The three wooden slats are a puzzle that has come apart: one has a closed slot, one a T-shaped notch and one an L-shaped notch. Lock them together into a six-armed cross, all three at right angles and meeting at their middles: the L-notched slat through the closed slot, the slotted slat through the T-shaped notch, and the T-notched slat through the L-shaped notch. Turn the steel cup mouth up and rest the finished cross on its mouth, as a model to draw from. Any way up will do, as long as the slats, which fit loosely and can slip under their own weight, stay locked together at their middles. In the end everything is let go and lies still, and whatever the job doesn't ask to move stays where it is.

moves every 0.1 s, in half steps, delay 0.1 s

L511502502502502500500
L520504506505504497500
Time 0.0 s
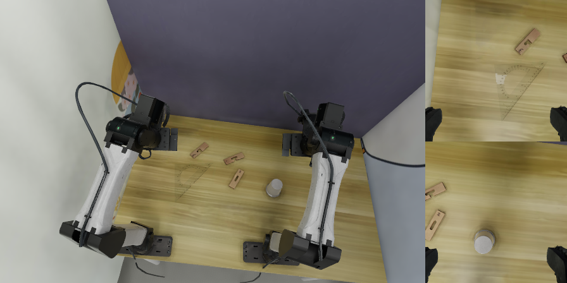C560 R574674350504588547600498495081 L461674354504588547600498496081

L551512509511512494500
L574516512519516492500
L606522508524524487500
L624526506527528484500
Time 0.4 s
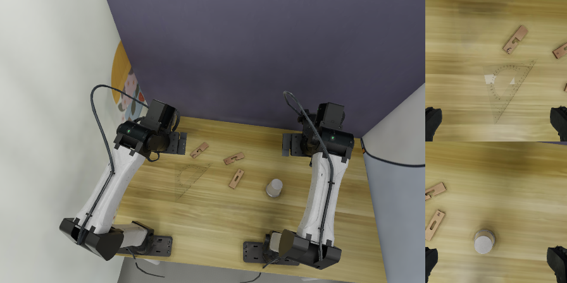C560 R574674350504588547600498495081 L473679353512587548598496483081

L634532504527532484500
L641534500527536484500
L643534500527538484500
L645532497527538484500
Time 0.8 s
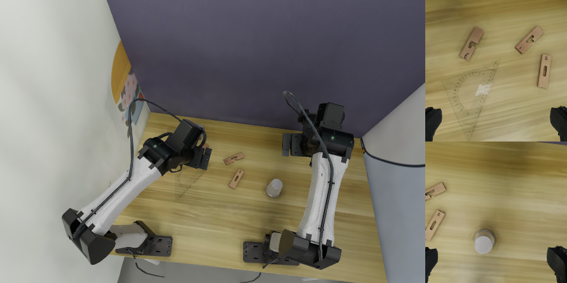C560 R574674350504588547600498495081 L495690349528582549591493460081

L647534499525540484500
L649542498524542487500
L649546496524544487500
L649544490522546487500
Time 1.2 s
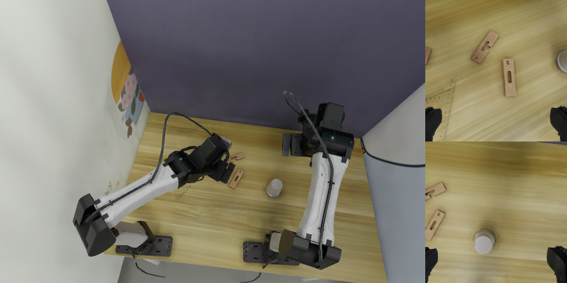C560 R574674350504588547600498495081 L517700345542577547579493440081

L652542485521548485500
L654544483521548485500
L649548480522548487500
L647550478520550488500
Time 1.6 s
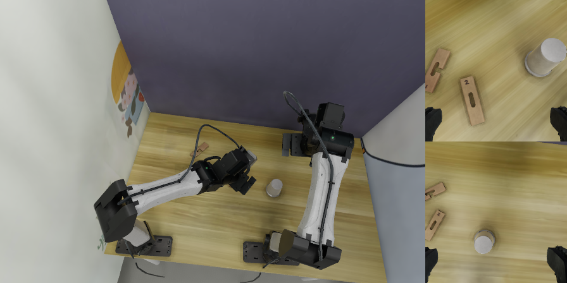C560 R574674350504588547600498495081 L539712341555573540562496422081

L635548479516546490500
L627542481514542491500
L602522488512532489500
L580510493508522490500
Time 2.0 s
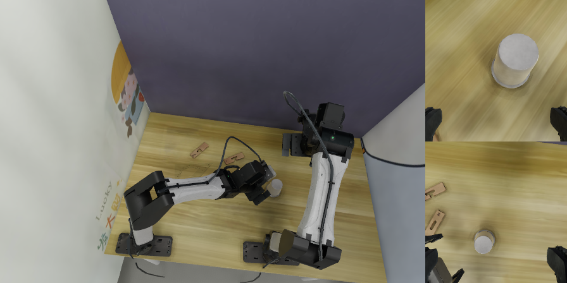C560 R574674350504588547600498495081 L555726337561574530545499410081

L547500498505512493500
L529494504503504495500
L521490504
L519488502
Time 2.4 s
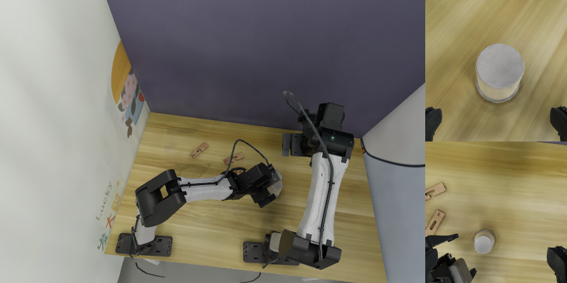C560 R574674350504588547600498495081 L559728336562573528542499409081

L519488502
L517490502
L517490504
L515490505
L513490503
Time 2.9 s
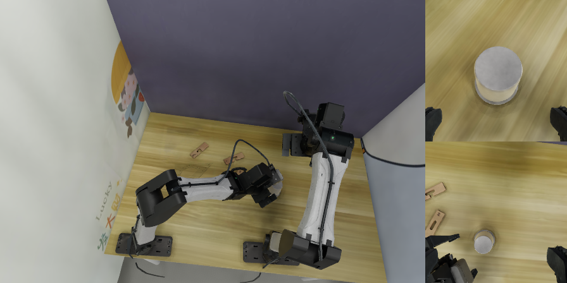C560 R574674350504588547600498495081 L560727336563573528541499409081

L509492502
L504496501
hold
hold
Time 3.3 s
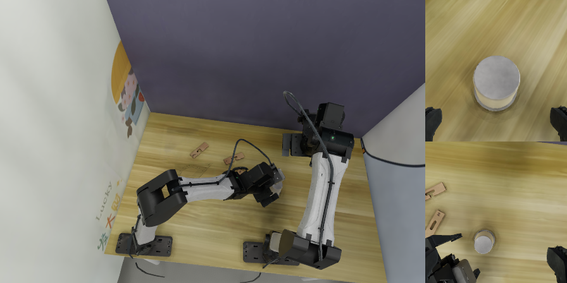C560 R574674350504588547600498495081 L561726337564572528541499409081

hold
L504504501
L509506504
L518512508
L527516511502500498500
L532524514
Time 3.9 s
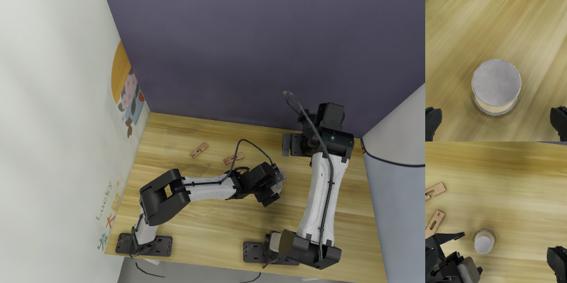C560 R574674350504588547600498495081 L563728338564572528541500409081

L536530513
L536530515
L534528515
L525522513
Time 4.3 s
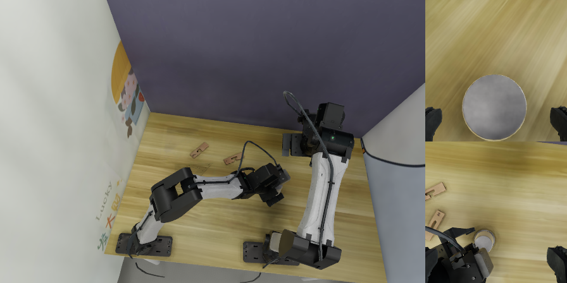C560 R574674350504588547600498495081 L569734340564572528540500409081

L518518508500500500500
L510510506
L505504505
L500502502500500500489
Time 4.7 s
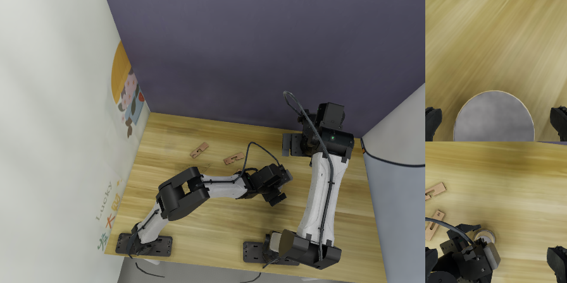C560 R574674350504588547600498495081 L571737341564572528540500408081

L500502502500500500489
L498502500500500500479
L498502502500500502485
L498502500500500502492
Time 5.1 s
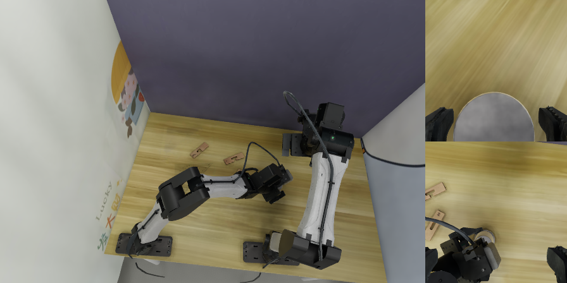C560 R574674350504588547600498495081 L571736341564571528540500408057

hold
hold
hold
L498504500498500502485
L498502500498500500485
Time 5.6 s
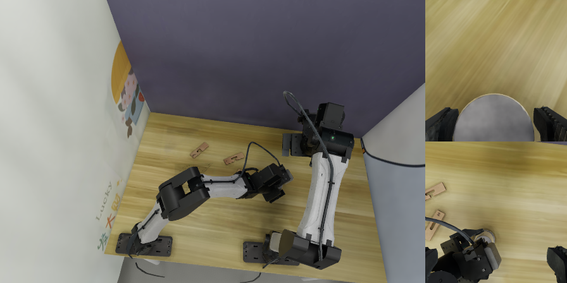C560 R574674350504588547600498495081 L571736341564571528540500408050

L498502500498500500491
L498502500498500500492
L498504498498498502492
L493498497
L491492496497498505490
L485474495495498507490
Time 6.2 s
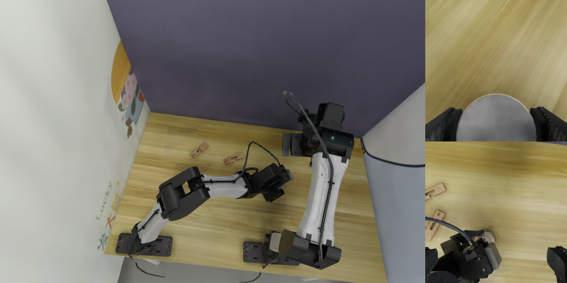C560 R574674350504588547600498495081 L571736341564572528540500408050

L478456493492498510490
L480422502485492489490
L485390514478484466490
L471360537462468430490
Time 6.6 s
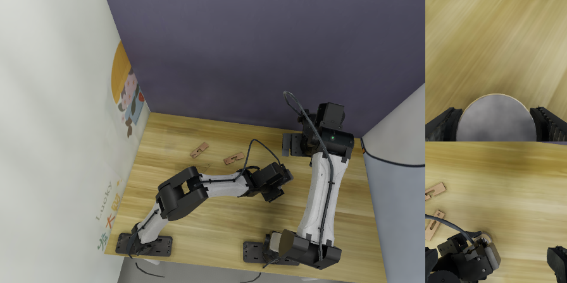C560 R574674350504588547600498495081 L569733340561575524542496409050

L453344557448456403490
R494498510508506507500 L420358573436448395490
R488498519515512511500 L402368579432446394490
R462492549539530539500 L391378575430446396490
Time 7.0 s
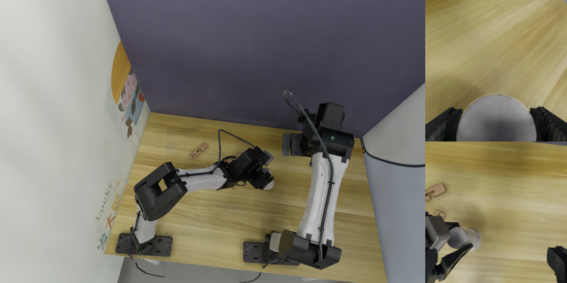C560 R575674351504587548600499493081 L554723352578557527557454433050

R434480574563546566500 L387380572433448398490
R397474582577550600500 L384382570435448399490
R377464586584548621500 L380384571436448401490
R365468576574532635500 L376392570436446403490
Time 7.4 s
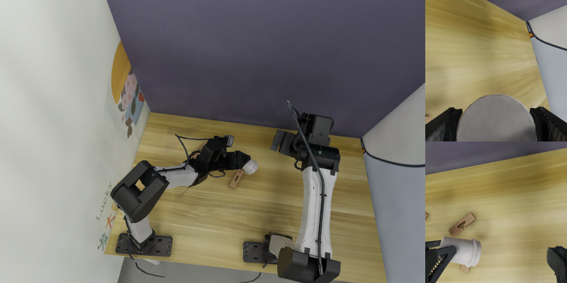C560 R562680358490571570589537475081 L531717365584537540548415478050

R361468567565516639500 L372400571436446405490
R363462556553498640500 L381416563445450416490
R361456547547484639500 L388430557453452426490
R366450533539470631500 L420442536475468450490
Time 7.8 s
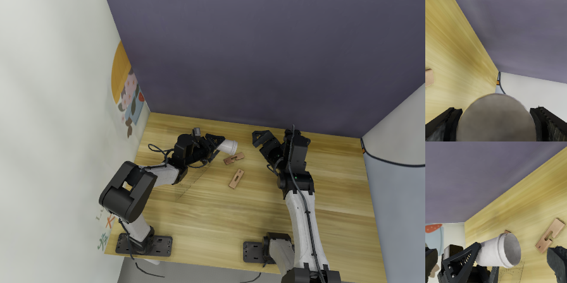C560 R542689365460539583545587480081 L510712379577524559514403521050

R371450520533458624500 L447452518492480471490
R397488516516462593500 L474454504507492486490
R416524510502468567500 L487456497515498493490
R447540501493478534500 L492460493515500495490
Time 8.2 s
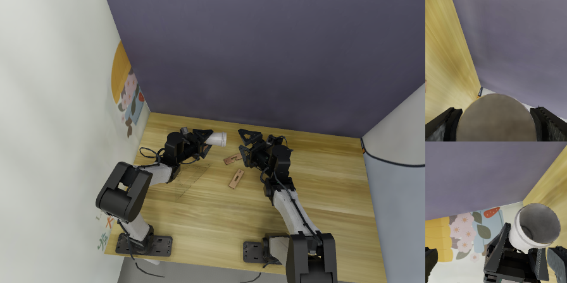C560 R526698369437515576502598482081 L504711382574523563505404529050

R475540497490490508500 L492462493513500495490
R491508496 L492462493515500495490
R493504495 L492460493515500495490
R493504495 L492460493515500495490
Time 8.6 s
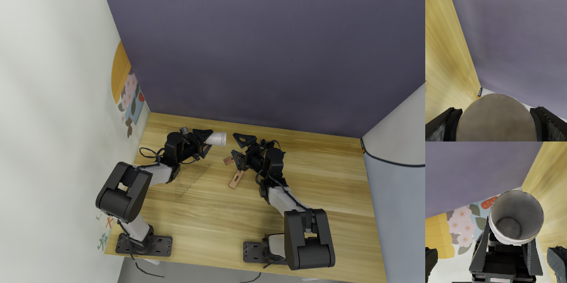C560 R524702370435516574498597477081 L504711382574523564504404529050

R491502496 L495462497513500495490
R493504495 L500472498511502495490
R493504495 L502488498505502497490
R493502495
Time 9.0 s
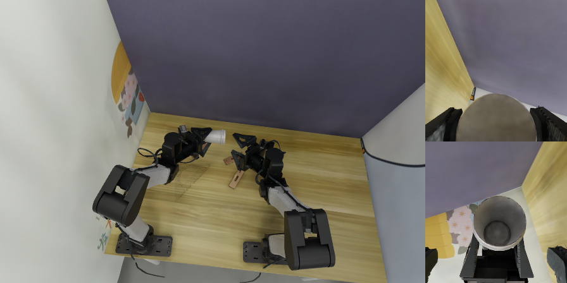C560 R524702370434516574499597477081 L503706381574517565502403523050

R495502495
R495502497
R498502498
L500504500
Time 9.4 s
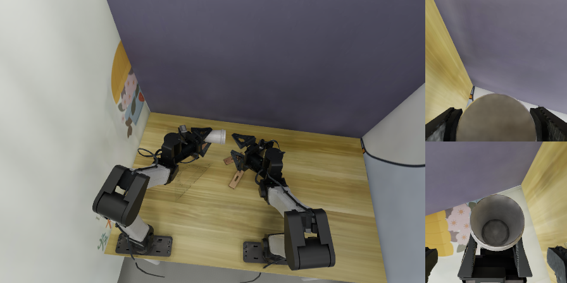C560 R523702369434516573499598478081 L503706381575516564502403523050

L500504500
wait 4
R495498507502502502500
R491496516507504503500
R481492535509506504500
R474482551514508507500
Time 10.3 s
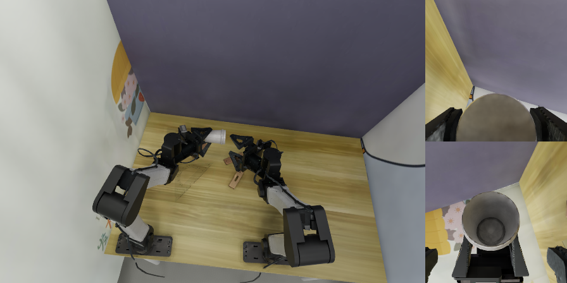C560 R520705370432517571500597477081 L503706381575516564502403523050

R468478562512508510500
R464470569514508509500
R472468557512506508500
R476478542507504505500
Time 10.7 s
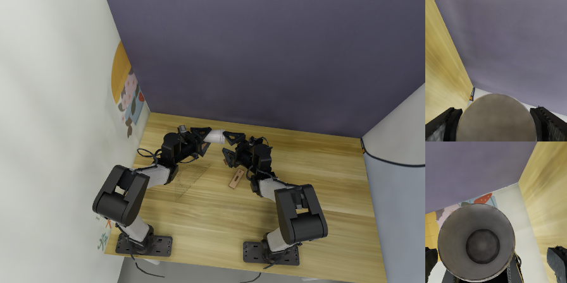C560 R513708377431516571499597477081 L503706381574517565502403523050

R489482527505504505500
R496482519505504503500
R501480516505506505486
R503478516505506503486
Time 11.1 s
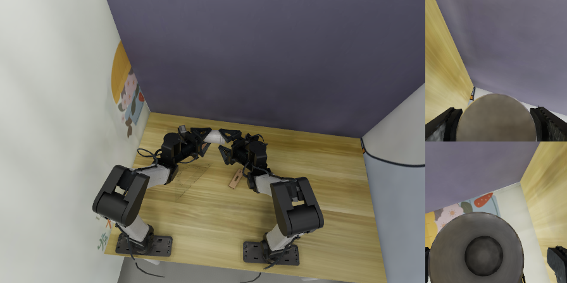C560 R511708378431515570499597478075 L503707381574517565502403524050

R503482514503504503492 L500496502
R503486514 L501494504
R503486514 L500494502
R503488512 L500494502
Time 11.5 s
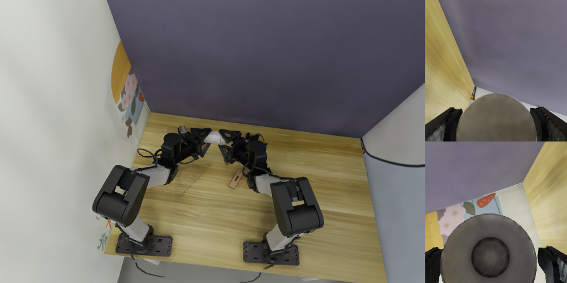C560 R511706379431514571498598479067 L503707381574518565502403524050

R504494507500504502488 L500496502
R503498505500504502488
R503496503500502502493
R503496503500502502493
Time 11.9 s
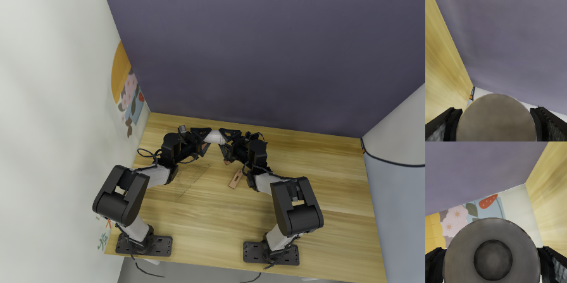C560 R511706380431514571498598479062 L503706381574517565502403523050

R503498503500502500493
R503496503500502500486 L500500502500500502508
R503496503
R503496503
R503498503
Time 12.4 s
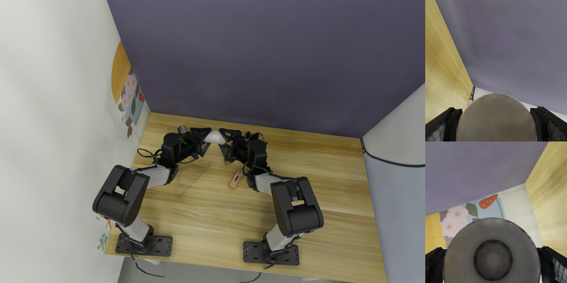C560 R511706380431514571498598479062 L503706381574517565502403523050

R503498503
R503498503 L500500500500500502522
L498502500500500502522
L488502484498502502522
R497496495 L477502468497504503510
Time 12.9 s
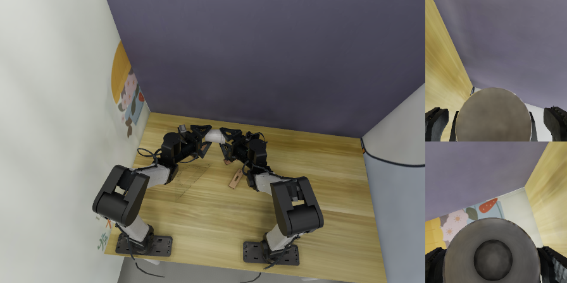C560 R512706381433515573497597477062 L503706381575516565502403523076

R495496495504496499490 L458506438495508505500
R495498495504496499490 L437514416492510508500
R495518497506488478490 L445542418503510532496
R495538497508482459490 L466566430514512556500
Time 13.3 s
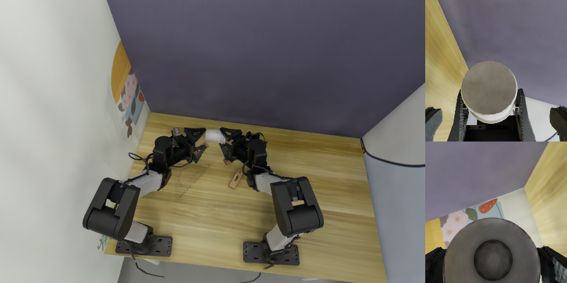C560 R512706381433516573498597478062 L494703373575517564505402520080

R500574500512468422490 L501602438530518592493
R508604500515456390490 L520630442539520621495
R521610514519450371490 L536636441543524632494
R531608520521448360490 L534628448548522635500
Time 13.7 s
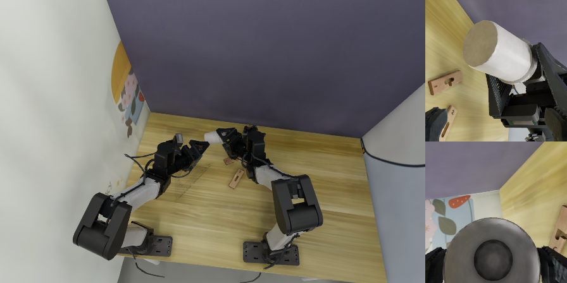C560 R512713385434537565542590491062 L501714363571538559549413497071

R540596532523452360490 L531610456551520632494
R543584540525456361490 L534596466553518630495
R543572546526460363490 L536588468552520624493
R535560550526462365490 L534582466549518620495
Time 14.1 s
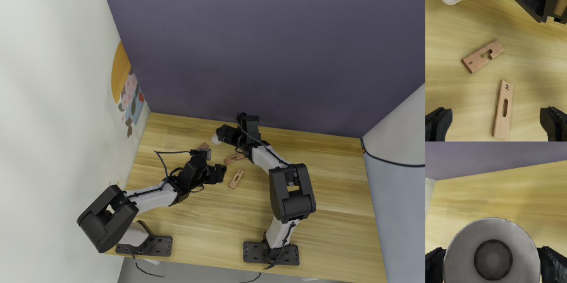C560 R517721394452561563584553512062 L513727354557558559582452468065

R523546548523468389490 L531574465537516596495
R514534546521474409490 L531564465526516574500
R501528533515484448490 L519544475513508542500
R488524521509492477490 L513528483502504520500
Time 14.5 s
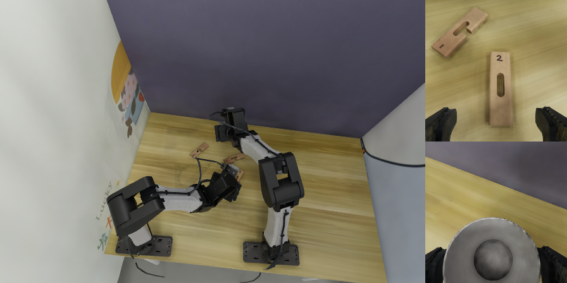C560 R517727404477571567595501531062 L526737345540567562585498447059

R484526512505498497490 L498518492500500508500
R484526510505500505490 L491514496499498506500
R489528505503500503490 L487516499497496507500
R493534495 L487516499497496507500
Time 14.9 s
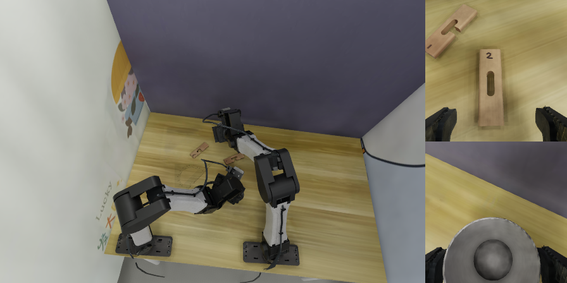C560 R516730406478570568595499533062 L527737344540567562585498447059

R495536487494500501490 L487516499497496507500
R496536482492500500490 L487516497497496507500
R497526484492500500490 L487516499497496507500
R495522485494500499490 L489512498499496506500
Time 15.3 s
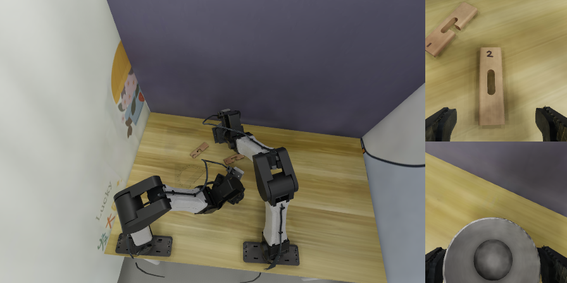C560 R516732406478570568595499532062 L527738344539568562585499447059

R495522485494500499514 L492508500
R495522487494500501509 L494502499
R497522486494500499506
R497524484492500500500
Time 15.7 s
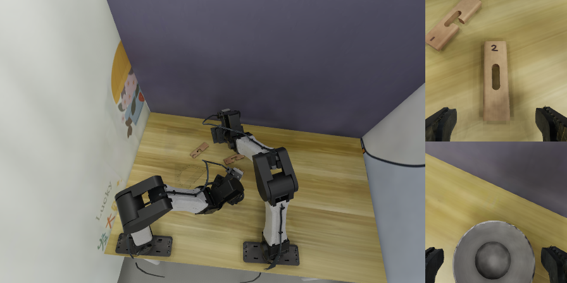C560 R516732406477569569595499533071 L526739344537569562585501448059

R499524484492500500500
R499524486494500499500
R502518489
R503508487494500499511
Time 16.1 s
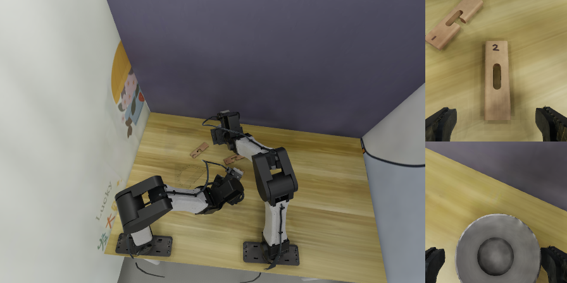C560 R515735405477571567595499532071 L525739344537569562586501448059

R503492485496500499511
R511474465491502498505
R519456447487504499500
R531448436480528504495
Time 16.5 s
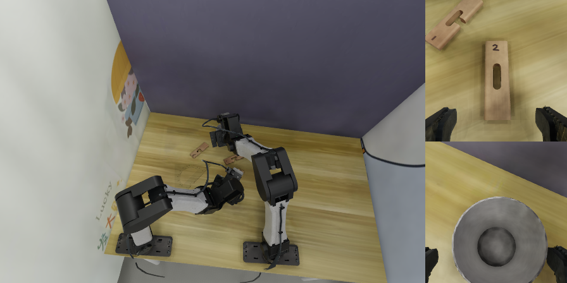C560 R516737400479575563595500532081 L525739344537569562586501448059

R539440436477554509495
R545472425462590514494
R550506411447618520500
R543516405439630521494
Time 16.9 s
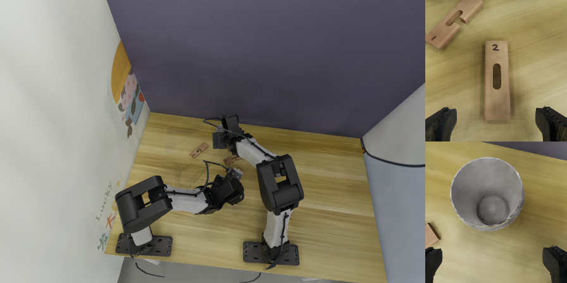C560 R520733390492584554600510500073 L526739344537569562586501448059

R536520402435632520495
R526528402430628519493
R521534397427624520495
R512528403429618522494
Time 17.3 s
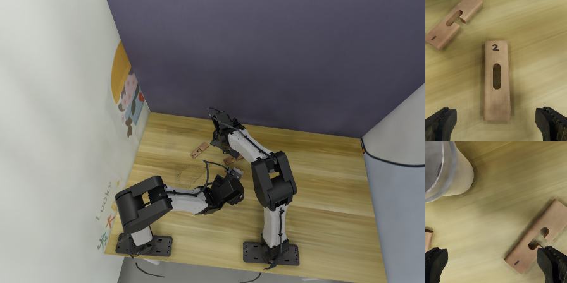C560 R520736381505596528579513440064 L526739344537569562586501448059

R503520411433610523500
R503514440449584519500
R507508466464558514500
R514500487481528506500
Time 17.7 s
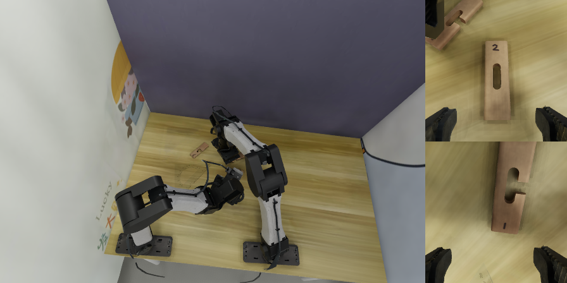C560 R518740375500600503545503411061 L526739344537569562586501448059

R515494501494506499500
R514490499
R514490497
R514490497
R514490497
R514490497
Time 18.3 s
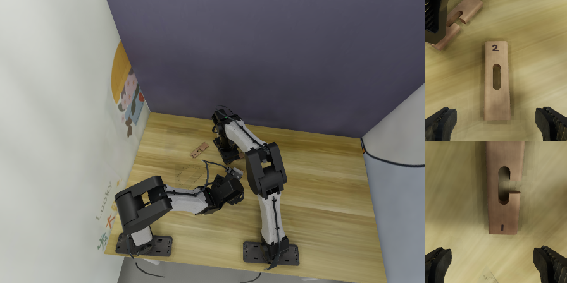C560 R518741375498600502541503409061 L526739344537569562586501448059

R513492495
R512496491495498497500
R510500492
R507502494
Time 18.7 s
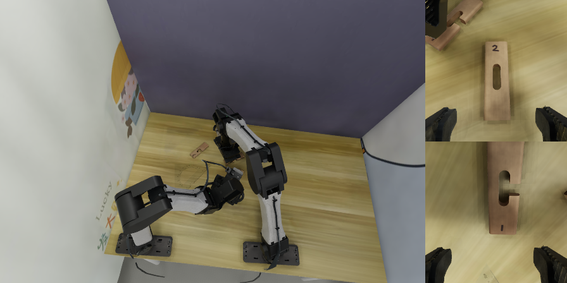C560 R519740375499600501542502409061 L526739344537569562586501448059

R503500497
hold
hold
hold
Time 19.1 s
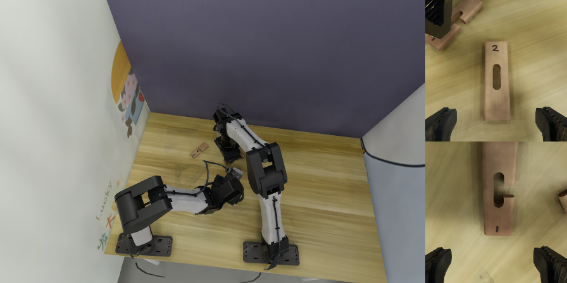C560 R520740375500600500542500409061 L526739344537569562586501448059

hold
R498506502 L505504503500500498500
R499510504502500502500 L507506505502500498500
R499522506505500503500 L514512509503500495500
R500534510507500503500 L517522513503500493500
R500542508507500503500 L516538515
R498542511507502503500 L512548516
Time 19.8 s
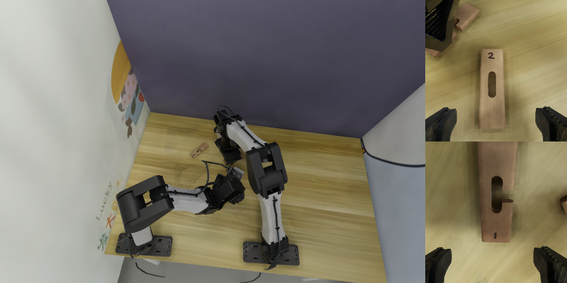C560 R521743374500600501542501409061 L528740345539566564586499448059

R499540506504500501500 L506548511498500502500
R500536502500500500500 L502542510497500505500
R502526498 L496534509497498505500
R503518495498502500500 L493530506497500507500
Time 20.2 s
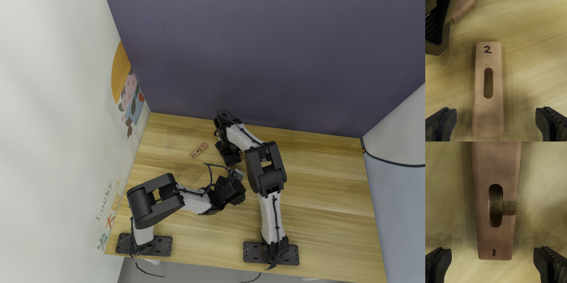C560 R521748374500600501542501409061 L529745346539567563586499448059

R503512495 L495524505497500505500
R500508500 L495522505
R500508500 L495522505
R500508498 L495522505497500505500
R500508498 L495522503497500505500
R500508500 L495522503497500505500
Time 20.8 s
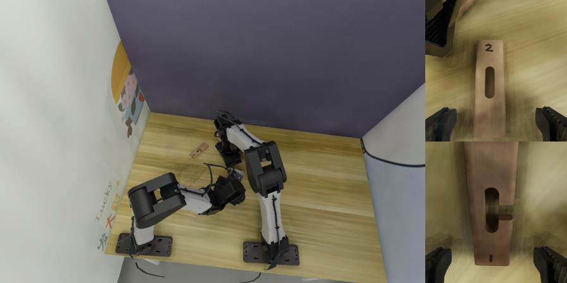C560 R521749374500600500542500409061 L528746346538568563586499449059

R498506500 L497518503
R498504502 L498508502
hold
hold
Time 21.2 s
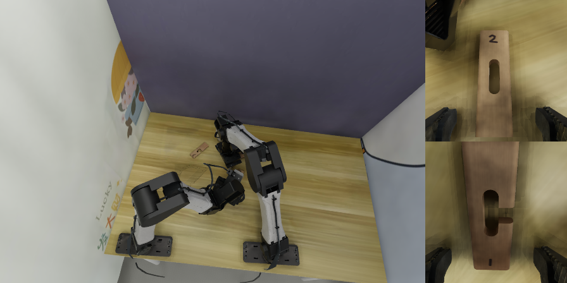C560 R521749374500600500542500409061 L528748346537569562586500449059

hold
hold
R498500498500500500460 L502498502500500500460
R498502498500500500460 L502498502502500500460
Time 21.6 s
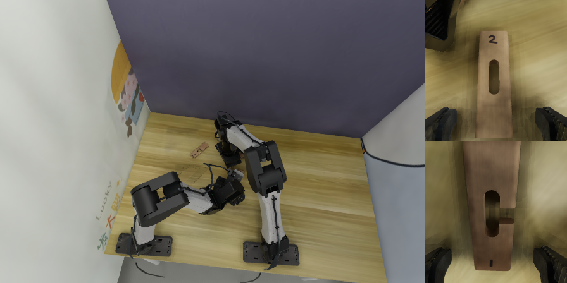C560 R521749374500600500542500409041 L528748346537569562586500448039

R500502498500500500460 L502500502500500500462
R500502498500500500473 L502500502500500500474
R500502498500500500473 L502500500500500500474
R500500498500500500473 L502500500500500500474
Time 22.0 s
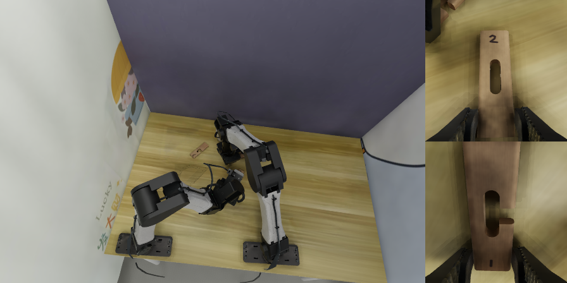C560 R521749374500600501542501409027 L528748346537569562586500448027

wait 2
R501496496 L500496500
R501492494498500500490 L496494499498500502490
R505472485493500497490 L489484494496500509490
R509452476489500496490 L479472488493500514490
R501432484495496503490 L479454490494500511490
R491412504507492513490 L484438493497500505490
R466400542535476537490 L500438500503500495490
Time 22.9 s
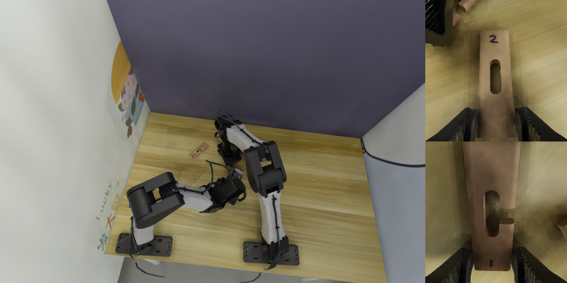C560 R522747371500600495542496409027 L526744345534572561586503448027

R448388571558462559490 L511446504506500490490
R445380577579446571490 L507466505505500493490
R443376578592436574490 L505474503503500495490
R451372566600430566490 L504476501
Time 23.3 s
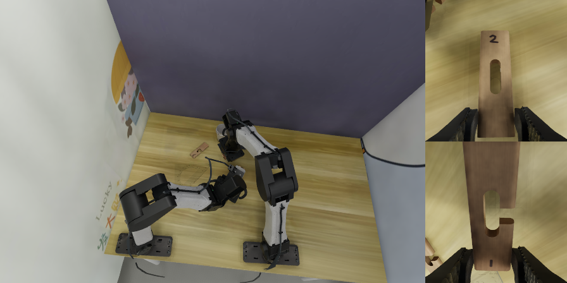C560 R519737376472595517552529420027 L527740346535571561586502448027

R454364559607428561490 L504476501
R458356552618428552490 L502478502
R461352547625430547490 L502478502
R465350538633430537490 L502480502
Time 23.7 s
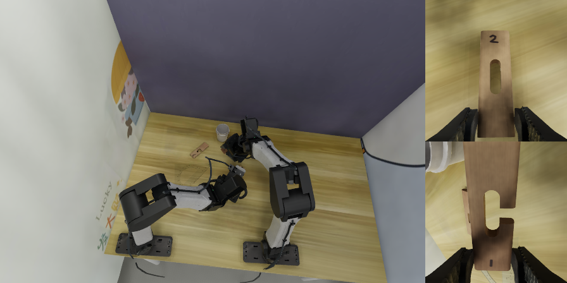C560 R517728378442572539556570455027 L528739346536570562586502448027

R468346533640430531490 L502484502
R473344526646432523490 L500492500
R475342518653434516490
R477350509656436509490 L490496494498508502490
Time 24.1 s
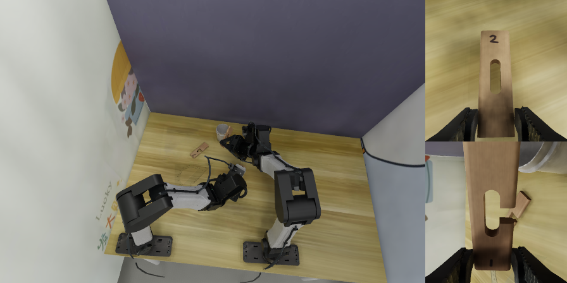C560 R515718381422538549549586512027 L528737346537569562586501448027

R478366501656440501490 L484490491497516505490
R483392496646444495490 L456468477493548508490
R486408491639450490490 L426458463490576512490
R491426496612462490490 L406430461505602505490
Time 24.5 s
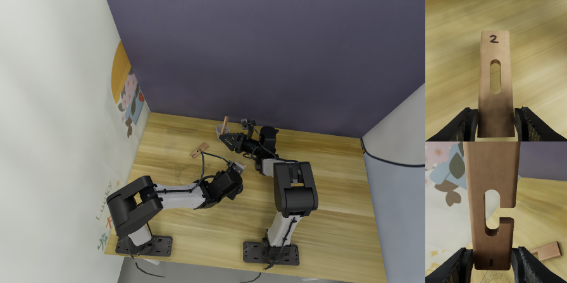C560 R513709382410510542538563567027 L522729346545569556577500437027

R493440506588472491490 L409406460519620494490
R496450511558484495490 L419396483546620484490
R499464516532492497490 L431392501564616476490
R501472512520496500490 L440404527585604477490
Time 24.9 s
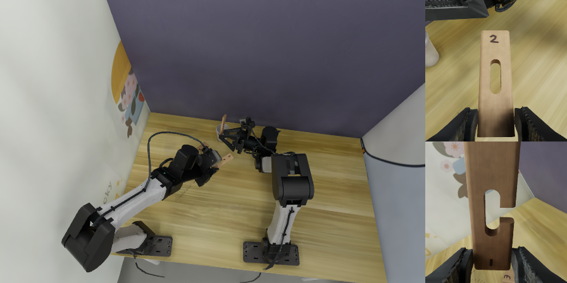C560 R513706383406502535532544584027 L503709353571555544546512412027

R503472512516498499490 L449404550602594478490
R502474510516498499490 L462404580619584482490
R502472508516498499490 L467410601634576485490
R502472508516498499490 L478432615640566492490
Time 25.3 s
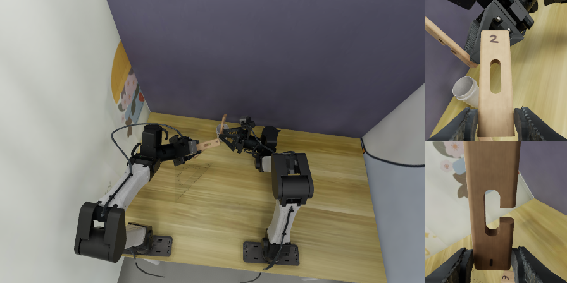C560 R513707383406502535532544584027 L491697369587531538518552417027

R500472508516498499490 L483450620640558496490
R500472508516498499490 L501476610612542498490
R499474506514498499490 L511496598586528500490
R500480502510498500490 L525512558543514499490
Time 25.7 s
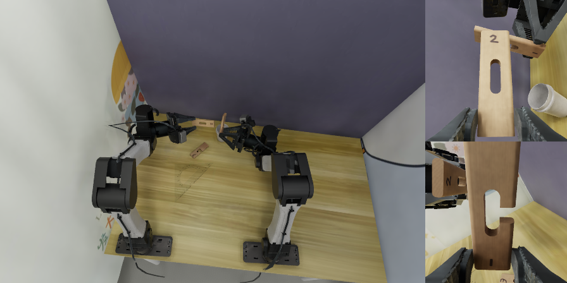C560 R513705385406501535532541585027 L488695391594510532506589454027

R500488500508498500490 L533522532510504498490
R500490500 L533526503493504497490
R500490500 L531528493487506497490
R500494500 L517530494485504497490
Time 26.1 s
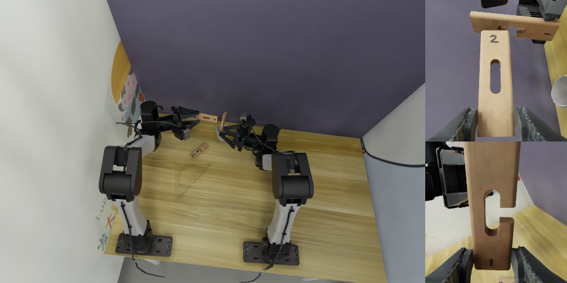C560 R513703385406500534532538587027 L492695394595507531505592462027

L507532496485504499490
L506532499485502499490
L505532497485504499490
L505532497485504499490
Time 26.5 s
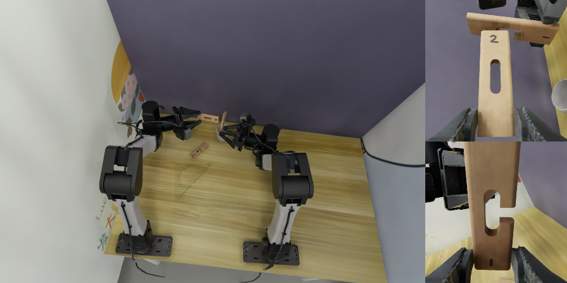C560 R513703384406500534531537587027 L493695394595507531505592461027

L505530497485504499490
L505528497487504499490
L505518495489504498490
L505508495493502497490
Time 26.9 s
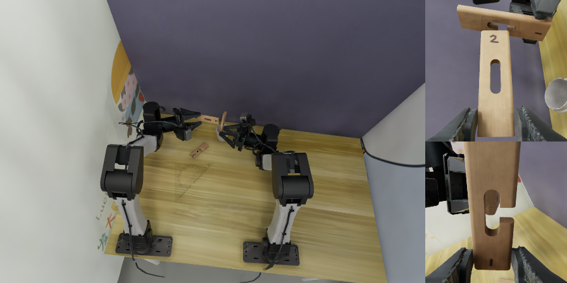C560 R513703384406500534531537587027 L493698395595509530505590457027

L503502495
L501502496
hold
hold
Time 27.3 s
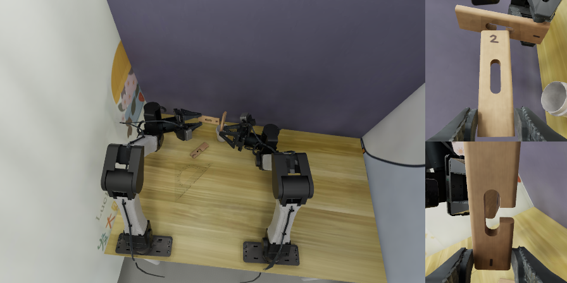C560 R513703384406500534531537587027 L493698394595509529506589455027

hold
hold
hold
hold
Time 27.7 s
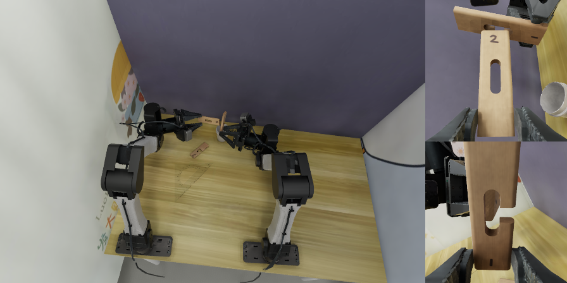C560 R513703384406500534531537587027 L493699394595508529506589455027

L500500500500502500490
L502500500
L504498499500504500490
L506498501500506500490
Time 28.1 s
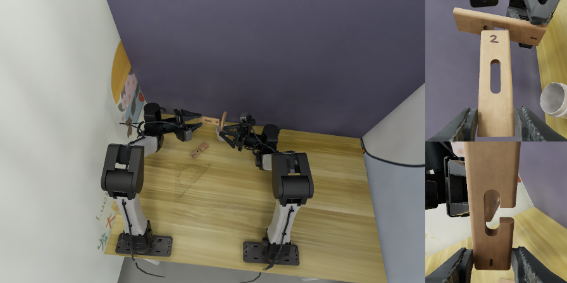C560 R513703385406500534531537587027 L493699394595508529506589455027

L506496501
L507494503
L505490505
L504488507
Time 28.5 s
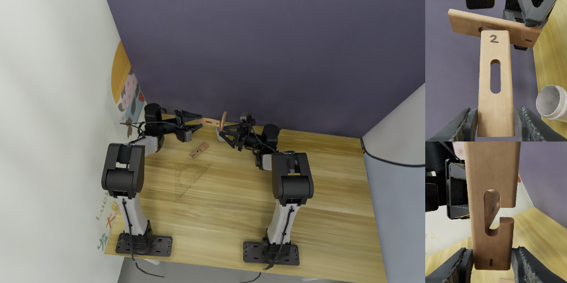C560 R513703385406500534531537587027 L494700393596508527505589454027

L502490508
L502490508
L503492505
L500496502
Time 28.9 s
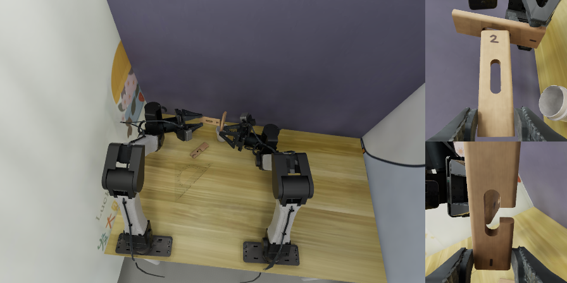C560 R513703385406500534531537587027 L494698394596508527505589455027

hold
hold
hold
hold
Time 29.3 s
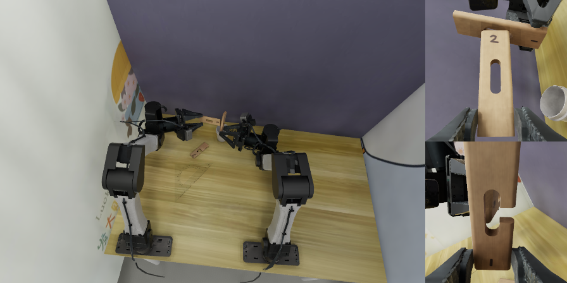C560 R513703385406500534531537587027 L494698394596508526505589455027

L504496501502498500490
L509494502503496497490
L510496500
L510500498500498498490
L508506498
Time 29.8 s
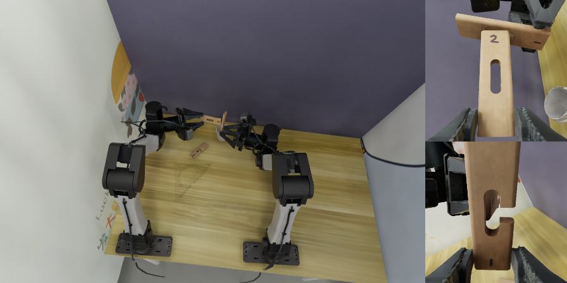C560 R513703385406500534532537587027 L495697394596507527505590457027

L508510500
L511510502
L511508504
L511504504
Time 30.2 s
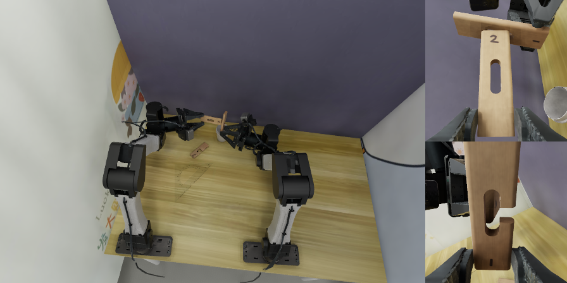C560 R514703385406500535532537587027 L496699395596508527505590456027

L509502502
L508498500
L506496501
L502498500
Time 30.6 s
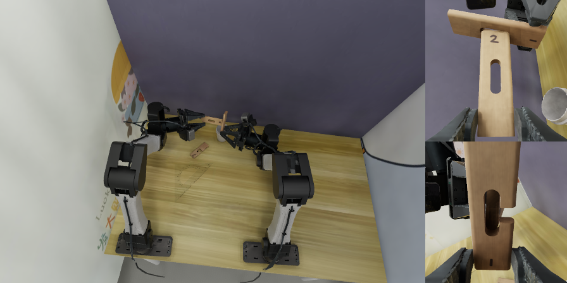C560 R514703385406500535532537587027 L497699395596508526505590456027

L500498498502500500490
L497502495
L492506492
L492508490
L490512490500500500490
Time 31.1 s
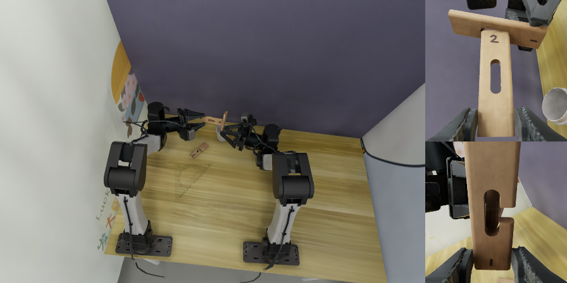C560 R514703385406500535532537587027 L497699395596508527505590456027

L492512490
L494512489
L496510491498500498490
L500508490
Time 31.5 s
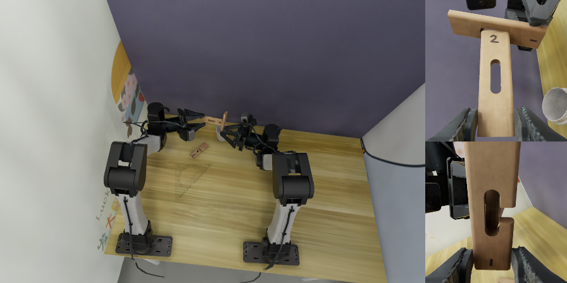C560 R514703385406500534532537587027 L496699395596507527505590457027

L504506489496498499490
L506506490
L506504489
L508502488498500500490
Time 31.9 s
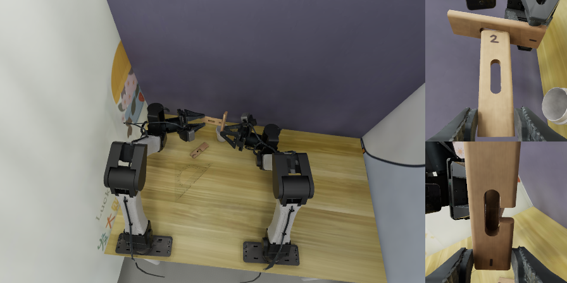C560 R514703385406500534532538587027 L497699394596507527505590457027

L504502489
L500502490
L500502490
L500502490
L500502490
L500502490
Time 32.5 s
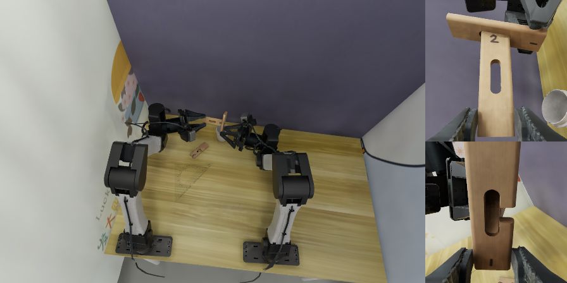C560 R514703385406500534531538587027 L497700394596507527505590457027

L500502492
L500502492
L501502494
L501500494
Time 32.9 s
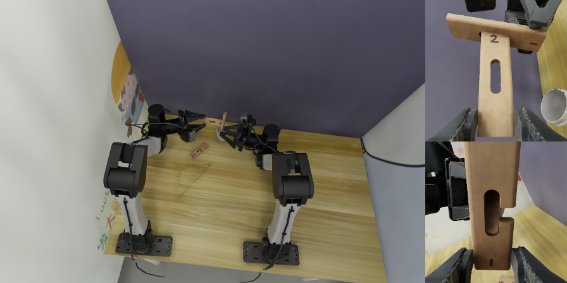C560 R513703384406500533531538587027 L497700394596507528506590457027

L501502496
L503502495
L501502496
L501502496
L501502496
L501502496
L501502496
L501502496
L502504498498500502490
L502508498497500505490
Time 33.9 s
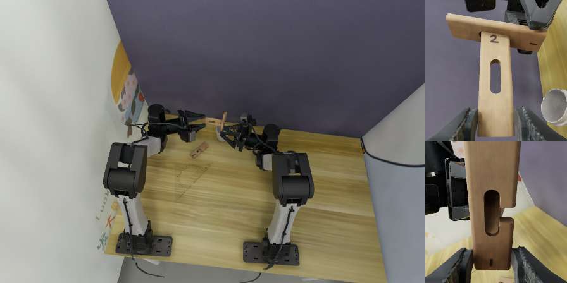C560 R513703384406500533531538587027 L497699393596508528506590457027

L503512497498496509490
L503514497497494515490
L505512497500492518490
L507510496500492520490
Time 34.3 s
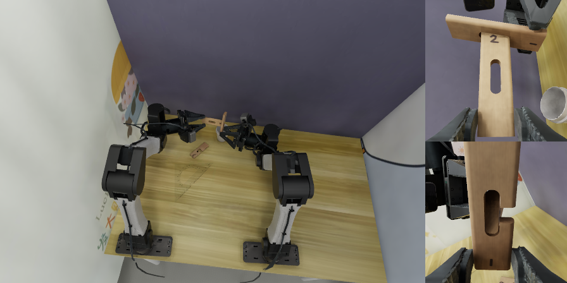C560 R513703384406500533531538587027 L497699393594512531503591458027

L512508497502492520490
L514504499502494520490
L514500499503496514490
L514498499502496510490
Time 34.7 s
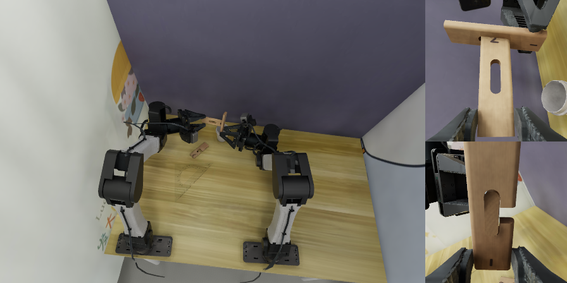C560 R513703384406500533531538587027 L498697392592518534497592461027

L512496499501498506490
L513494501500500502490
L511496502
L511496502
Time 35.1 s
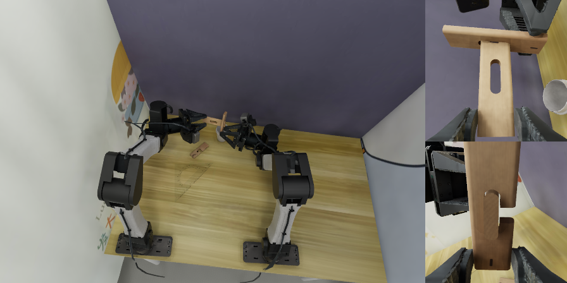C560 R513703384406500534531537587027 L498696392592519535496592462027

L511496502
L511498502
L511498502
L508498500
L504500501
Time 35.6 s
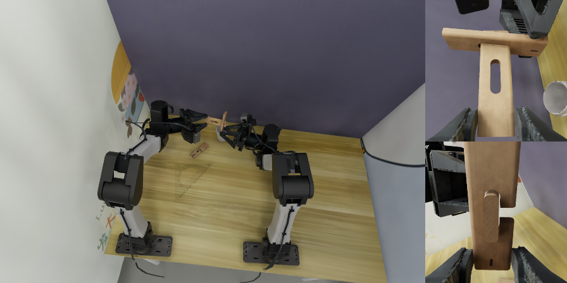C560 R513703384406500534531537587027 L499696391592519534495592462027

hold
hold
L500498502
L500498500
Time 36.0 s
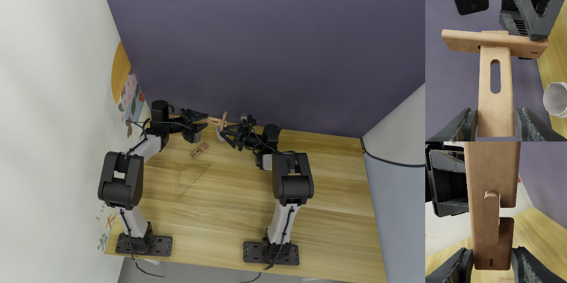C560 R513703384406500534531537587027 L499696391592519534495592461027

L500498500502500500514
hold
L500500500502500500513
R496502493 L490496510504494501500
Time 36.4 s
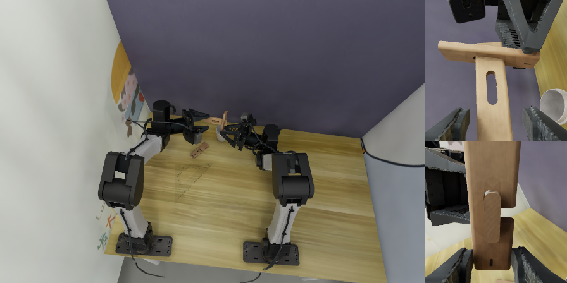C560 R514703386407500537534537586027 L502696389593519530494591460040

R496502491498494500490 L483496516506492501500
R496502491498494500490 L485496516506492501500
R498502490498494500490 L487496515506492501500
R498502492 L490498512504494501514
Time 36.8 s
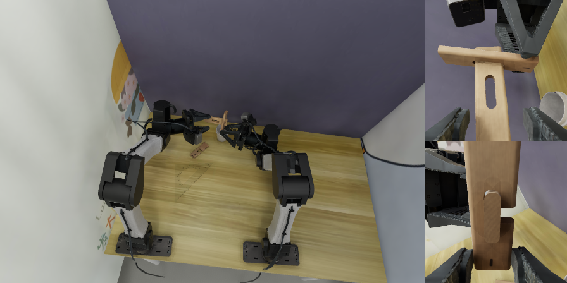C560 R514703386407500537534537586027 L501696390593519531494592461040

R498502492 L493498508502496502514
R497502495 L487500499500498502510
R499502496 L481498490500502500500
L462498474498504500500
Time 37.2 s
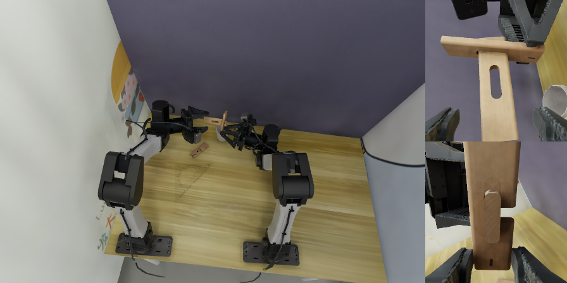C560 R514703385406500535532538587027 L499696391592519534495592462056

L450492458494508499500
R500504500507498496490 L446492467483494496500
R500506502515498493490 L449498480472478492500
R501512504541494481490 L458534497443450482500
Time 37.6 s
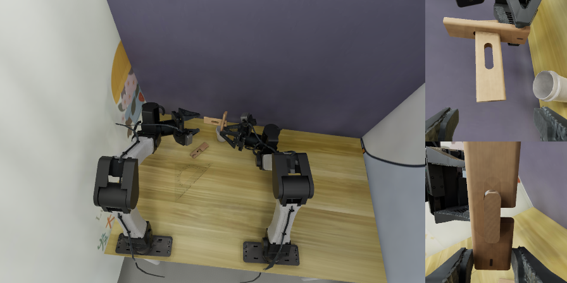C560 R513703384406500534532536588027 L489697388590521537497590457056

R504520507565490469490 L460564513419426475500
R505516513558492473490 L465594510402412472500
R508516517539496481490 L466608503394406472500
R507516513514500491490 L475616487394408474500
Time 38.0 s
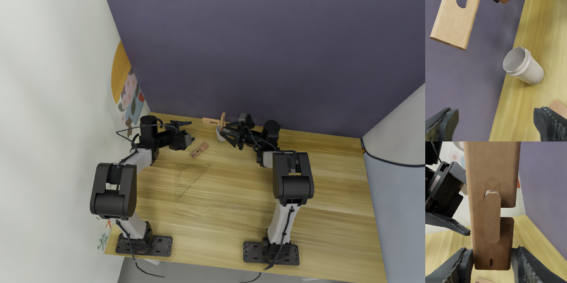C560 R513702386405501530530506595027 L484714387575537556526561425056

R506516511498502498490 L473620479392410474500
R504518507492502500490 L476618473396416475500
R504518507492502500490 L481616467401420479500
R504516507492502500490 L494598471423442484500
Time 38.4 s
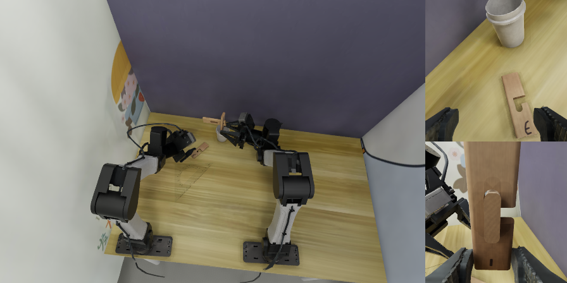C560 R514701386405501531531504595027 L481730383556559558561518423056

R504518507492502500490 L505580474440464488500
R504516507494502499490 L508540490470486494500
R504516507494502499490 L515508503491500498500
R504516507 L517490511
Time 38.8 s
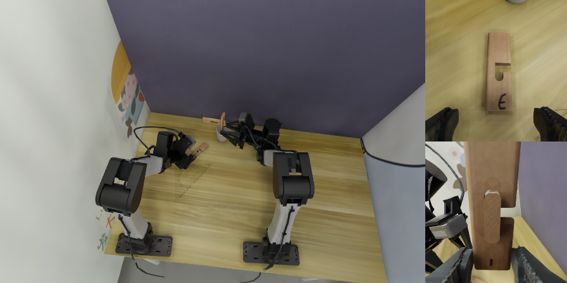C560 R514702387405502531531505595027 L480741379550570550571499430056

R503512505 L515486511503504497500
R503506503 L514490509
L512492508
L512490508
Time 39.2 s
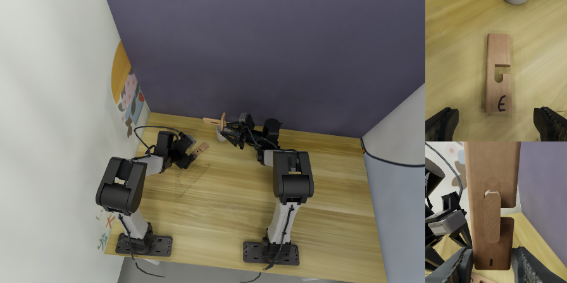C560 R514704387405503531531508595027 L481740379550570551571499430056

L514490507
L512492508
L509494504
L504498501
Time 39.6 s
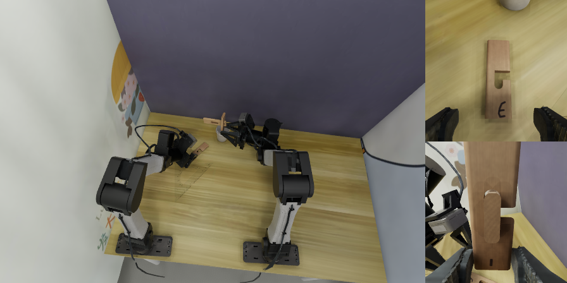C560 R514704387405503531531507595027 L482739381551569551571500429056

hold
hold
hold
hold
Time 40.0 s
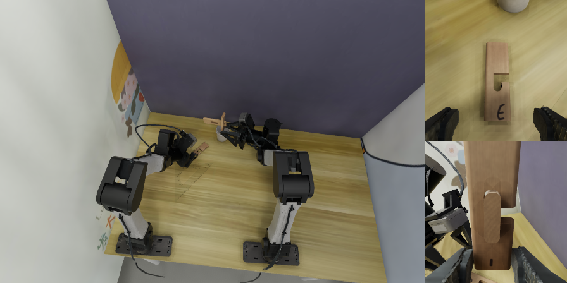C560 R514704387405503531531507595027 L482739381552569551570500429056

hold
L502504502
L503506505502500500500
L506512511504498499500
L508514517508498498500
L511520520508498498500
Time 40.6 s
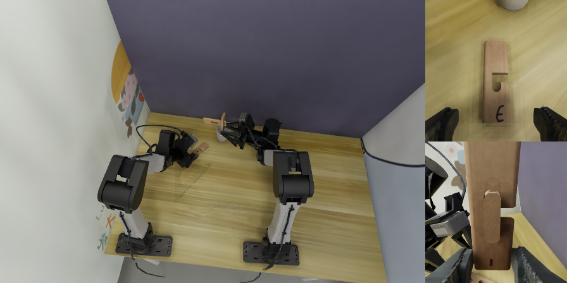C560 R514704387405503531531507595027 L483741381552569550570499428056

L510526518508496498500
L507526513506496499500
L504524509504496501500
L498518502500496502500
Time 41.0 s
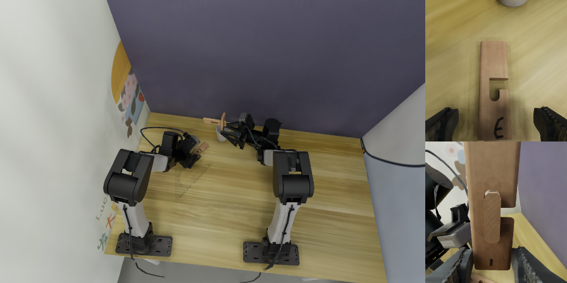C560 R514704387405503531531507595027 L486746383553568550569499428056

L495516497
L493510497
L493508497
L493508497
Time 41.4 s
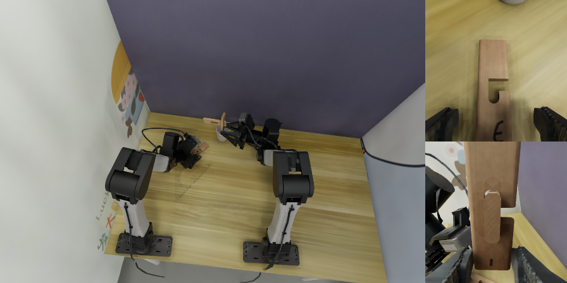C560 R514704387405503531531507595027 L486747383553568550569499428056

L493510495
L493510495
L495508495
L498504498
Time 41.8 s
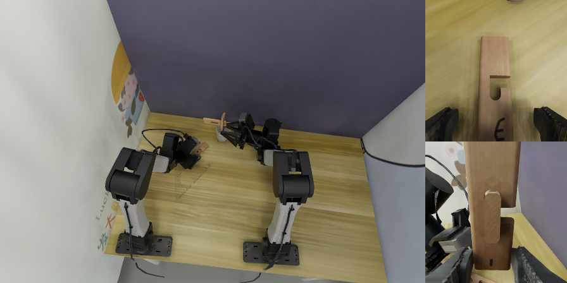C560 R514704387405503531531507595027 L485748382552568551570500429056

hold
hold
hold
hold
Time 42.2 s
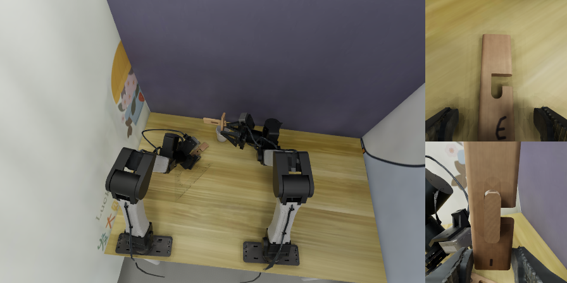C560 R514704387405503531531507595027 L485748383552568552571500429056

L500502500498502500460
L500502500498502500460
L500502500498502500464
L500502500498502500474
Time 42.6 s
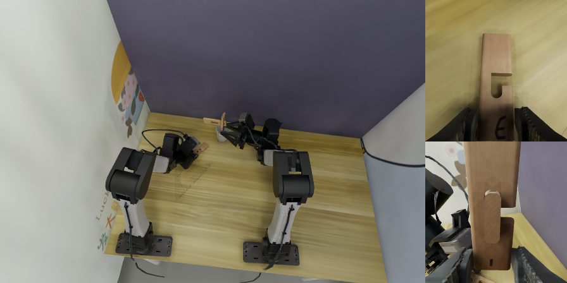C560 R514704387405503531531507595027 L485748383552568551571500429027

L500502500498502500474
L500502500498500500474
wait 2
L500500498
L499500496
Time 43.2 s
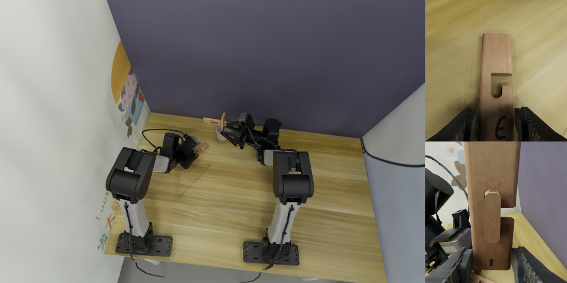C560 R514704387405503531531507595027 L485748383552569551571500429027

L497490486492500502490
L493480479486500503490
L494454471484492501490
L493430467484484499490
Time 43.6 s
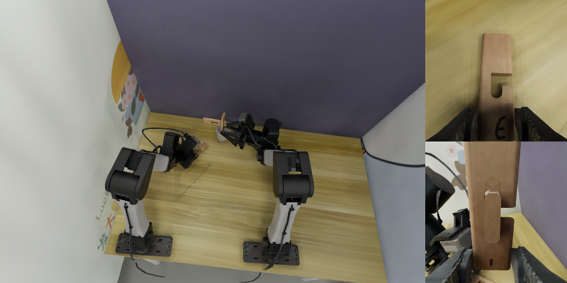C560 R514704387405503531531507595027 L485747381551572547571496429027

L492390463485454495490
L493362460485428489490
L494340442489410488490
L484336426490398490490
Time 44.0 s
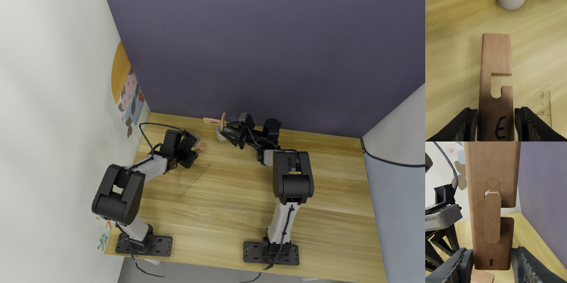C560 R514704387405503531531507595027 L487728373542574552584490447027

L494340436495412489490
L504346452503428487490
L523378493511460485490
L541404520517488486490
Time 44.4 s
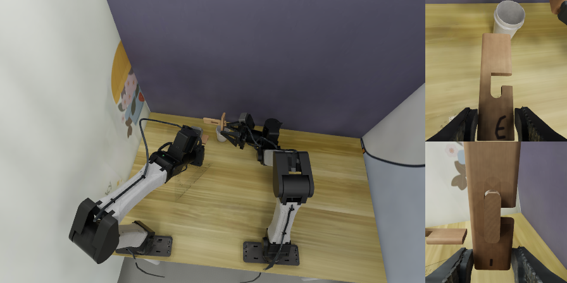C560 R514704387405503531531507595027 L494703364531571563595484472027

L530442526516498490490
L520464526513500493490
L510472516511500495490
L509468514513500493490
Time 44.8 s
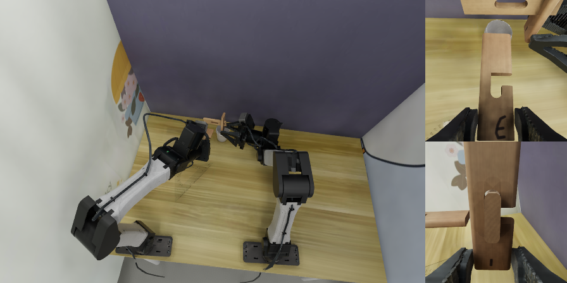C560 R514704387405503531531507595027 L497700367532570564594483472027

L507464513513498493490
L507464513513498493490
L507462513513498493490
L507464513513498493490
L506468511513498493490
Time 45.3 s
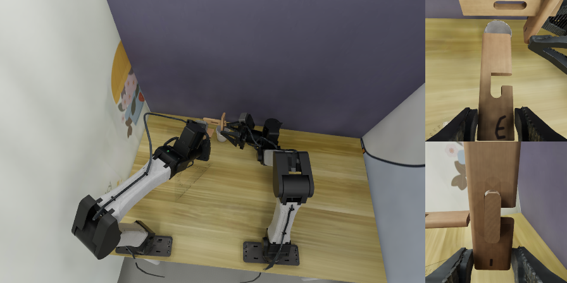C560 R514704387405503531531507595027 L497699367533569565594482472027

L502476510509498496490
L499482504507498496490
L497486503
L498490500
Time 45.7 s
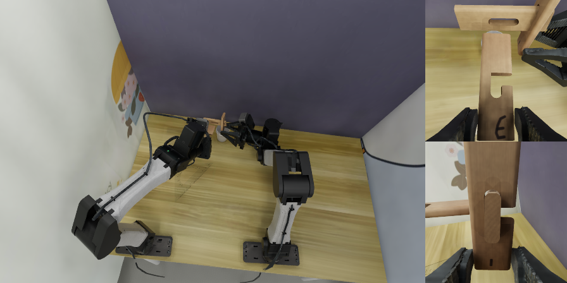C560 R514704387405503531531507595027 L498696368534566568594481471027

L498496498
hold
L498504498
L500506498
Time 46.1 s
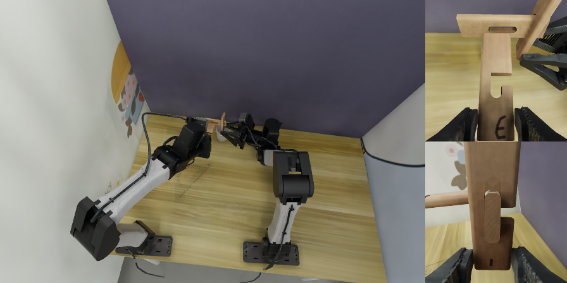C560 R514704387405503531531507595027 L498695369534564569594481471027

L500506498
L498506498
L500506498
L500506498
L500506498
L500506498
L502504500
L505502503497502497490
L508500508498502492490
L511498512497502488490
L512498516497502488490
L508500517496500491490
L505504515497498495490
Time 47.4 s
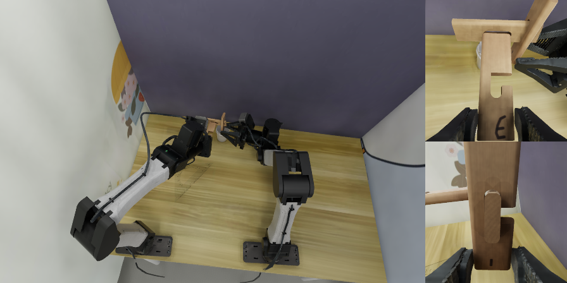C560 R514704387405503531531507595027 L499694369537563568593477470027

L503506512
L503504512
L502504510
L504504509
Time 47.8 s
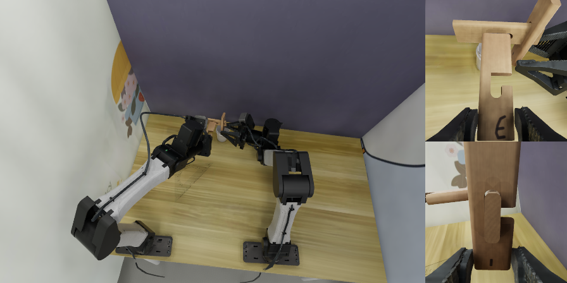C560 R514704387405503531531507595027 L499694370537563569593477471027

L504506507
L504506507
L504506507
L502506508
L501502506
L503496503
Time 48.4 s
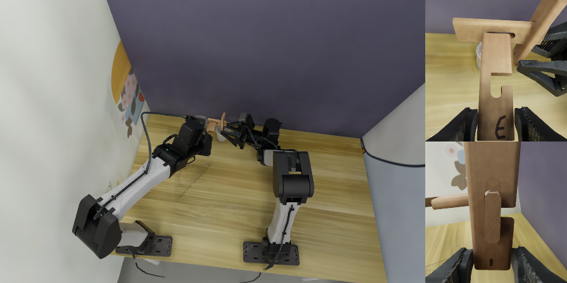C560 R514704387405503531531507595027 L499696371537564568593476472027

L502492502
L502492502
L502494502
hold
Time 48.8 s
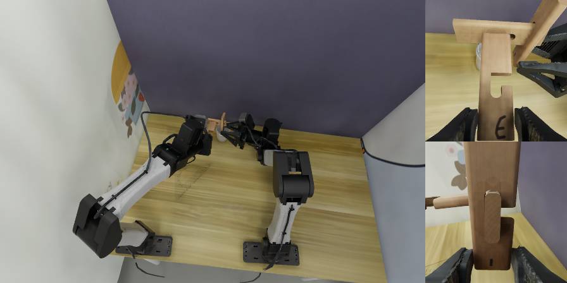C560 R514704387405503531531507595027 L499695371538563568593475472027

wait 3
L500500502
L503500503
L504500509
L506500511
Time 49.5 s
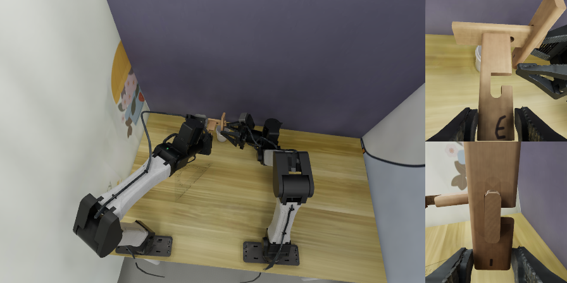C560 R514704387405503531531507595027 L500695372538563568593475472027

L505500511
L503500512
L500500508
R497500497 L499500506
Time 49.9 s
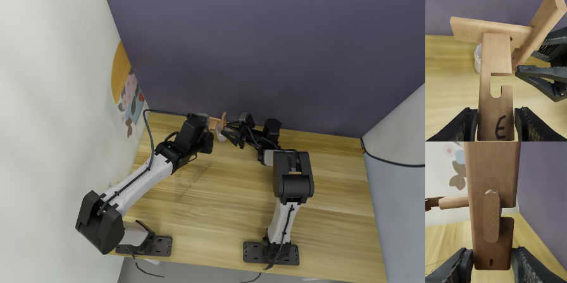C560 R515704388405503532532507594027 L501695373538564567593475472027

R497500497 L497498505
R497500497 L499498504
L499500506
L501500506
L502502508
L502502508
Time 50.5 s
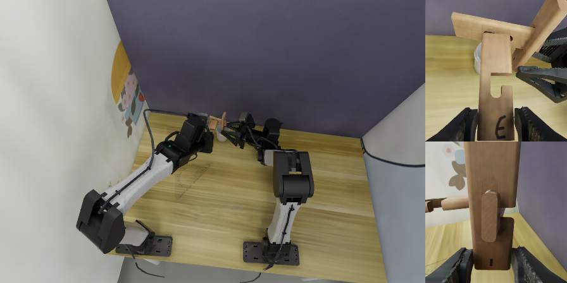C560 R515704388405503532532507594027 L501696373538564567593475472027

L501502506
L501502506
L500502502
L500504502
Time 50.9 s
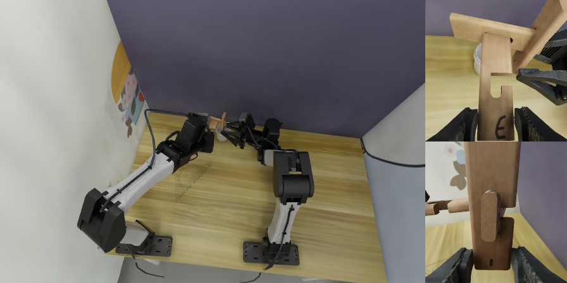C560 R515704387405503532532507595027 L501696374538563568593475472027

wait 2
L500502498500498500490
L501502494
L502500489
L501498487
L503496487
L504496489
L502496489
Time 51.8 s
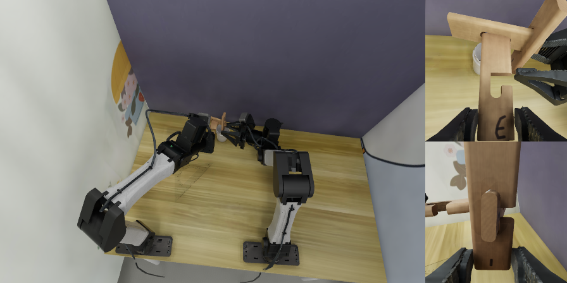C560 R515704387405503532532507595027 L502696373537563568593475473027

L500496492
L501494496500502500490
L504494499
L505494505
L508496508
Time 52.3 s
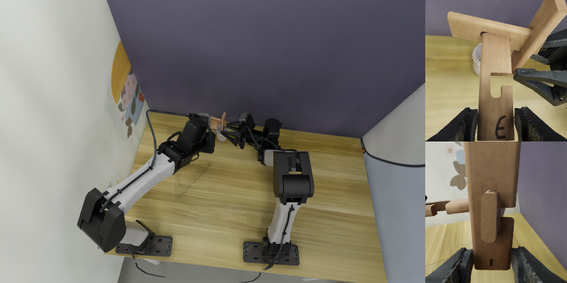C560 R515703387405503532532507595027 L502696373537563568593475473027

L506496507
L503496505
hold
L500496502
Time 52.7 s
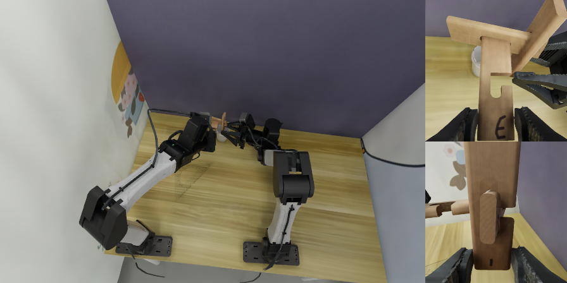C560 R515703387405503532532507595027 L503696374537563568593475473027

hold
hold
hold
hold
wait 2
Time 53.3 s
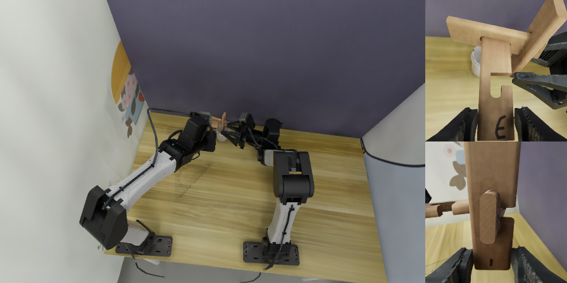C560 R515703387405503532532507595027 L503696375537564568593475472027

L501502494497512503490
L503506487491522504490
L501508484483532506490
L500510480479540507490
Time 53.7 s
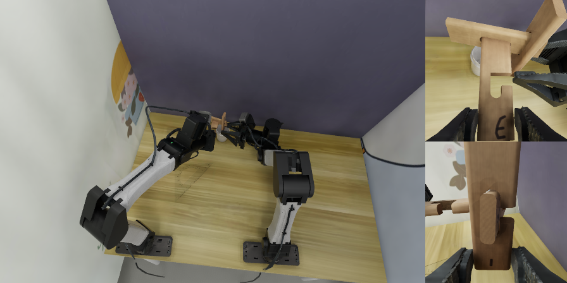C560 R515703387405503532532507595027 L502695375541566564591475467027

L496506491483530506490
L494504499489518505490
L495504505495506507490
L494502510500496508490
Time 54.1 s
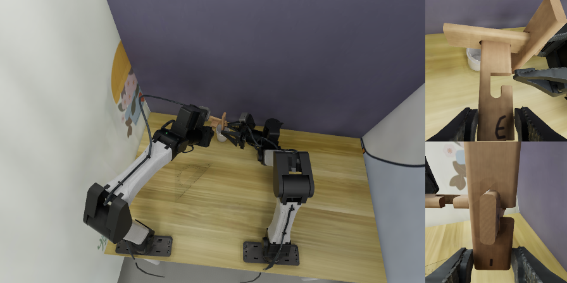C560 R515704388405503532532507594027 L501694376545569556588475460027

L496504509503494512490
L496504511503494516490
L499502513504492520490
L503502512504492520490
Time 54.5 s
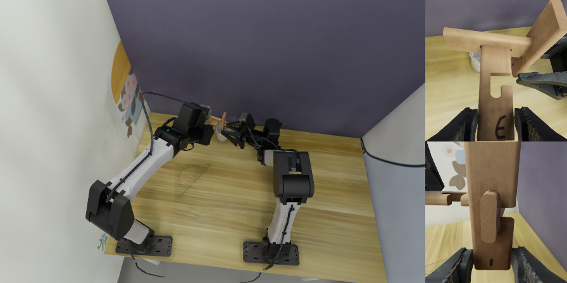C560 R515704388405503532532507594027 L501694378541571557590480460027

L502502510504494520490
L504502509504494520490
L504502507504496520490
L506502507504496520490
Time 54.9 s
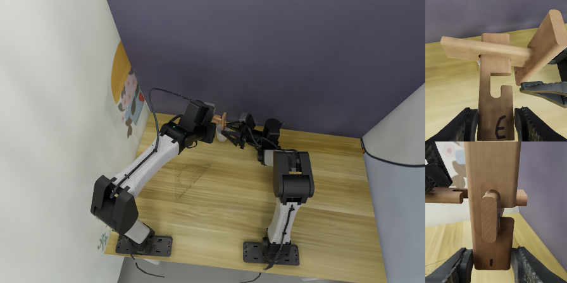C560 R515704388405503532532507594027 L503693380534573559592488461027

L507502505503496516490
L509500504503498514490
L511500502504498509490
L512500499503500505490
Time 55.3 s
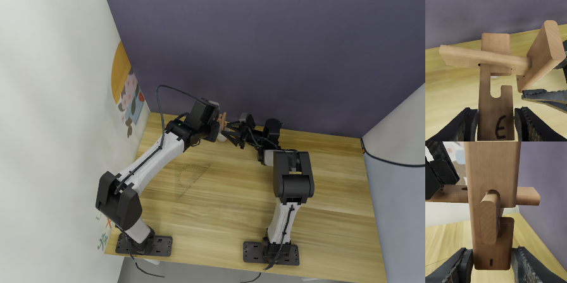C560 R515704387405503532532507594027 L504693382529574561592495462027

L508500498502494502490
L503500497500490502490
L503500497500484500490
L503500495500482500490
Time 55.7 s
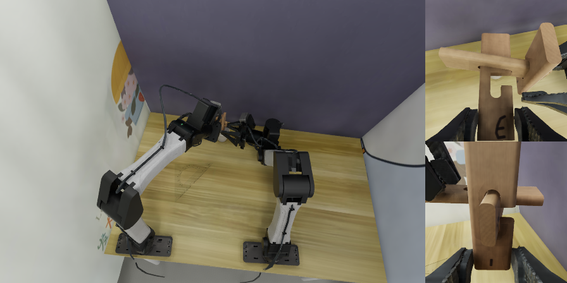C560 R515704387405503532532507595027 L504693382527574562593497464027

L507500494500488500490
L511500494500494498490
L509500494
L509500494
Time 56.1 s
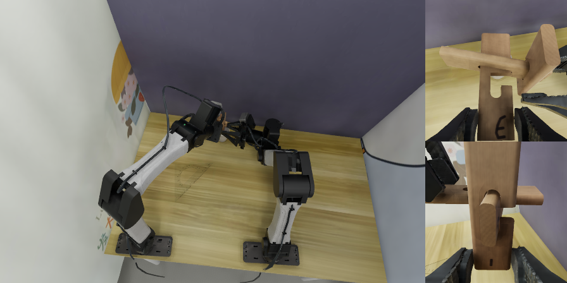C560 R515704387405503532532507595027 L505693382525574563594497467027

L509500496
L509500496
L509500494
L507500496
L503500497
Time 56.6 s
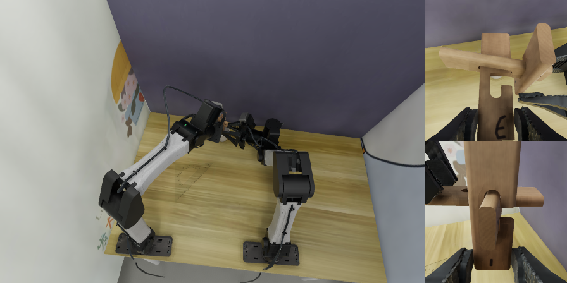C560 R515704387405503532532507595027 L506693381525574563594496467027

hold
hold
hold
L502500500
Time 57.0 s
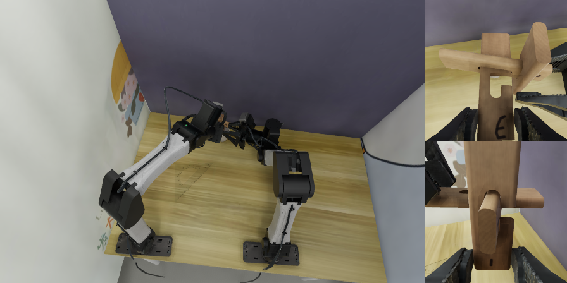C560 R515704387405503532532507595027 L506693381525574563595496468027

hold
L508500498498498502490
L511500495
L512500497
L508498498
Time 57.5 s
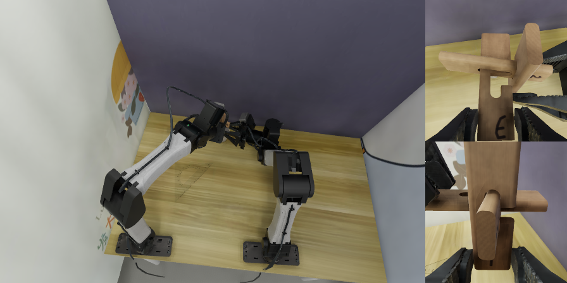C560 R515704387405503532532507595027 L508693380525574563595496468027

L500498500500500500490
hold
L500498498
hold
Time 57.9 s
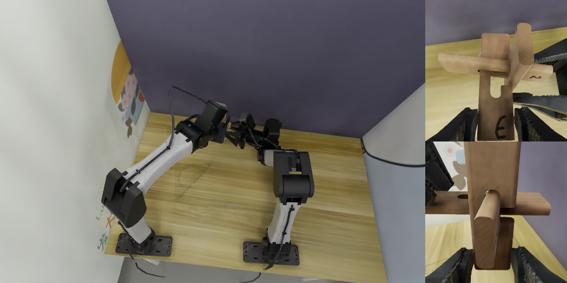C560 R515704387405503532532507595027 L508693380524574563595496468027

L499498494
L498498492
L498498492
L498498490
L496498491
L496498491
L498498492
L501498494
L501498494
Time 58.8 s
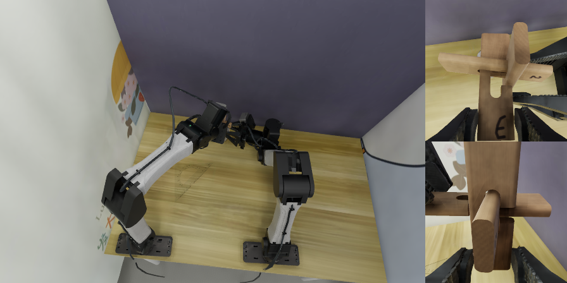C560 R515704387405503532532507595027 L509693380524574563595496468027

L503498495
L503498495
L501498496
L501498496
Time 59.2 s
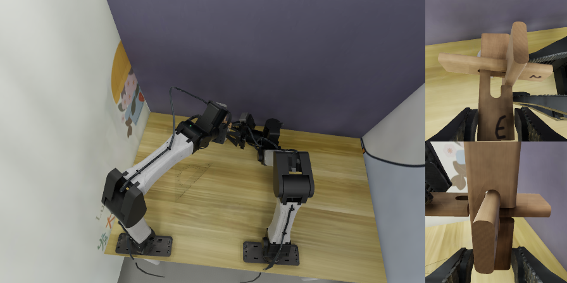C560 R515704387405503532532507595027 L509693380524574563595496468027

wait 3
L502498498
L503498495
L505498495
L509498494498498500490
L511498494
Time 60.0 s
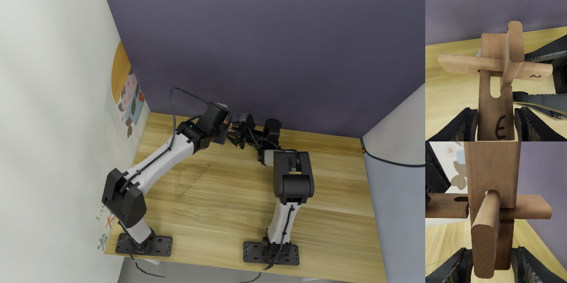C560 R515704387405503531531507595027 L509693379524574563595496468027

L513498495
L518498496
L520498496
L520498496
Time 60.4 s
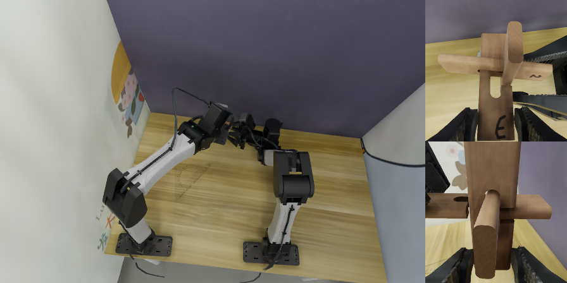C560 R515703387405502531531507595027 L510692379521574564596498471027

L520498498500506498490
L520498498500506498490
L520498498500506498490
L520498498500506498490
L520498498499506496490
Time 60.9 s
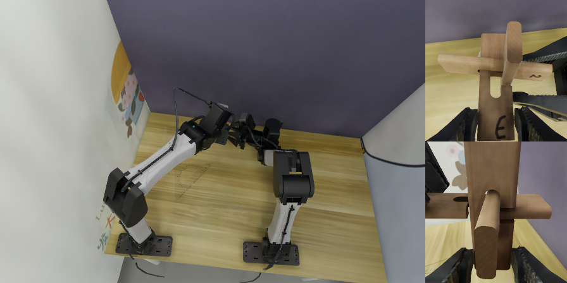C560 R515703387405503531531507595027 L510692379521574564596498471027

L520498498499508496490
L520498496499508496490
L518498496499506496490
L515498495499506496490
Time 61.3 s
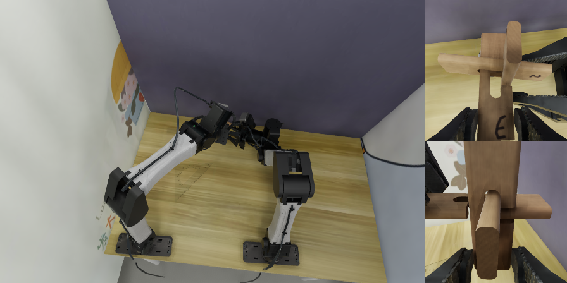C560 R515703387405503532532507595027 L510692379520574564596498471027

L515498495499506496490
L513498495499506496490
L513498495499506496490
L513498495499506496490
L511498495499506496490
L511498495499506496490
L511498495
L511498495
L511498495
L509498496
L509498496
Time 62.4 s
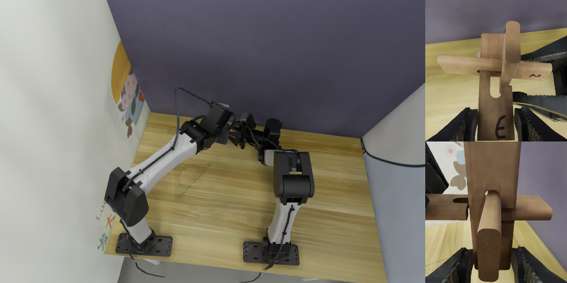C560 R515703387405502532532506595027 L511692379521574564596498471027

L507498496
L507500496
L507500496
L507500496
L505498497
L496500501
L493500504
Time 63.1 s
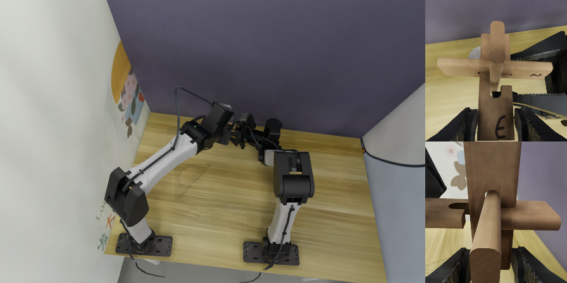C560 R515703387405502531531506595027 L513692378525574562594496468027

L492500502
L493500504
L493500504
L495500503
L495500503
L495500507
L496502511501496504490
L499502515
L500502520
L501502522
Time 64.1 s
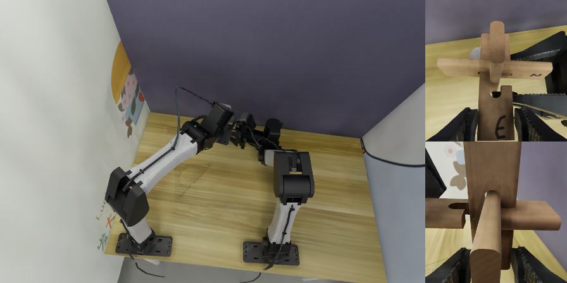C560 R515703388405503532533507594027 L513693379524574562595496468027

L503500524
R497500495 L503500522
R496498493 L503500522
R496498491502494502490 L502498518
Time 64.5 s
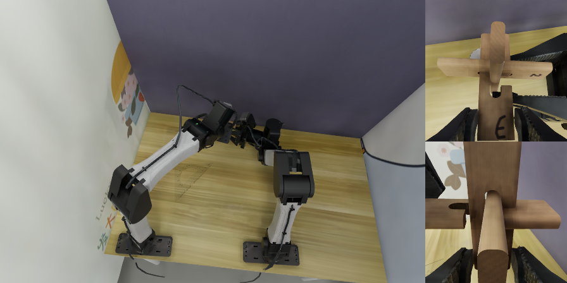C560 R516704389406503535535507593027 L513693380523575562595497468027

R496498491502494502490 L502498518
R496498491502494502490 L500498518
R496500493502494500490 L499500516
R496500493502494500490 L497500515
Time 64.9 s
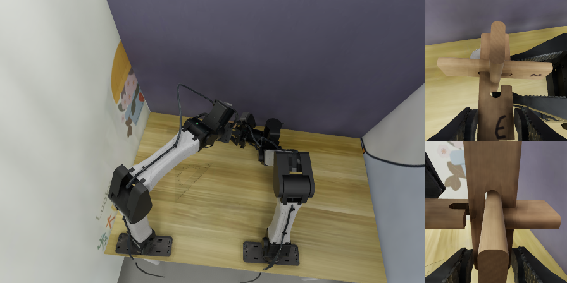C560 R516703389406503535535508593027 L513692380523575562595497468027

R496500493502494500490 L495500513
R496500493 L494500511
R497500497 L494500511
L494500511
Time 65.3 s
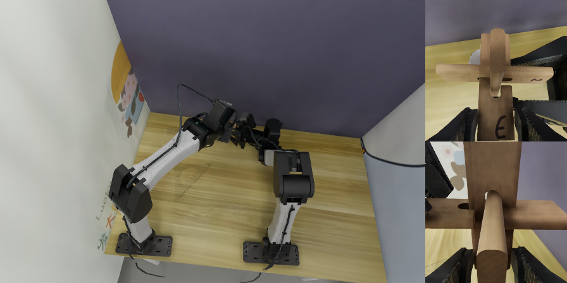C560 R515703388405503533533508594027 L513692380524575562594497467027

L494500511
L494500511
L494500510
L496500509
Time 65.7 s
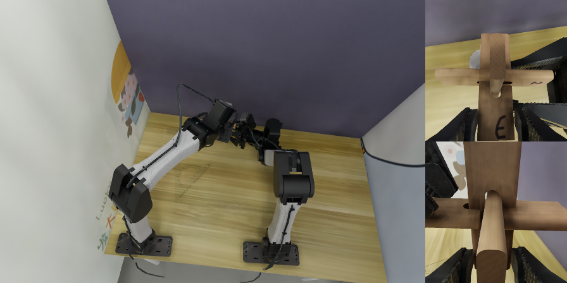C560 R515703387405503532532507595027 L513693381524575562594497467027

L495500507
L495500505
L495500503
L495500503
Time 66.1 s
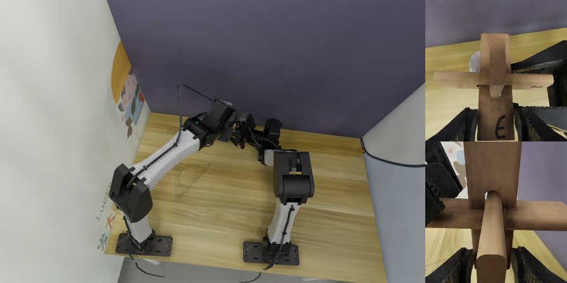C560 R515703388405502532532506595027 L513692382524574562595497468027

L495500503
L495500503
L495502503
L497502503
L496502501
L496502501
L496502501
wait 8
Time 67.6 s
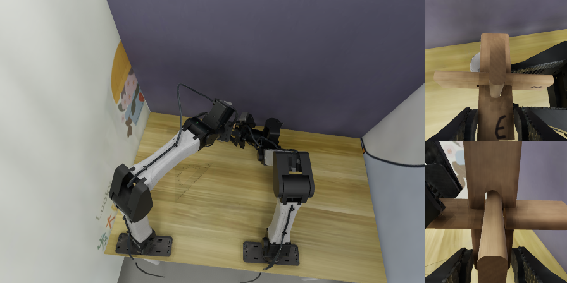C560 R515703388405503532532507594027 L513693382523574563595497468027

hold
R502502500500500500514
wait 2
R509498502502502500490 L490510492495500507490
R511494504502504502489 L488512490493500508490
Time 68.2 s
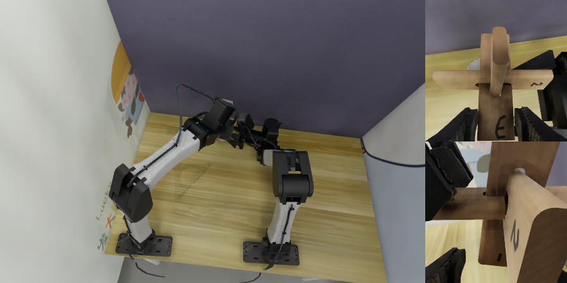C560 R514704387405503531531508595036 L515691383526572564594495467027

R509494502502502502494 L488512490495500507490
R506492501 L487510495495498507490
R506492499 L489510494495498507490
R504492499 L489510494495498507490
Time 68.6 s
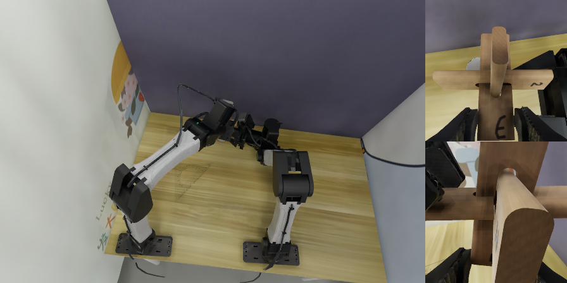C560 R514705387405503531532509594030 L515691382526573564594496467027

R502492500504500501514 L489508494497498505490
R500490502506500499515 L489506496
R503494503502502500508 L493504497
R503498505
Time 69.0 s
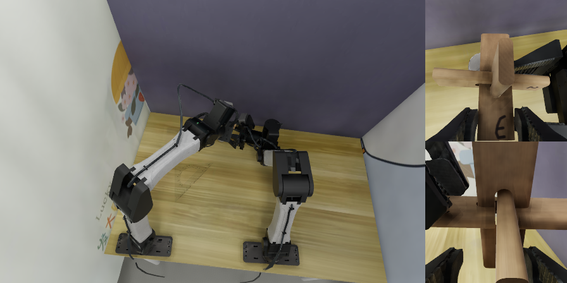C560 R514704387405502530530507595044 L514693381524574563595497468027

R501498506
R501498504
R505498503500502500511
R506500501500502500511
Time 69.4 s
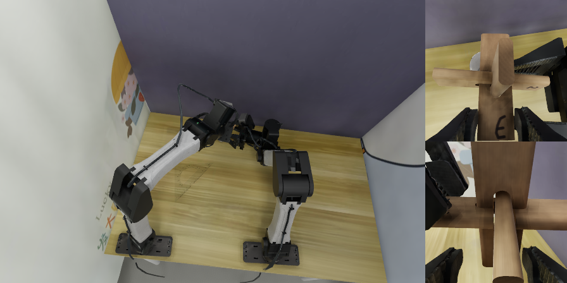C560 R514704387405502530530507595049 L513693381523574563595497468027

R526504486502498500506
R543510474506494499500
R566518463506492499500
R573520458506492499500 L502496502
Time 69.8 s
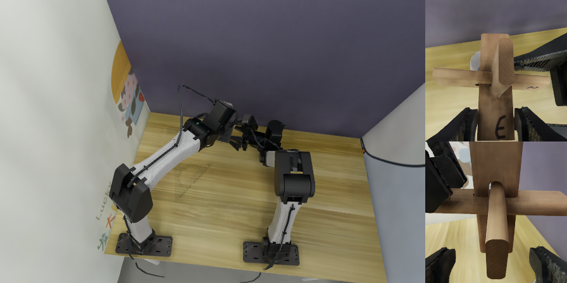C560 R520706385405502530531507595055 L513693381523575562595498468027

R555516470504496499500 L496496509498506500490
R535512482502500500500 L490496519495510503490
R512504491 L498512549495512503490
R500502492500500500500 L511526577494512501490
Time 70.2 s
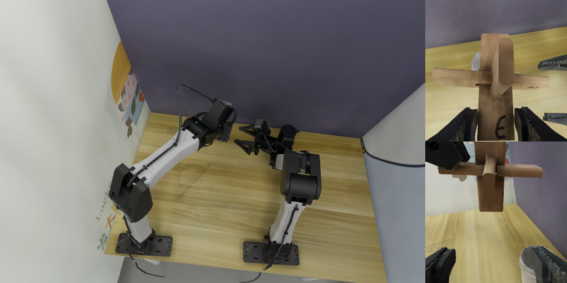C560 R529708383405502532532507594055 L512692384524575562594498466027

R498502492 L545570586498506498490
R499502494 L573604580501500494490
R499500494 L562602540496502499490
R499498496 L542582505491504504490
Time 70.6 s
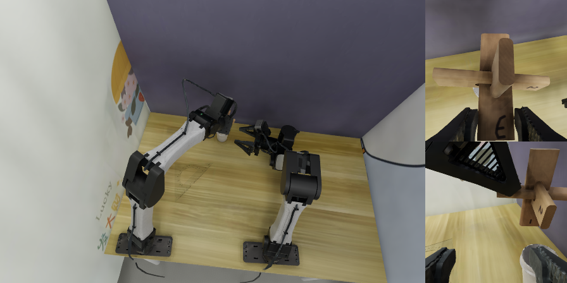C560 R529708383405502532532507594055 L517706396523577560594499465027

R499498496 L519544492493502504490
R500496498 L509520496
R500496498 L504518501
R500496498 L504518501
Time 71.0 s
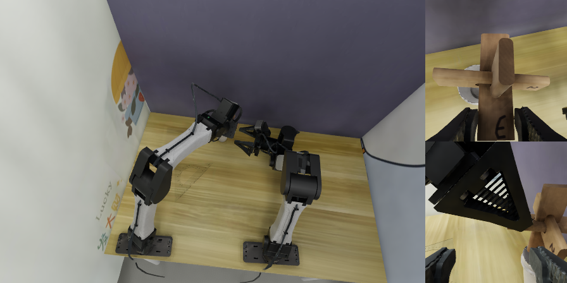C560 R529709383405502532532508594055 L519709395523578558593499464027

R500496498 L504518501
R500496500 L504518501
R500496500 L504518501
L504516501
L502506500
hold
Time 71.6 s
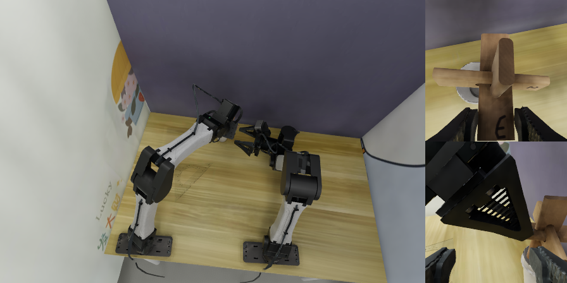C560 R529708382405502532532507594055 L519712395522579557594499465027

L502496500
L502496500
L500494500
L500496500
L500496502
L500496502
L500496502
L500496502
L500496502
L493500508498502500490
L486504513496504501490
L478510523492504502490
L470518529488506503490
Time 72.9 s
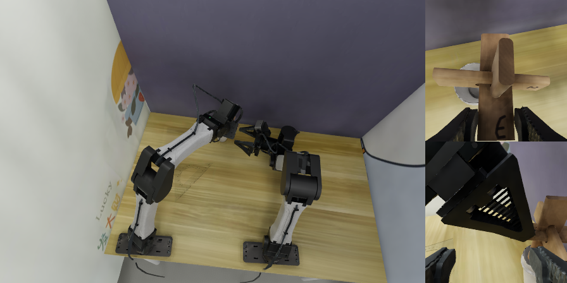C560 R529708382405502532532507594055 L519711396523579557594498465027

L471532525485502505490
L476544511483502508490
L489552496479504509490
L494556491477504509490
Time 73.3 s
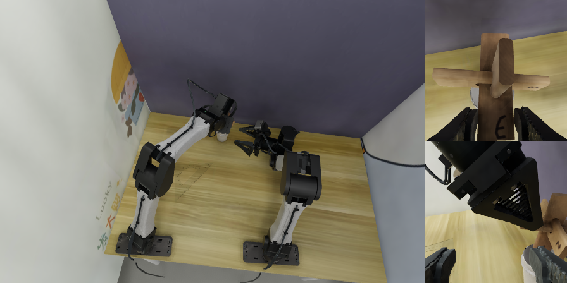C560 R529708382405502532532507594055 L515715400521582554594498467027

L499548494481506506490
L497540497485504505490
L498528500490504502490
L499520506496502501490
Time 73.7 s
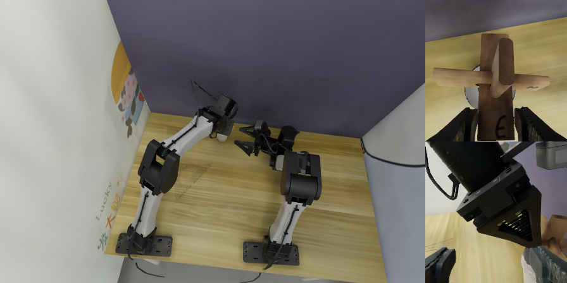C560 R529708382405502532532507594055 L516720400519585548594498466027

L497518505
L497518503
L494520501
L491522498495502503490
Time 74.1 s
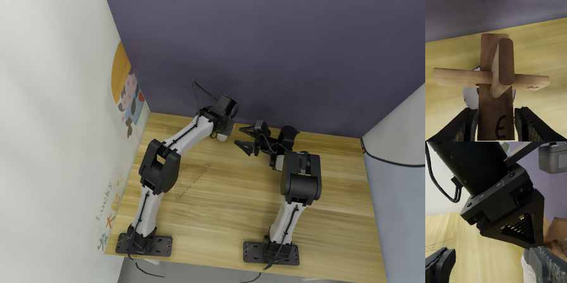C560 R529708382405502532532507594055 L516720401520585549594498466027

L491524496493502504490
L490524494493502504490
L490524494493502504490
L490524494493502504490
L490524494493502504490
L490522494493502504508
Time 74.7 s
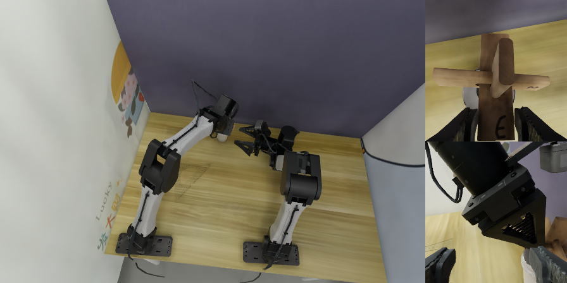C560 R529708382405502532532507594055 L516721401520585549594498466027

L492518493495502503500
L494512493
L499508494
L499502496
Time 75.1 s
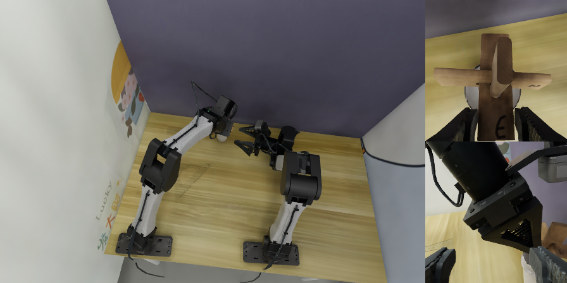C560 R529708382405502532532507594055 L515723401519586547594498466027

L500500498500502500514
L500500498500500500512
L500498500500500500507
L500496502
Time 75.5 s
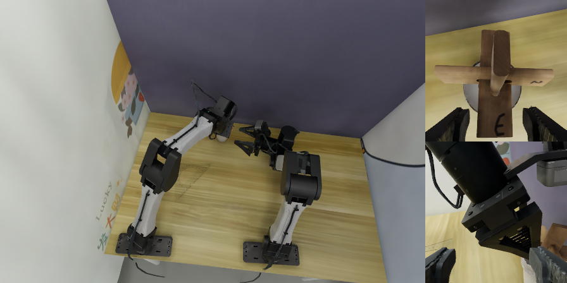C560 R529708382405502532532507594055 L515724400519587546594498465040

L500496502
L500496502
L502496500500500500515
L500496500500500500515
L496488493498500500509
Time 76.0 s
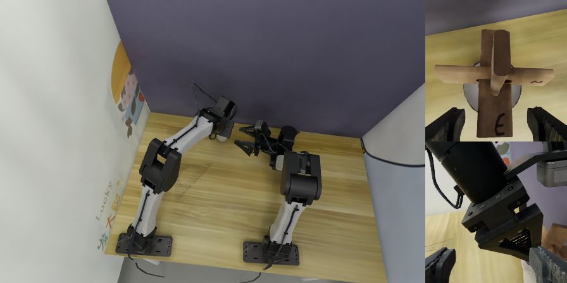C560 R529708382405502532532507594055 L515724400519587546594498465054

L493480485
L485460470497500503500
L480438457497498503500
L480420455
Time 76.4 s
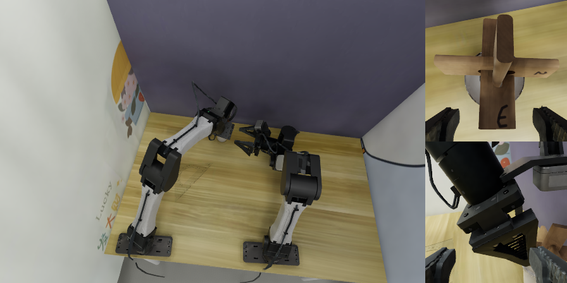C560 R529708382405502532532507594055 L513724397516589542594499465055

L485406460505500497500
L493418479509500494500
L504436491511500494500
L505460497509500494500
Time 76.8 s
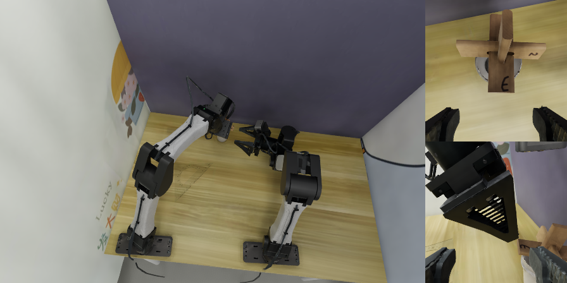C560 R529708382405502532532507594055 L511714394517588544594499465055

L507468496507500496500
L507468496507500496500
L507468496507500496500
L505468497507500496500
L505468497507500496500
L504470499507498496500
L502474500505498497500
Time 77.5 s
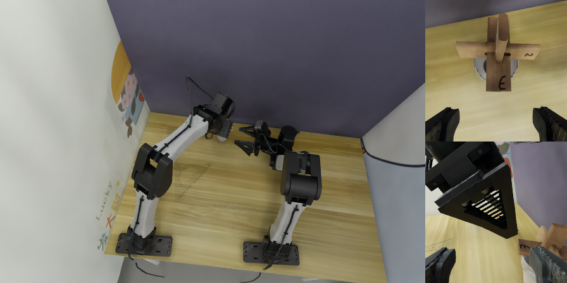C560 R529708382405502532532507594055 L512712394518587545593499464055

L500486502
L500496502
hold
hold
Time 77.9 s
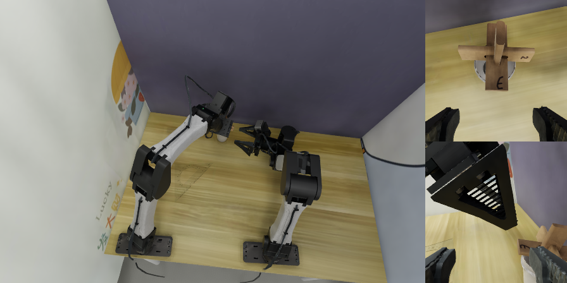C560 R529708382405502532532507594055 L512710394519586547594499465055

hold
hold
hold
hold
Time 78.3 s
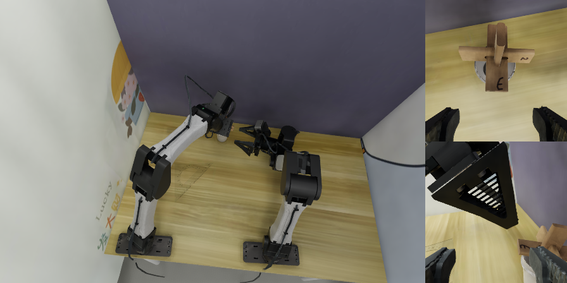C560 R529708382405502532532507594055 L512710394519586547594498465055

L500504500
L500506500
L500504500
L500506500
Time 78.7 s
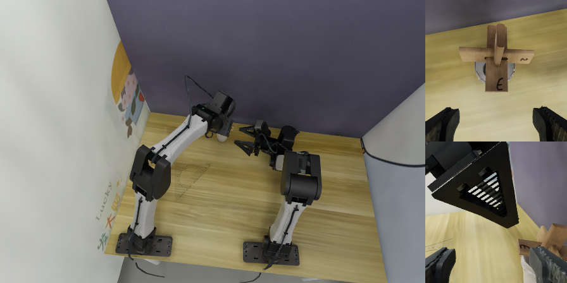C560 R529708382405502532532507594055 L512710394519586547594498465055

L500504500
L500504500
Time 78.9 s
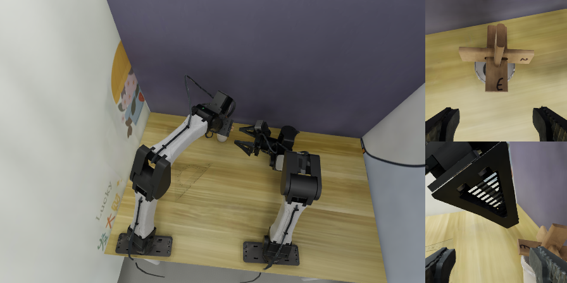C560 R529708382405502532532507594055 L512710394519586547594498465055

done
